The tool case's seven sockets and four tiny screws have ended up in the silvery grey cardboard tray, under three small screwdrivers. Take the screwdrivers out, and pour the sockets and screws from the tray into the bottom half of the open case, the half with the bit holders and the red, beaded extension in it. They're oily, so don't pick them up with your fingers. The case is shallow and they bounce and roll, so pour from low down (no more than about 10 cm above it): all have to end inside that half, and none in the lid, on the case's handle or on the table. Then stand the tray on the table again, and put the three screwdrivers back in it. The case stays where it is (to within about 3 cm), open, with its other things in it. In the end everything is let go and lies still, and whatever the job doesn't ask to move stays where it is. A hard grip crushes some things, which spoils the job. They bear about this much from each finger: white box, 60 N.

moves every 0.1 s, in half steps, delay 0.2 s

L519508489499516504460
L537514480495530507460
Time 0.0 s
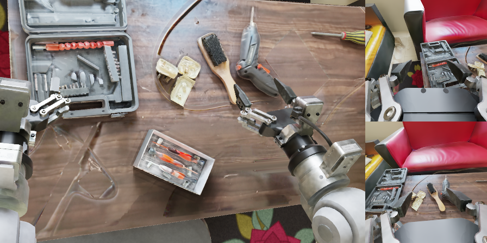C569 R598669281483562577598504519088e638609137 L496665283509558581599500489088e481613132

L542520473493536509460
L545520475495538509474e418478519
L543520477495538509487e419478524
L545520475495536509494
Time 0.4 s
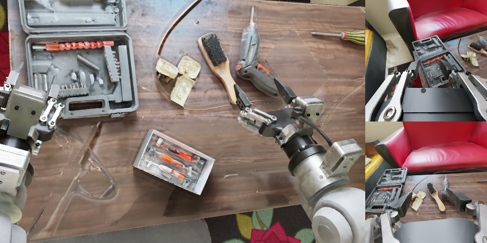C569 R598669281483562577598504519088e638609137 L503668279522561576595504469045e471611133

L545518475495536509500
L545520475495536509500
L543518477495536509500
L545518477495538509500
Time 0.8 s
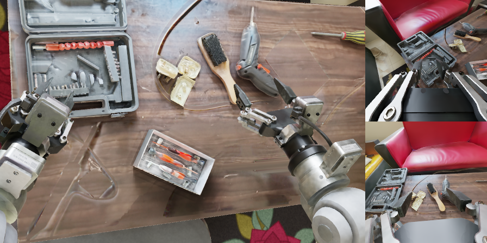C569 R598669281483562577598504519088e638609137 L512672273537565566583508445036e457607139

L543518477495538509500
L543520477495536509500
L543518477495536509500
L545518477495538509500
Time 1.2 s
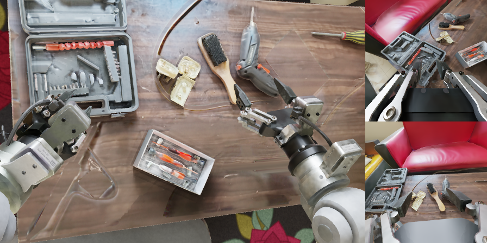C569 R598669281483562577598504519088e638609137 L521675268549570552565511424036e448606149

L543518477495538509500
L543518477495536509500
L541518478495536509500
L543518477495536509500
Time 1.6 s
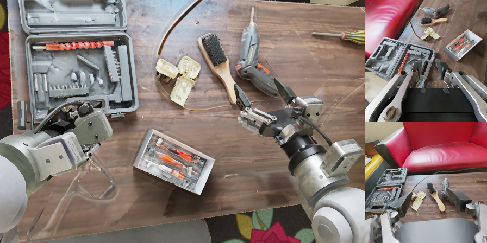C569 R598669281483562577598504519088e638609137 L530679263556575535541511410036e443606160

L541518478497536509500
L545518477497538509500
L545518477495538509500
L545516479495536507500
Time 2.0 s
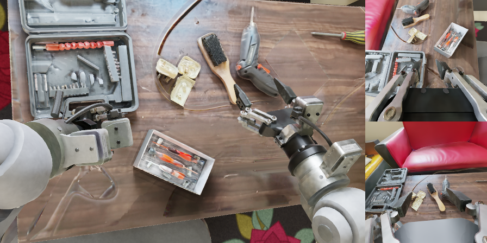C569 R598669281483562577598504519088e638609137 L538683257558580517515510402036e443607173

L543518479495536509500
L541520478495536509500
L541516480495534507500
L532516483497528507500
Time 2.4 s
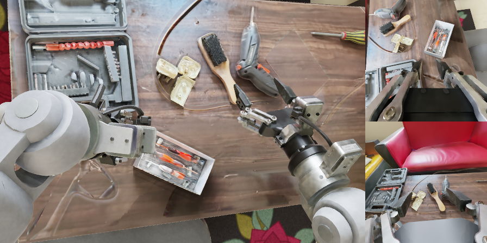C569 R598669281483562577598504519088e638609137 L547686252555584499488506401036e447609186

L526512488497522507500
L513508492499512504500
L512506496498510502500
L511508492498512502500
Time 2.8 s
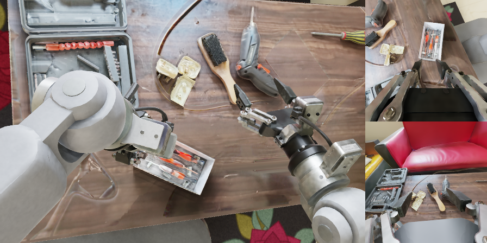C569 R598669281483562577598504519088e638609137 L553688249550586487470503405036e453611196

L515506494498512502500
L513506492498512502500
L513506492498512502500
L513506492499510504500e505492532
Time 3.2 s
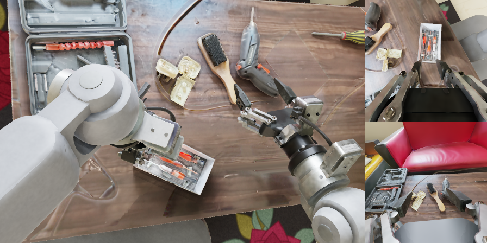C569 R598669281483562577598504519088e638609137 L555690248547586482463501407036e455611200

L509506495500508502500e501488530
L504504499
hold
hold
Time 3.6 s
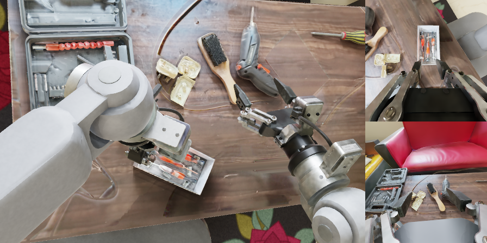C569 R598669281483562577598504519088e638609137 L558690246545587479457500410036e457611205

hold
hold
L513522492500500500486
L526544486500500500486
L535558477498500500489
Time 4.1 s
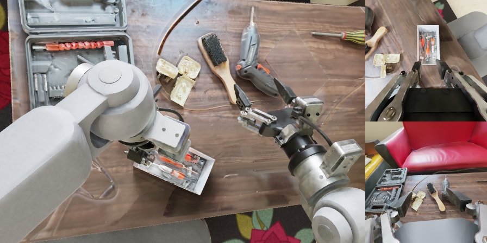C569 R598669281483562577598504519088e638609137 L558691247545587479457501410034e457611205

L533560479
L531560479
L529560479
L522546483
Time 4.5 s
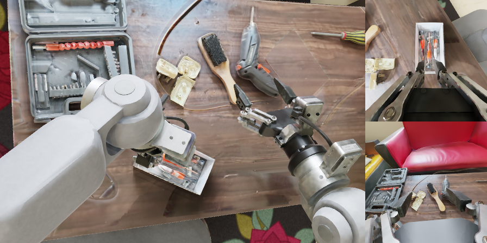C569 R598669281483562577598504519088e638609137 L564702244545587479457501410022e463614204

L512532488
L507516495
L505508495
L503504495500500500478
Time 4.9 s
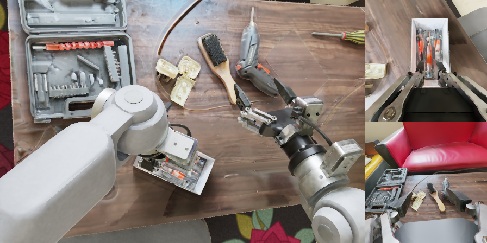C569 R598669281483562577598504519088e638609137 L568710242545587479457500410022e468616204

L503504495500500500478
L501490496498500500486
L501476496498500500487
L504450499500500500487
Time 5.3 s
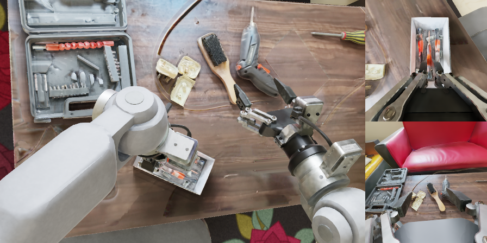C569 R598669281483562577598504519088e638609137 L568710241545587479457500410013e468617204

L503430504502500500487
L507450505
L507480505
hold
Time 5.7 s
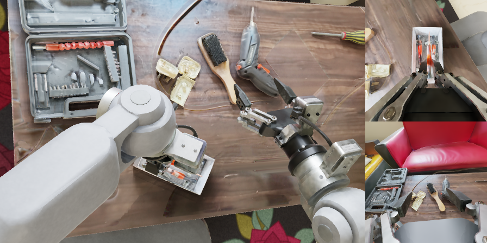C569 R598669281483562577598504519088e638609137 L568701241544587478457499410013e466615204

hold
L506498527
L510498555
L511498573500496500490
L509500571
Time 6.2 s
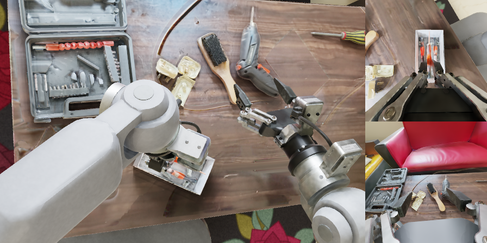C569 R598669281483562577598504519088e638609137 L570700244544587478456499410013e467615206

L507516560
L505528546
L500528528
L498526514
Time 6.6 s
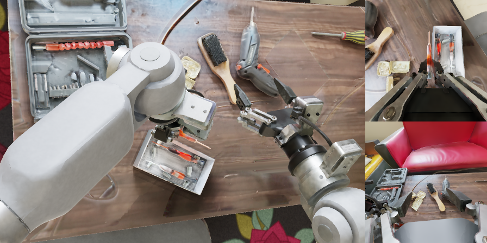C569 R598669281483562577598504519088e638609137 L572701256545587479458500409013e474614213

L501526506e503496510
L500526500e501496510
L498522498
L500516500
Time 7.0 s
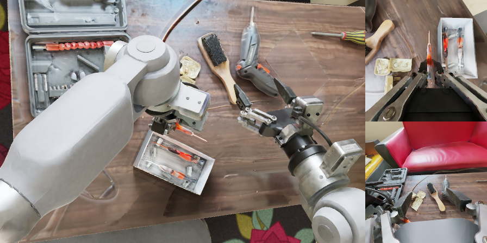C569 R598669281483562577598504519088e638609137 L572707259545587479458499409013e477614216

L502514500
L502516500
L502514498
L500510498
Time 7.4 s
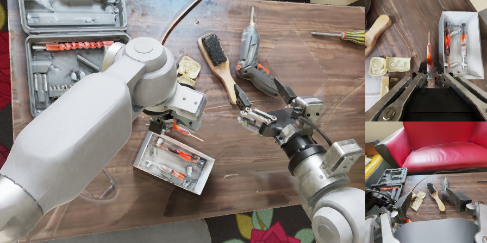C569 R598669281483562577598504519088e638609137 L572710259545587479458499409013e478614217

L502508498e495494509
L502506498500500500514e493492509
L496504499500500500509
L496502501500500500507
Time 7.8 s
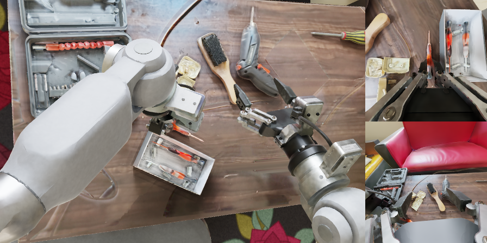C569 R598669281483562577598504519088e638609137 L572712259545587479458499409013e478613217

hold
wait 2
L500472498
L502444498
L506434485492500503500
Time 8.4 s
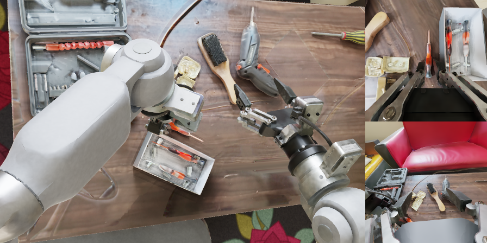C569 R598669281483562577598504519088e638609137 L572711259545587479458499409021e477613218

L510436470485502506500
L508446456477504510500
L508454448474504512500
L506472463485502508500e503480532
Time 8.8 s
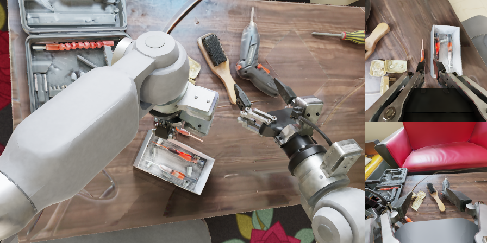C569 R598669281483562577598504519088e638609137 L571700254541586471458489410021e475611220

L503488481e487480524
L493498495
hold
hold
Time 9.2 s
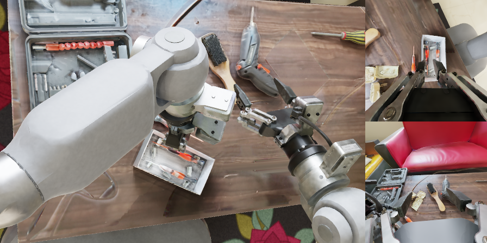C569 R598669281483562577598504519088e638609137 L573695247536585462458479412021e475608224

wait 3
L498514476
L495526452500502500500
L494538436
L499538439
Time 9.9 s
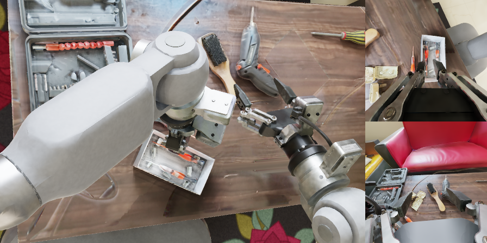C569 R598669281483562577598504519088e638609137 L572696245537585463458480412021e474609223

L509546452e504510487
L516554461e519510493
L513544476
L509530482
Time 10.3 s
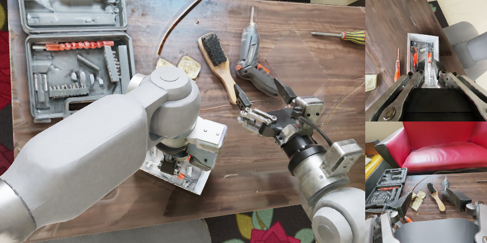C569 R598669281483562577598504519088e638609137 L574705235537585463457480412021e474611219

L505518491
L503510493
L500506498498502500478
L502504498498502500478
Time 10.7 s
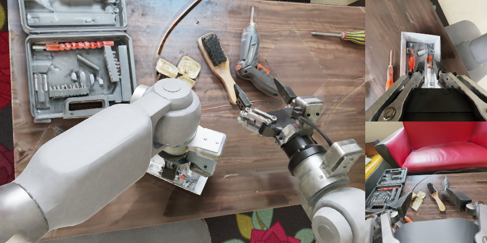C569 R598669281483562577598504519088e638609137 L575710232536585462457479412021e476613218

L500490498500500500486
L500476498500500500487
L500452500500500498487
L503432504
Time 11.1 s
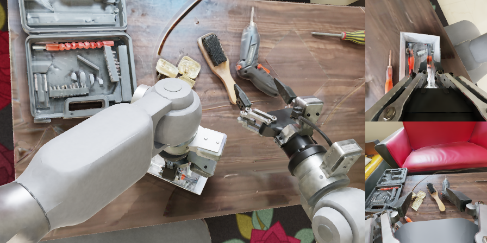C569 R598669281483562577598504519088e638609137 L575709232536585461457479412013e476612218

L503452506
L507480503
hold
hold
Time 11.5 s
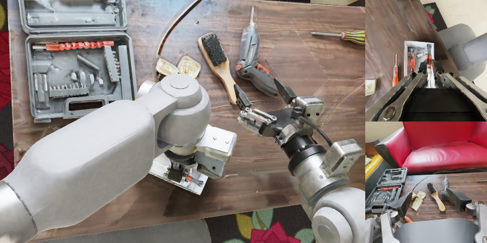C569 R598669281483562577598504519088e638609137 L575700232536585462456479412013e472611218

hold
L489500479510498497490
L480500461519496491490
L477502443521498489490
L483500440521498489490
L489514453513500492490
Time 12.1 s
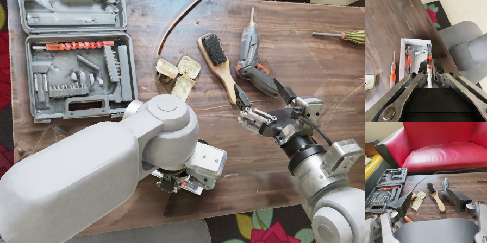C569 R598669281483562577598504519088e638609137 L572701229540587471458489410013e465611213

L495528464505502495490
L498528484
L493530491
L496526499e506508485
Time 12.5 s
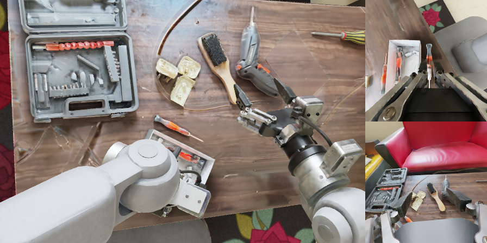C569 R598669281483562577598504519088e638609137 L570704221545587478458499409013e458612204

L500524498e508508487
L504518497
L502516500
L500516500
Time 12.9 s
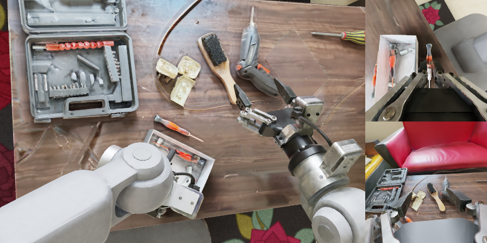C569 R598669281483562577598504519088e638609137 L569708220544587478458499409013e459613202

L500516500
L500512498
L502510498
L502506498502500500514
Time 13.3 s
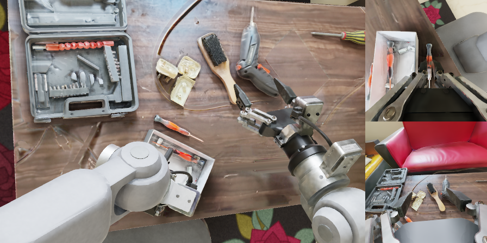C569 R598669281483562577598504519088e638609137 L569711221544587479458499409013e460613201

L502504498502500500509
L501502494500500500507
L499502496
hold
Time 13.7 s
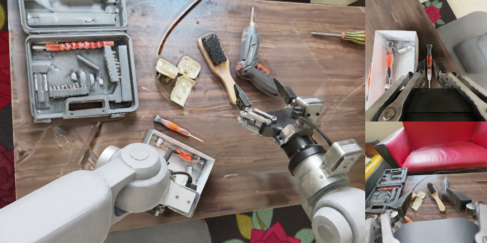C569 R598669281483562577598504519088e638609137 L570712221545587479459500409021e460614201

hold
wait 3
L500476500
L500452500
L502440514505500495500
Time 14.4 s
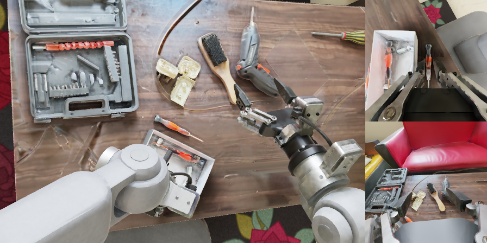C569 R598669281483562577598504519088e638609137 L569711220544587479459499409022e459613201

L500440528511500492500
L492450542515498492500
L490456552519498491500
L488462554521500491500
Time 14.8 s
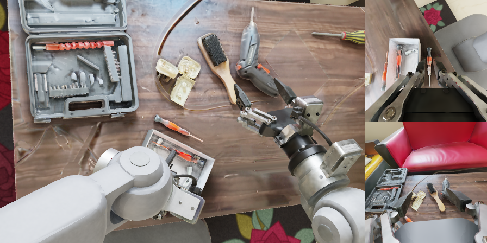C569 R598669281483562577598504519088e638609137 L568702223547587483459504409022e454611201

L488462554523500488500
L494472537513500494500
L495484519
L502490512
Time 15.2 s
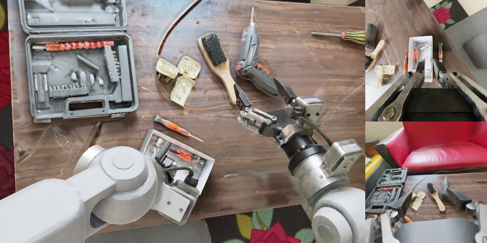C569 R598669281483562577598504519088e638609137 L566695232552585495460519410022e448607199

L501494508
L503496504
L503496504
L501498504
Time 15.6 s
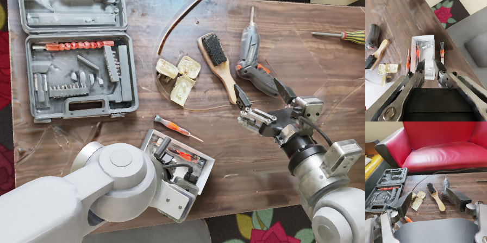C569 R598669281483562577598504519088e638609137 L565693234552585496460520411022e448606200

L501498504
L501498504
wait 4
L514512514
L526524526
L531532534500498500500
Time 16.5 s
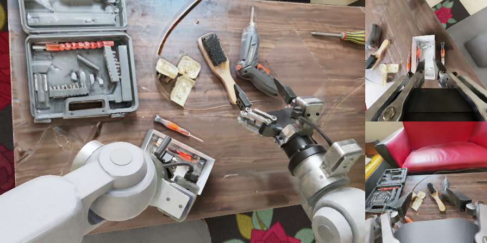C569 R598669281483562577598504519088e638609137 L566693235552585496460520411022e448607200

L527536532
L527538528
L528540524
L526548512
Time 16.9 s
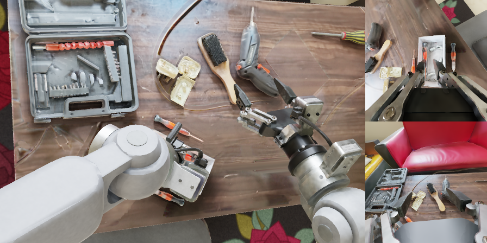C569 R598669281483562577598504519088e638609137 L573699241553585496461520410022e456610204

L525552502
L516544496
L511534492
L505520495
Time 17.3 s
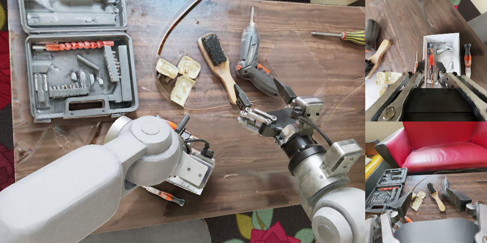C569 R598669281483562577598504519088e638609137 L579707244553585497461521410022e464614206

L501512496
L499508496500498500478
L499508496500498500478
L497492496500500500486
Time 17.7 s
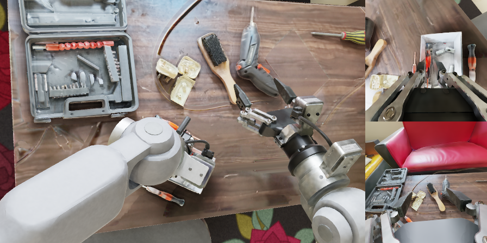C569 R598669281483562577598504519088e638609137 L580710243553585496461520410018e466615206

L497480496500500502487
L498452498500500500487
L502432502502500500487
L501454504
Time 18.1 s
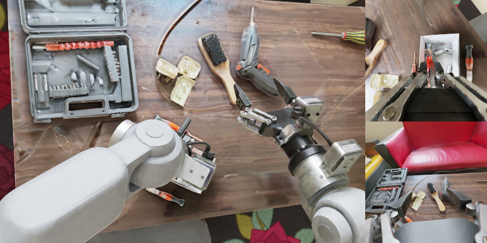C569 R598669281483562577598504519088e638609137 L580707242552585496461520410013e465614206

L504480501
hold
L496502501
hold
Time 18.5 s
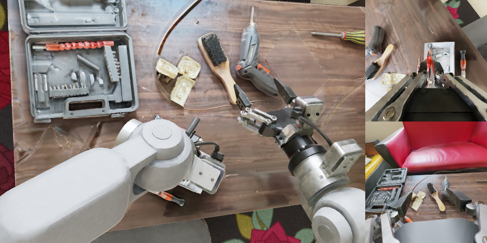C569 R598669281483562577598504519088e638609137 L580700243553585497461521410013e462613206

hold
L479502479494500503490
L461500455490502503490
L453500444488502504490
L457500442488502504490
L459500442488502504490
L459500442489502506490
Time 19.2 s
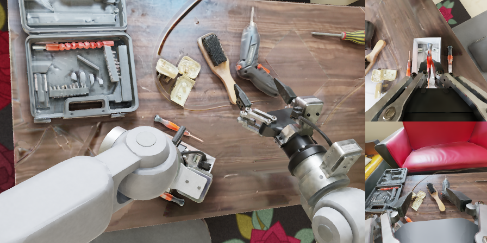C569 R598669281483562577598504519088e638609137 L572700235550586491460514409013e457611204

L457500442487502506490
L458498440486502504490
L462516449490500503490
L471526458492500503490
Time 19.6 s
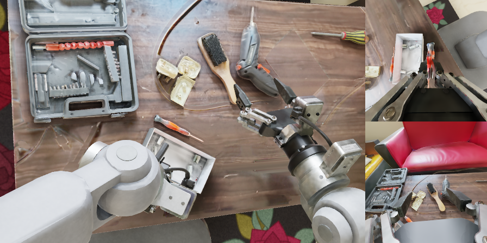C569 R598669281483562577598504519088e638609137 L563700225547587484459505409013e451609200

L481524468494502501490
L490528485
L497530492
L501528494
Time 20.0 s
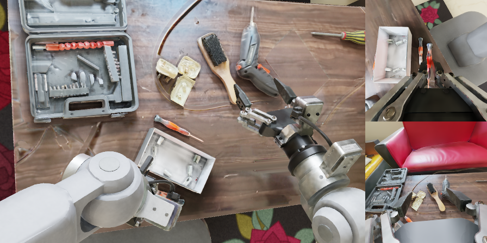C569 R598669281483562577598504519088e638609137 L558704219545587480458501409013e448607197

L501524494
L501520494
L501518494
L501518494
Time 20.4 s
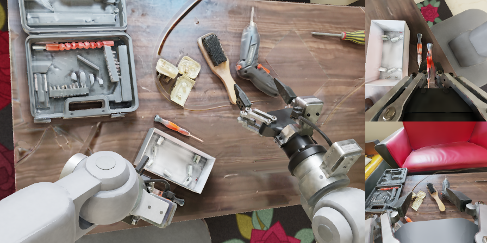C569 R598669281483562577598504519088e638609137 L558708218545587480459500409013e449608197

L501516496
L501512494
L501508496
L501506494498500500514
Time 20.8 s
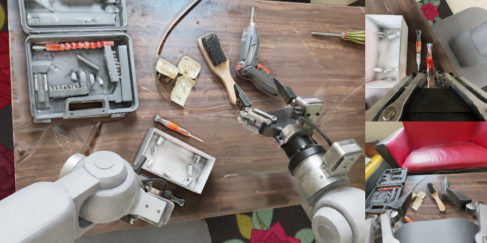C569 R598669281483562577598504519088e638609137 L558711218545587480459500409013e450609197

L503504493500500500509
L503502493500500500507
L501502494
L501502496
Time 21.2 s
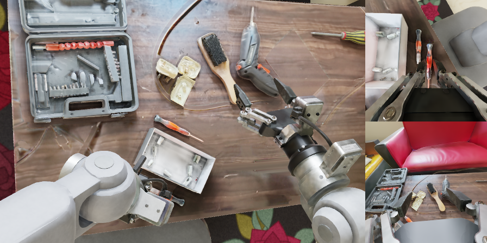C569 R598669281483562577598504519088e638609137 L558712218545587480459500409021e451609197

L501502496
hold
hold
hold
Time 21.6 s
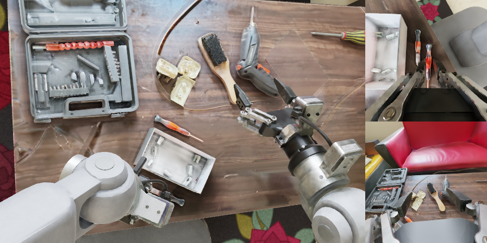C569 R598669281483562577598504519088e638609137 L558712218545587480459500409021e450609197

hold
L500472500
L500444500
L511434521499500494500
L520440539499500490500
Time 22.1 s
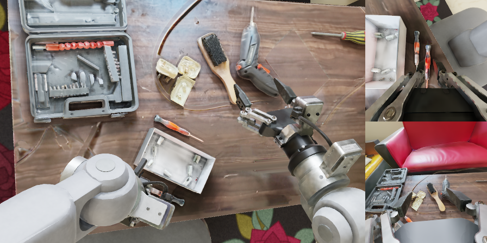C569 R598669281483562577598504519088e638609137 L557709217544587479459499409021e450609197

L523464559496500488500
L526480567494502485500
L525492573496500484500
L521496574496498486500
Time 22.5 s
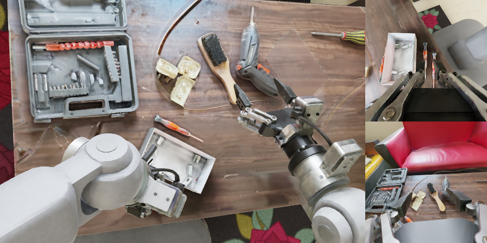C569 R598669281483562577598504519088e638609137 L562699223551582475458499409021e450608200

L523494571494498487500
L523492569494498487500
L511496549497498492500
L508500539497500494500
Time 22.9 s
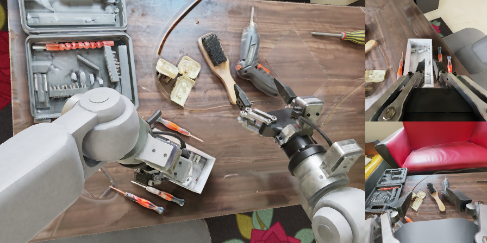C569 R598669281483562577598504519088e638609137 L568697236560575471457500410021e456609207

L512496537497500492500
L512494541497498494500
L507496533497500494500
L506496527
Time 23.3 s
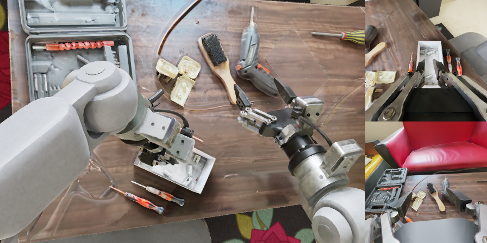C569 R598669281483562577598504519088e638609137 L571697243564570469457500410021e461610211

L504498524500498498500
L505496519499500496500
L505496519
L503498522497500496500
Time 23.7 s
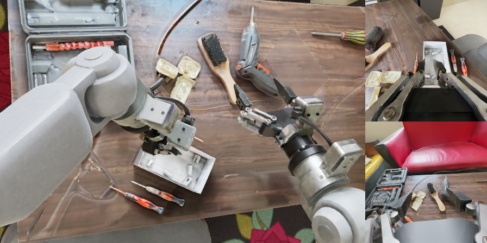C569 R598669281483562577598504519088e638609137 L573696247566568468457500410021e464610213

L505496519
L500498514
L499496508
L501496506
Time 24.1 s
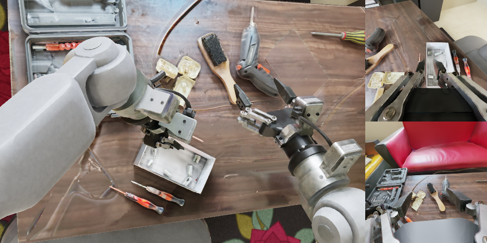C569 R598669281483562577598504519088e638609137 L574696250567566467457499410021e466610215

L501496506
L501496506
L499498504
hold
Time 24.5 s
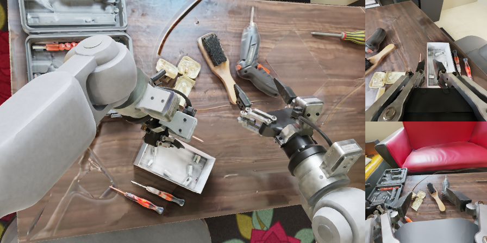C569 R598669281483562577598504519088e638609137 L574696250567566467457499410021e467610216

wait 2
L508520497500498500500
L515540494
L518552487
L516554485
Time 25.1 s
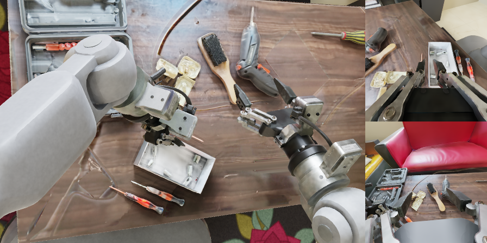C569 R598669281483562577598504519088e638609137 L575698251568566468458500409021e468611216

L512544488
L508534489
L503520493
L501512494
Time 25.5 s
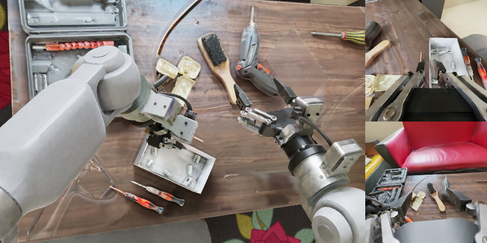C569 R598669281483562577598504519088e638609137 L579706249568566468458500409021e474613216

L499508494500498500478
L501506494500500500478
L499504494500500500486
hold
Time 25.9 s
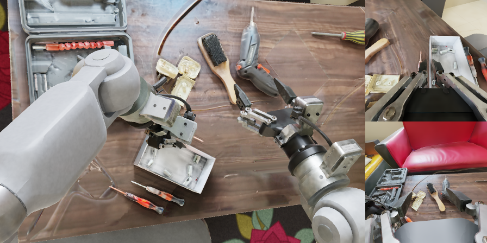C569 R598669281483562577598504519088e638609137 L579708249568566469458500409008e475614216

L500490498
L500478498e481490507
L502454498e469486507
L502434500
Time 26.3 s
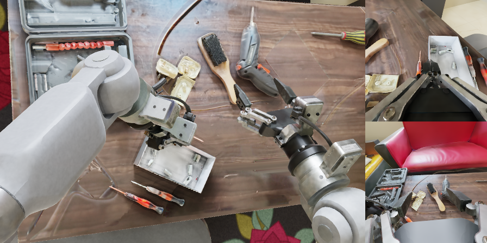C569 R598669281483562577598504519088e638609137 L579707249568566469459499409003e474613215

L506452499
L508478501
L504496497
hold
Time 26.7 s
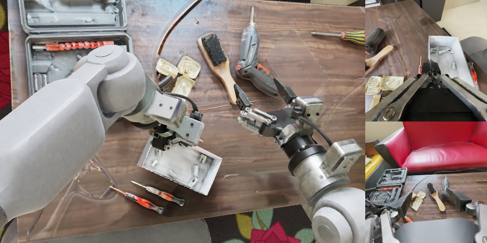C569 R598669281483562577598504519088e638609137 L579699249568566469458500409003e469611216

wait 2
L486492516504508512498
L471484533508518523498
L468474553512520525498
L464478556512520525498
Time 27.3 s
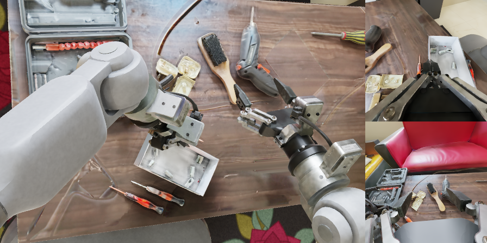C569 R598669281483562577598504519088e638609137 L576698250563571467455498411003e469609219

L455484553512518525498
L455486553512518523498
L453488552512516523498
L454488554513516522498
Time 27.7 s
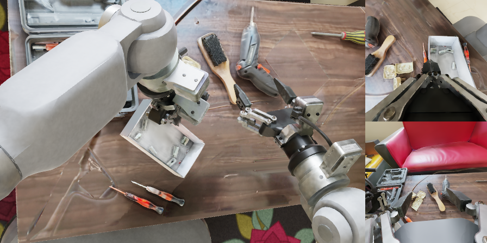C569 R598669281483562577598504519088e638609137 L568694260544583465444496418003e472602230

L452488554513516520498e507450549
L452486554513516520498e509448549
L446488557515518522498
L451490552515518522498
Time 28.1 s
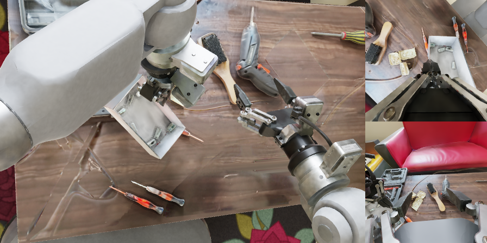C569 R598669281483562577598504519088e638609137 L559692270528591469435493424003e474595238

L451490552515518522498
L451488552515518522498e509452535
L449488552519518521498e505448534
L446490555521520521498
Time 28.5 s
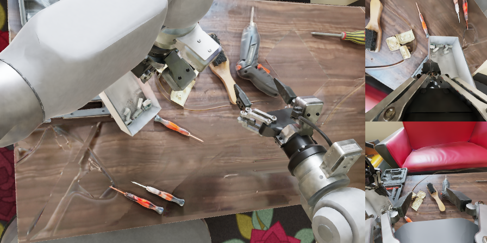C569 R598669281483562577598504519088e638609137 L548690280510597476427491432003e475587245

L449490548521520521498
L452490546521520521498
L459494539523522521498
L461498534523522521498e500466516
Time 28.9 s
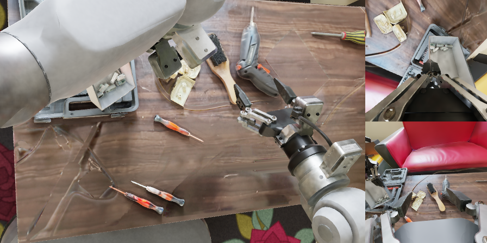C569 R598669281483562577598504519088e638609137 L538688291492599491420489441003e476579250

L467506525523520519498e502470514
L468508527525522518498
L476510516525522516498
L479508511527520516498
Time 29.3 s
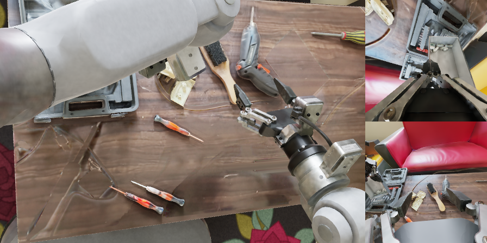C569 R598669281483562577598504519088e638609137 L530688298479597511414487451003e476575252

L484504504526520514498
L488500498526522514498
L495498491526522514498
L500496486526520512498
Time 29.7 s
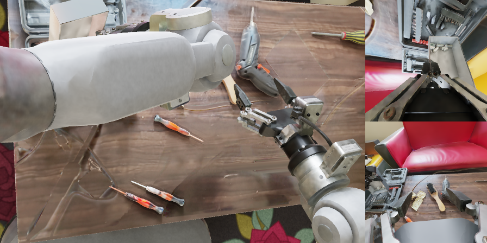C569 R598669281483562577598504519088e638609137 L526689301471590533409486460003e476574252

L507500479526520510498
L508506474524520509498
L508510471522518509498e506534485
L506508475521516507498e501542480
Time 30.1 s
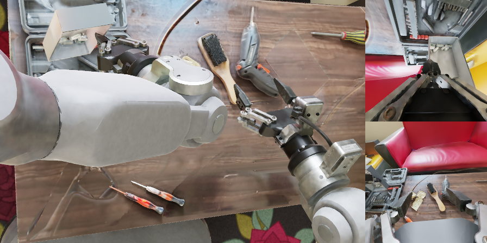C569 R598669281483562577598504519088e638609137 L526689300471578555406485470003e477575252

L505512469519514505498
L502508473521514507498
L506506475523516505498e496544472
L504506475521516505498e484552462
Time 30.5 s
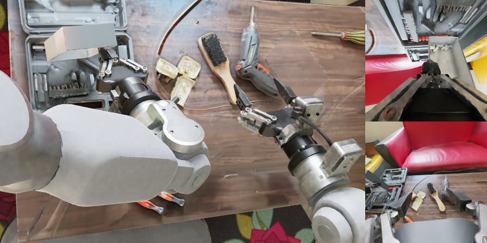C569 R598669281483562577598504519088e638609137 L527689295474566570403485479003e478582249

L493510469519512503498
L500506474523514503498
L496506476523514505498e488544461
L499506478521514503498e477550453
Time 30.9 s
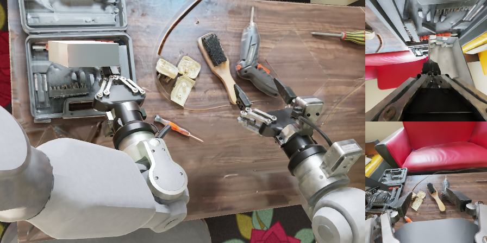C569 R598669281483562577598504519088e638609137 L529689291482553583402486487003e478590244

L487510480514508502498
L494504487514506500498
L494500489516508500498e477536453
L491504483516508502498e467542440
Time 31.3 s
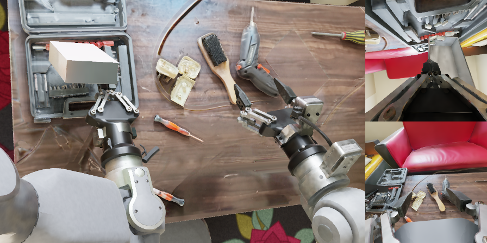C569 R598669281483562577598504519088e638609137 L529690287489540591401487494003e475597237

L485508484514506502498
L495506493506502501498
L494502499e492506487
Le492504489
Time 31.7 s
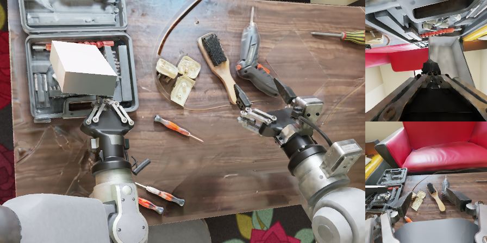C569 R598669281483562577598504519088e638609137 L528690285495530595401487498003e472603229

hold
hold
hold
L502502514486494500498
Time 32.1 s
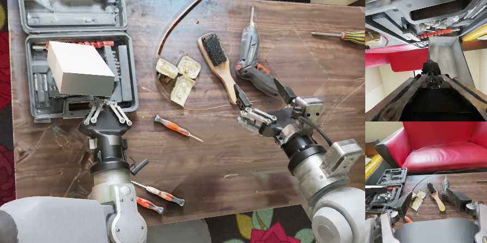C569 R598669281483562577598504519088e638609137 L528690284494530595401487498003e470604228

L504504526472486500498
L508488537471482498498e478490499
L507488535471480496498e478500487
L496496529467476495498
L501492532469478495498
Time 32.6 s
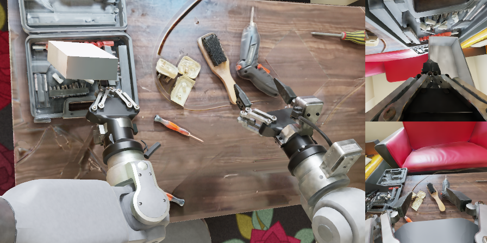C569 R598669281483562577598504519088e638609137 L528691289484547587402484491003e469601230

L500486538471480492498
L499486536471480492498
L496484537472478492498e502486516
L494484537472478490498e504486516
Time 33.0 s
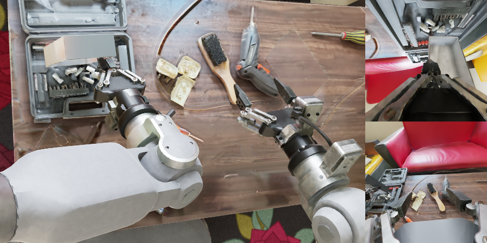C569 R598669281483562577598504519088e638609137 L527691293474568568403484480003e468599232

L489490534472478490498
L491492534472478490498
L497496523472478488498
L499496518474476488498
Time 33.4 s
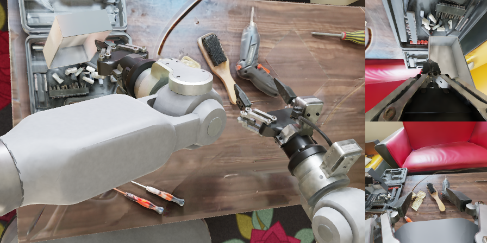C569 R598669281483562577598504519088e638609137 L526690298470583547406484469003e469596235

L505496507474476486498e519474530
L512492502474478486498e517470532
L514484502476478486498
L521486489473478484498
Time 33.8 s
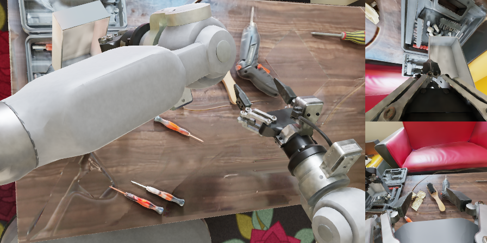C569 R598669281483562577598504519088e638609137 L528690298474594522411486458003e473593239

L528488482475478482498
L535490477477478481498e509474521
L541500465477478481498e507474521
L536504468479478483498
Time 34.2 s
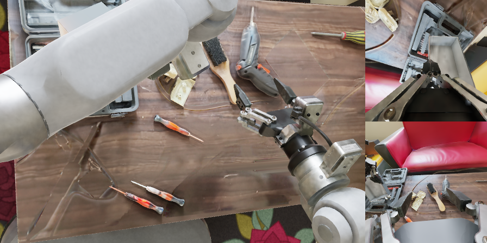C569 R598669281483562577598504519088e638609137 L535688294486599500416488447003e476591242

L542510457477478481498
L546512455479478479498
L549512452481480479498e493500497
L547514450483480478498e488496500
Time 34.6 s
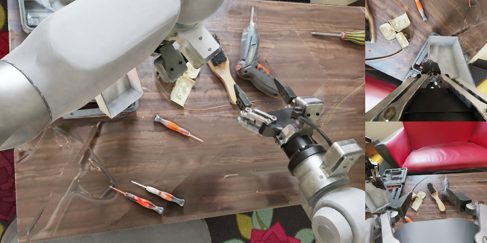C569 R598669281483562577598504519088e638609137 L544688285501598483423490436003e476590243

L536514456485484484498
L539514452485484482498
L549514448485482480498
L545514449485482480498
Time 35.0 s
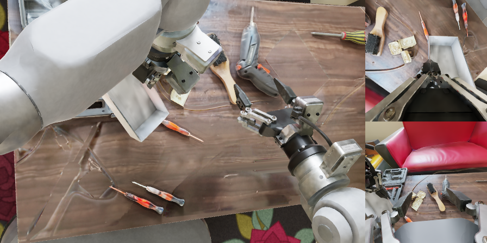C569 R598669281483562577598504519088e638609137 L554690275519594472431493428003e475592241

L546512446487482478498e482520476
L546514446488482477498e480520473
L540518445489484479498
L546516442487484478498
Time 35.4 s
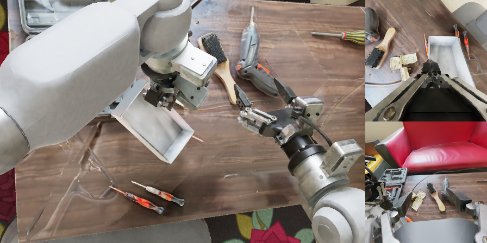C569 R598669281483562577598504519088e638609137 L565693265538586467440496420003e472597235

L545516447488482475498
L543518449488480474498
L523512466491488483498
L516518475494490487498
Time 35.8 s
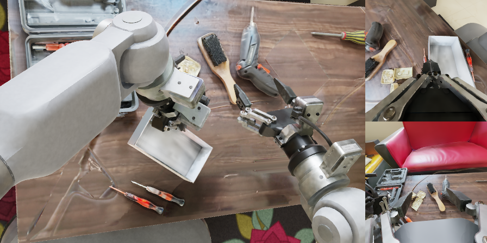C569 R598669281483562577598504519088e638609137 L574696255556575466450498413003e469603227

L523520480495486483498
L511522476494490489498
L498526488
L501524504
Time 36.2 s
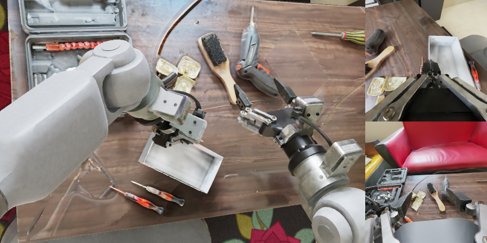C569 R598669281483562577598504519088e638609137 L579699249567567468457500410003e469608221

L500528500
L500524500
L498522498
L498518498
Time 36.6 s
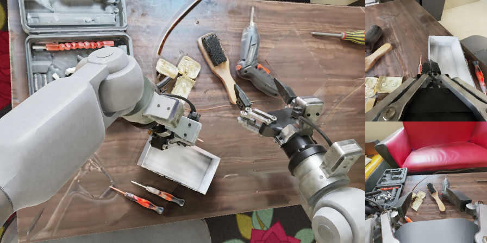C569 R598669281483562577598504519088e638609137 L579703249568566468458500409003e471610219

L497518496
L497518496
L500514498
L500510498
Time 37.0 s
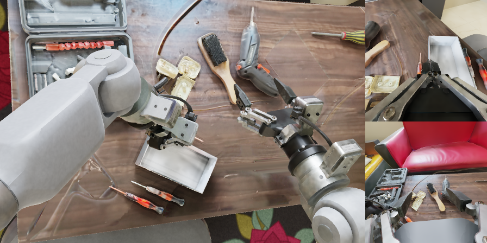C569 R598669281483562577598504519088e638609137 L579707249568566468458500409003e472610219

L500506498500500500520
L498504498500500500520
L498504498500500500516
L500504498500500502506
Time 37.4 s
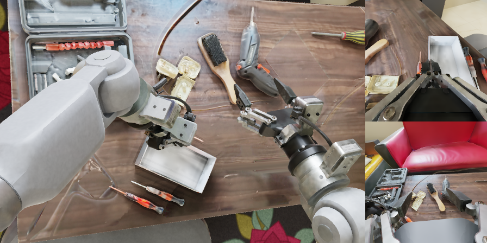C569 R598669281483562577598504519088e638609137 L579708249568566468458500409010e473611219

L500504498
hold
hold
hold
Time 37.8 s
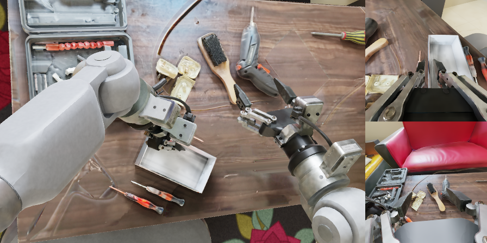C569 R598669281483562577598504519088e638609137 L579708249568566469458500409021e472611219

L497474496
L493448493
L476452477503500506500
L467468467508500511500
L461484453508502513500
L461490445506502511500
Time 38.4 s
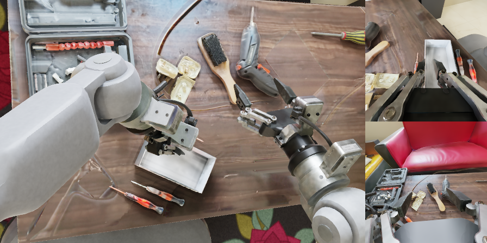C569 R598669281483562577598504519088e638609137 L575702246565569470459499409021e465609217

L460494447506502511500
L458496448506502513500
L458494448506500513500
L460494449506500511500
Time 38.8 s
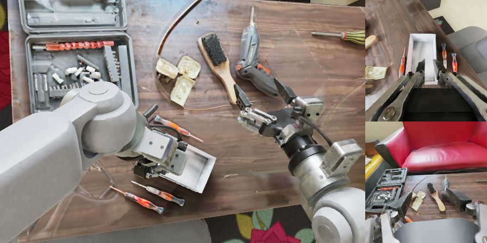C569 R598669281483562577598504519088e638609137 L566701236558577473459500409021e454606212

L475496465503502508500
L482496472503502506500
L476498475503500508500
L473500472503500508500
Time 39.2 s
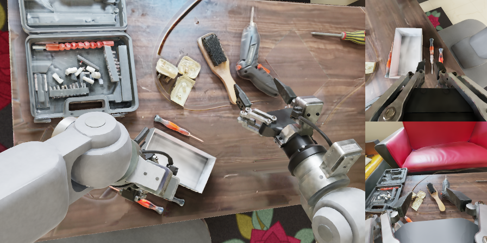C569 R598669281483562577598504519088e638609137 L559701228552582476458500409021e447603207

L483498478
L485498484503500504500
L486500488
L490498487501500504500
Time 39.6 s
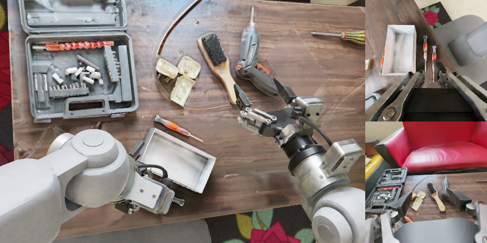C569 R598669281483562577598504519088e638609137 L555700224548585478458500409021e444601205

L486500488
L488500488501500504500e494500487
L486502490
L495498495
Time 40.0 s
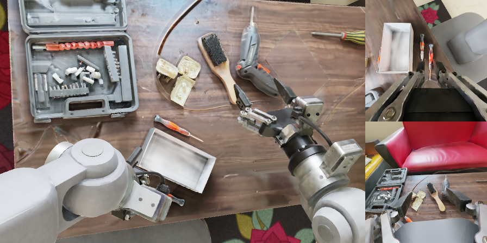C569 R598669281483562577598504519088e638609137 L553700221546586479458500409021e443601204

L496498503
L499498504
L497500505
L497500505
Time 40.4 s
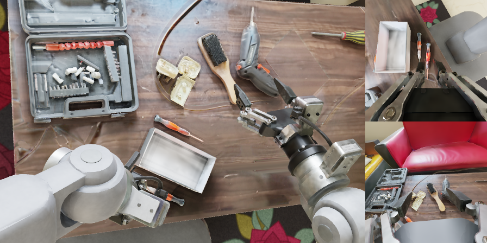C569 R598669281483562577598504519088e638609137 L552700220546586479458499409021e442601202

L497500505
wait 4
L502518500502506502500
L506536497502510502500
L517546489500506500500
L518550487
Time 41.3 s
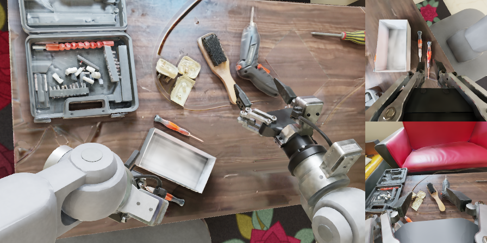C569 R598669281483562577598504519088e638609137 L552703221545587479456501410021e443602202

L518540485
L514530486
L507518493
L505510493
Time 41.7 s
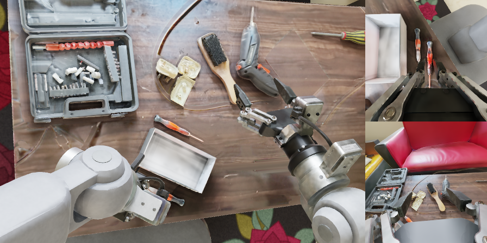C569 R598669281483562577598504519088e638609137 L556711219544587478455501411021e448605203

L503506495498502500478
L503504495498502500478
L502488498500500500486
L502474498500500500487
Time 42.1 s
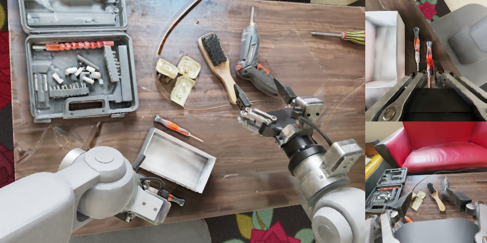C569 R598669281483562577598504519088e638609137 L556712218544587478455500411013e449606203

L504442497500500500487
L506416501500500498487
L509440503
L507476503
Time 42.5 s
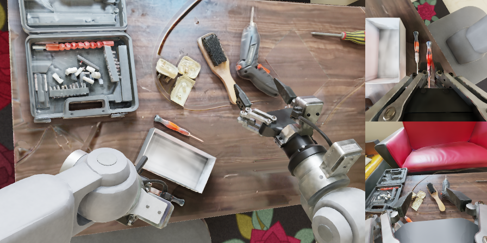C569 R598669281483562577598504519088e638609137 L555705217543587477455499411013e447604204

hold
hold
hold
hold
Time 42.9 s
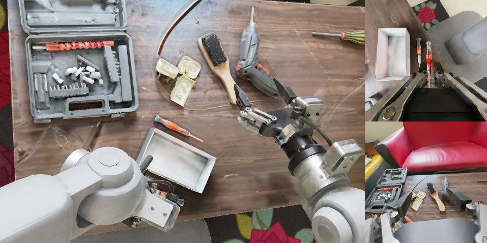C569 R598669281483562577598504519088e638609137 L556700218544587477455500411013e446603204

L521500519504500499490
L541500540508500497490
L550500551509498495490
L545502554512498496490
L547502554510498497490
L549500553509498495490
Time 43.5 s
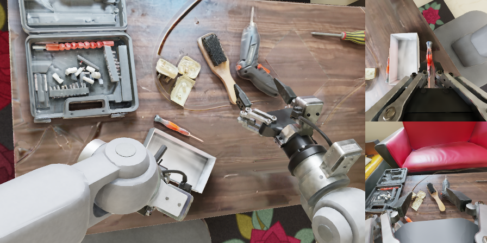C569 R598669281483562577598504519088e638609137 L564700225546587482455505411013e450605207

L547502556509496495490
L545502554510498497490
L542512548510498497490
L535520541508498497490
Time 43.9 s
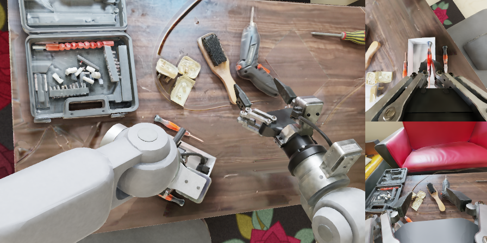C569 R598669281483562577598504519088e638609137 L573700235549586488457512411013e457608211

L520522525
L510524513
L503528508
L498528502
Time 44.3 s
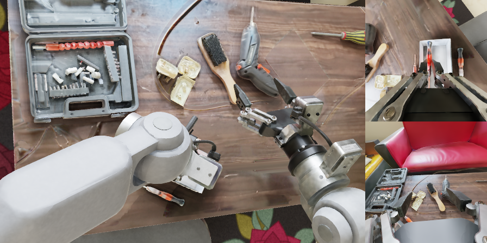C569 R598669281483562577598504519088e638609137 L580703242551586492458516411013e463610213

L499524496
L501520496
L501518496
L502518498
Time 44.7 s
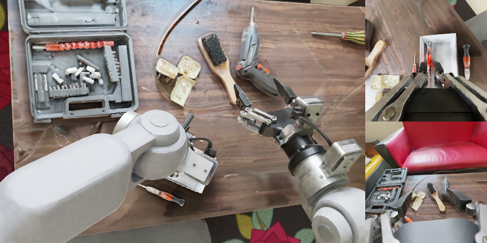C569 R598669281483562577598504519088e638609137 L579707243551586492458517411013e465611213

L502516498
L502512498
L501510496
L501506496502500500514
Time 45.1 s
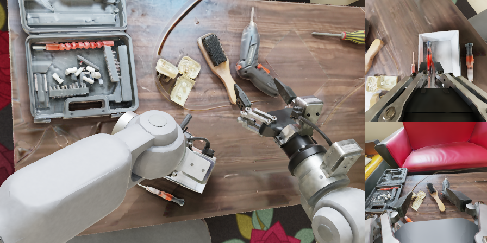C569 R598669281483562577598504519088e638609137 L580710243551586492458517411013e466611213

L503504495502500498509
L501502496500500498507
L499502496
hold
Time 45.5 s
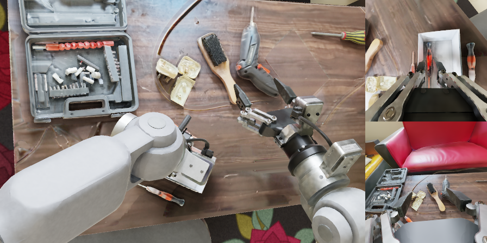C569 R598669281483562577598504519088e638609137 L580711243551586493458518411021e466612213

hold
L498474498
L498444498
L488440486496500503500
L479452469492502503500
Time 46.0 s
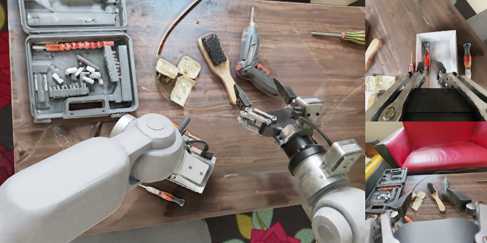C569 R598669281483562577598504519088e638609137 L579708242551586492458516411021e464611212

L465476453490500503500
L463488453490500503500
L475496465492500503500
L482496472494500503500
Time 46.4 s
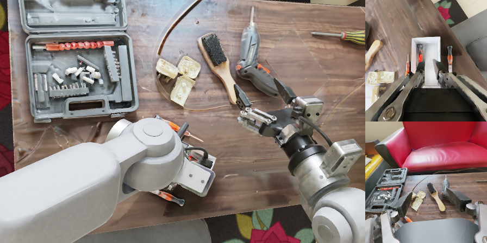C569 R598669281483562577598504519088e638609137 L573701235548587488458510410021e458608211

L479496469492500503500
L477500469492500503500
L484498476
L487498478496500501500
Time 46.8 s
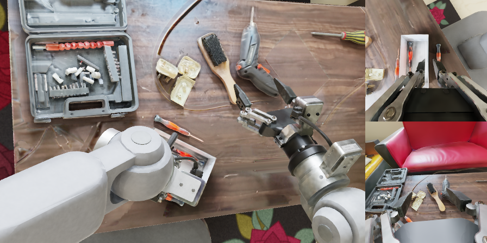C569 R598669281483562577598504519088e638609137 L568701230546587484458505409021e454607209

L489500481
L492500485496500501500
L492498485
L492498485496500503500
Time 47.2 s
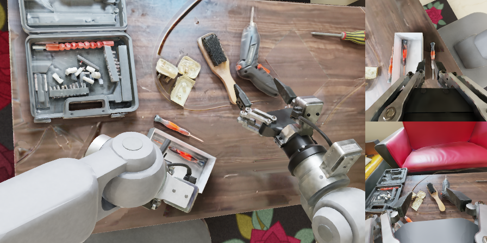C569 R598669281483562577598504519088e638609137 L565701226546587482459502409021e452606207

L492498485
L496498488
L499500494
hold
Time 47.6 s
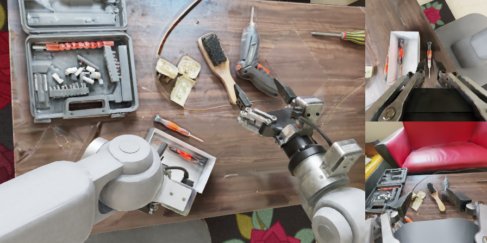C569 R598669281483562577598504519088e638609137 L563700224545587480459500409021e451606207

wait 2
L509518493
L517538489
L520548485
L518548487
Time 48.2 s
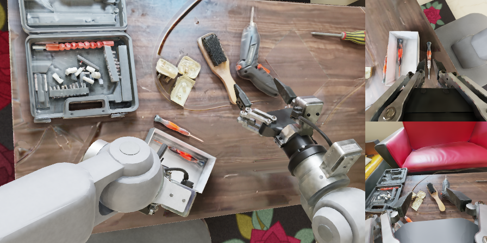C569 R598669281483562577598504519088e638609137 L564703223545587480459501409021e452607206

L515538490
L511530492
L506518497
L504510497
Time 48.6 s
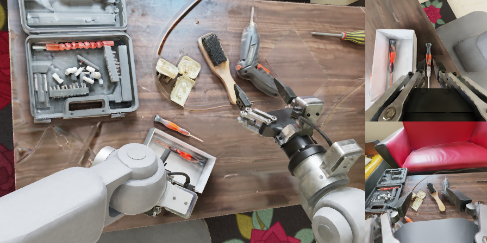C569 R598669281483562577598504519088e638609137 L568711221545587480459500409021e457610206

L502504500498502500478
L502502498498502498478
L500488502500500500486
L498474502502500500487
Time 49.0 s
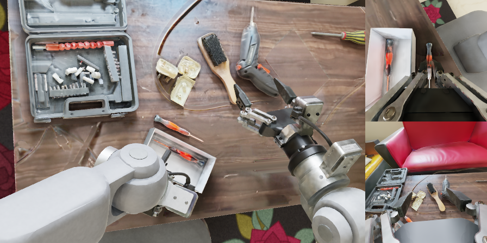C569 R598669281483562577598504519088e638609137 L569712220545587479458499409014e458611206

L502440502502500500487
L501416504
L507438507
L507476507
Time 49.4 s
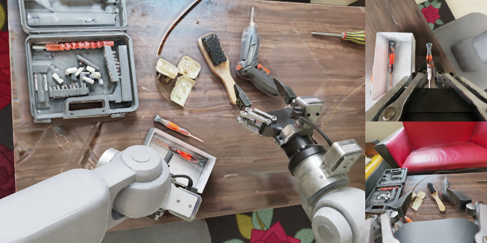C569 R598669281483562577598504519088e638609137 L568705220544588479459499409013e456610206

hold
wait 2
L511498521492500503490
L522498541485502506490
L530498562485500506490
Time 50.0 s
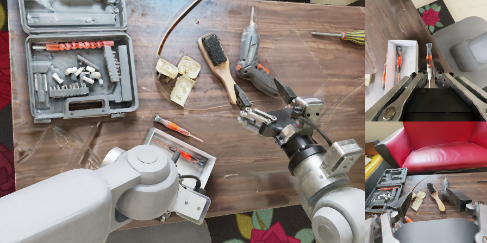C569 R598669281483562577598504519088e638609137 L569700220544587478458498409013e456608208

L525504561485500508490
L517522548489500508490
L514532536493500505490
L503530522495500505490
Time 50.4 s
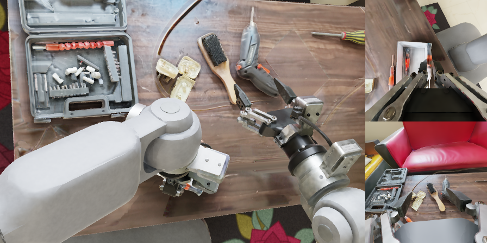C569 R598669281483562577598504519088e638609137 L575700229540586467457486411013e467609217

L502526512
L498524502
L498524498
L500520498
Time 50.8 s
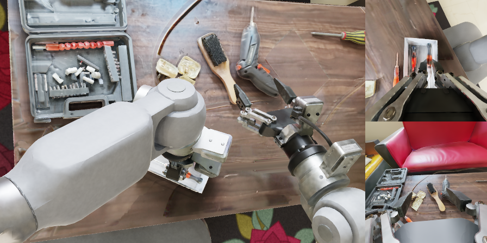C569 R598669281483562577598504519088e638609137 L576705233538586465458482411013e473610221

L502518498
L500518498
L499516496
L502512498
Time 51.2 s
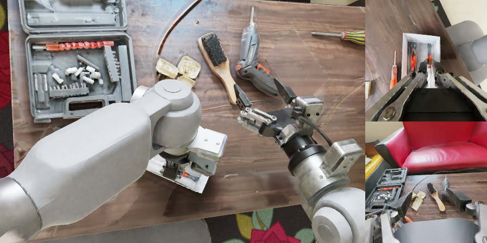C569 R598669281483562577598504519088e638609137 L576709233538586465458482411013e475611220

L502508498
L502506498500500498514
L500504498500500500509
L500502498500500500507
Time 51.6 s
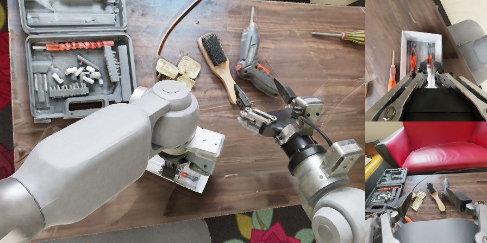C569 R598669281483562577598504519088e638609137 L576711233538586465458482411014e475611220

hold
hold
hold
L500474500
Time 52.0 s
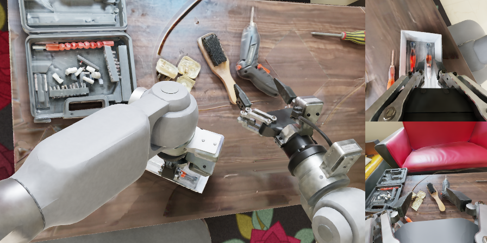C569 R598669281483562577598504519088e638609137 L576711233538585465458482411022e475611220

L500446500
L496442525504500497500
L490452544507500495500
L481474560510498497500
L479488564509498495500
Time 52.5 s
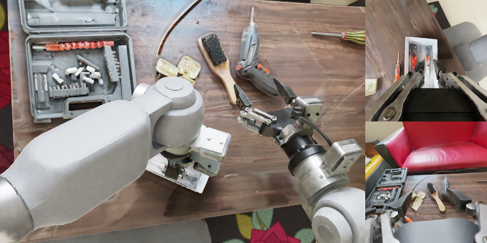C569 R598669281483562577598504519088e638609137 L575703235538586466457484411022e472609221

L476496568511498494500
L472502567510498497500
L483500545506498499500
L488498538506498499500
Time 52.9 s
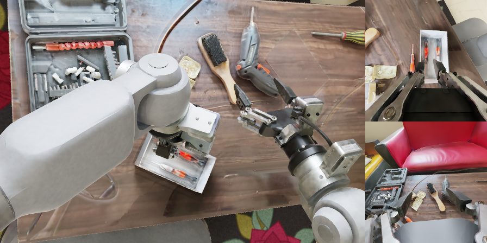C569 R598669281483562577598504519088e638609137 L571701247542586472457491410022e468606223

L487498536506498497500
L484500539506498497500
L487500532
L492500526504500499500
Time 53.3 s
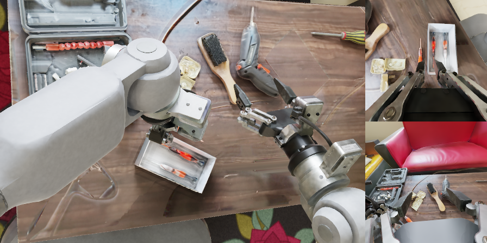C569 R598669281483562577598504519088e638609137 L568700254544587476458496409022e467605224

L493498521
L494498517
L495498519502498500500
L495498519
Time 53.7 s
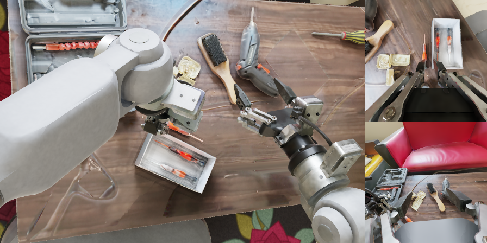C569 R598669281483562577598504519088e638609137 L566701259544587477458498409022e466604225

L494498517504498497500
L496498513
L499498504
hold
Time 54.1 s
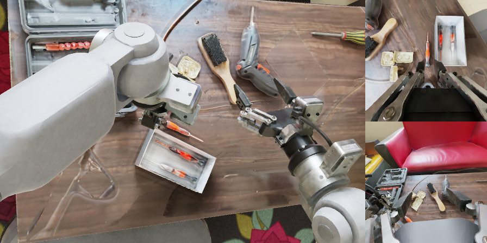C569 R598669281483562577598504519088e638609137 L565701262545587479459500409022e466604225

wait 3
L514516496
L523536492
L524548484
L518552485
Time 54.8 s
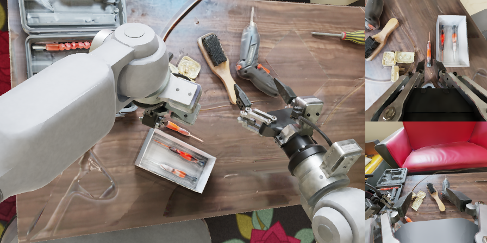C569 R598669281483562577598504519088e638609137 L567702262546587480459501409022e467604225

L512542488
L509532491
L501520496
L501512496
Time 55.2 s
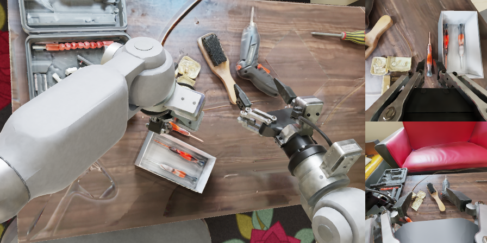C569 R598669281483562577598504519088e638609137 L572710260546587480459500409022e473607225

L500506498500502502478
L499504496498502500478
L498490498498500500486
L496474503500500502488
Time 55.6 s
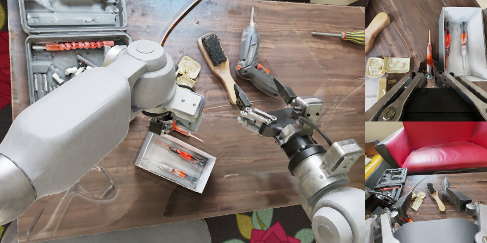C569 R598669281483562577598504519088e638609137 L572712259545587479458500409014e474608224

L499442504500500500488
L503416504500500498488
L503442506
L505476503
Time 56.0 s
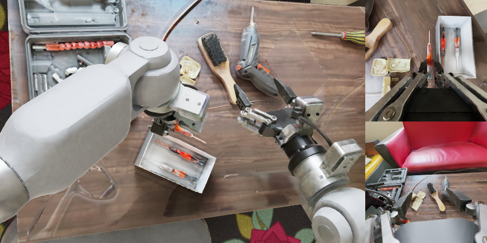C569 R598669281483562577598504519088e638609137 L572705258545587478459499409013e472606225

hold
hold
hold
hold
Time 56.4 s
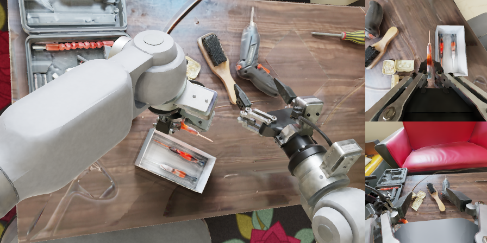C569 R598669281483562577598504519088e638609137 L572700259545587479458500409013e469605225

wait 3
L494500475
L490502449
L490504431
L491500430500500500490
L493512440
L496522450
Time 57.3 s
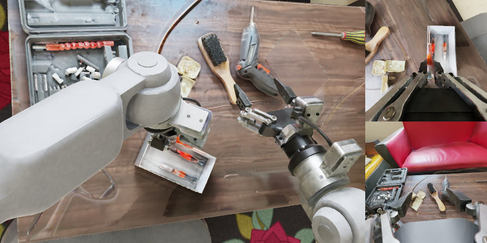C569 R598669281483562577598504519088e638609137 L570700250545587479459499409013e464606221

L497522466
L498524484
L501526494
L499526496
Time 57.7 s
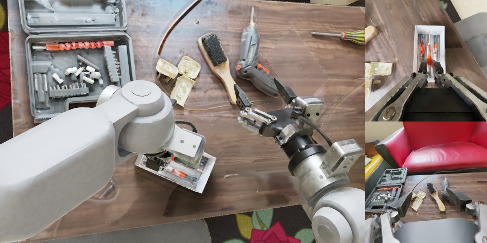C569 R598669281483562577598504519088e638609137 L568703242545587479459499409013e461607216

L502522498
L502520498
L502518498
L499518496
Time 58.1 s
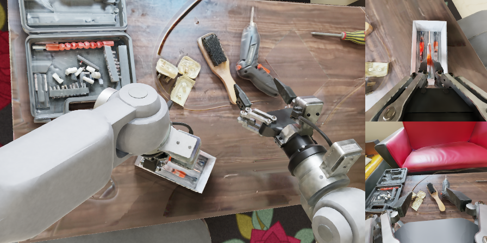C569 R598669281483562577598504519088e638609137 L568708242545587479459499409013e463608216

L500514498
L502510498
L504508497
L504506497502500500514
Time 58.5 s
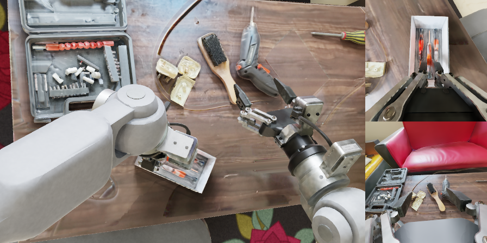C569 R598669281483562577598504519088e638609137 L568710242545587479459499409013e464609216

L502506498500500500510
L501502496500500500507
hold
hold
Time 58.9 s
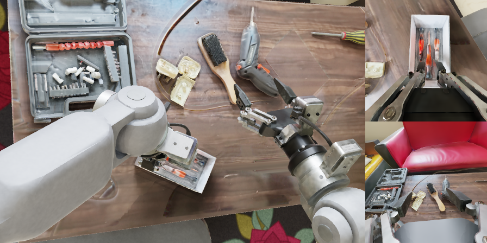C569 R598669281483562577598504519088e638609137 L568711242545587480459500409021e464609215

hold
hold
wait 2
L498468500
L500434500
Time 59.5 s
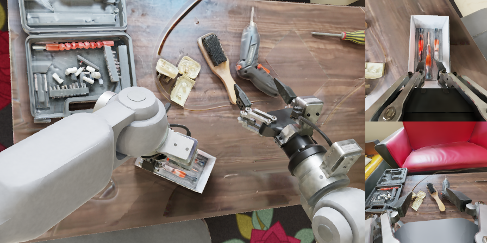C569 R598669281483562577598504519088e638609137 L569711242545587480459500409021e463609215

L494408511
L485402519
L481424519502500498528
L490446514502500498528
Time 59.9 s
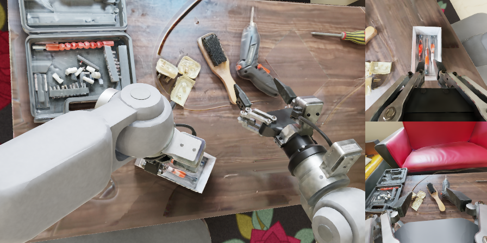C569 R598669281483562577598504519088e638609137 L566699242544587479460499409021e459606216

L497472505500500498521
L501488504500500500507
L503494504
L503496504
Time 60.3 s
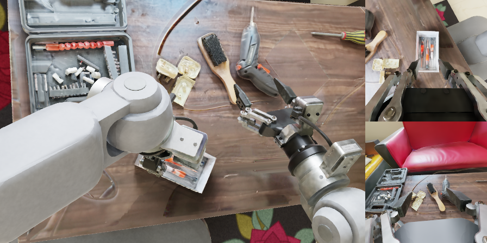C569 R598669281483562577598504519088e638609137 L564691243545587480460499408048e454602217

L502496502
L502496502
hold
hold
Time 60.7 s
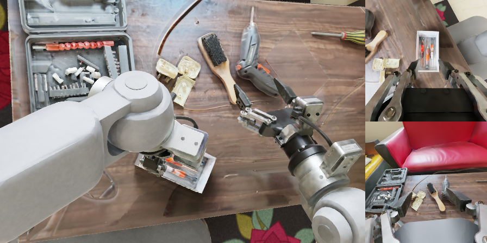C569 R598669281483562577598504519088e638609137 L564690244545587480460499408049e454602217

hold
hold
hold
hold
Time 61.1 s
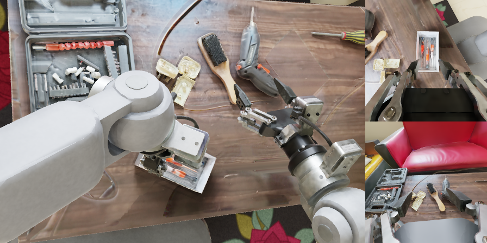C569 R598669281483562577598504519088e638609137 L564690244545587480460499409049e454602217

hold
hold
hold
hold
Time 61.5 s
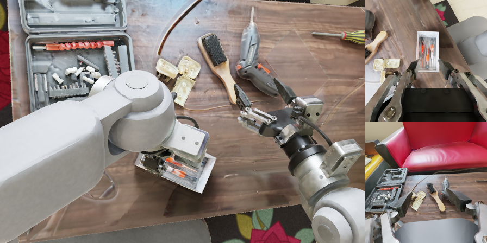C569 R598669281483562577598504519088e638609137 L564690244545587480460499409049e454602217

hold
hold
hold
hold
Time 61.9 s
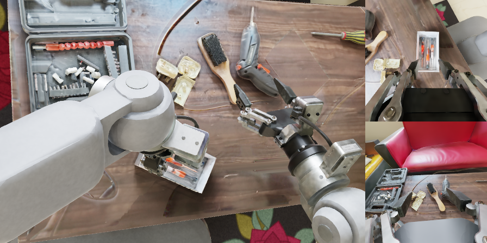C569 R598669281483562577598504519088e638609137 L564690244545587480460499409049e454602217

done
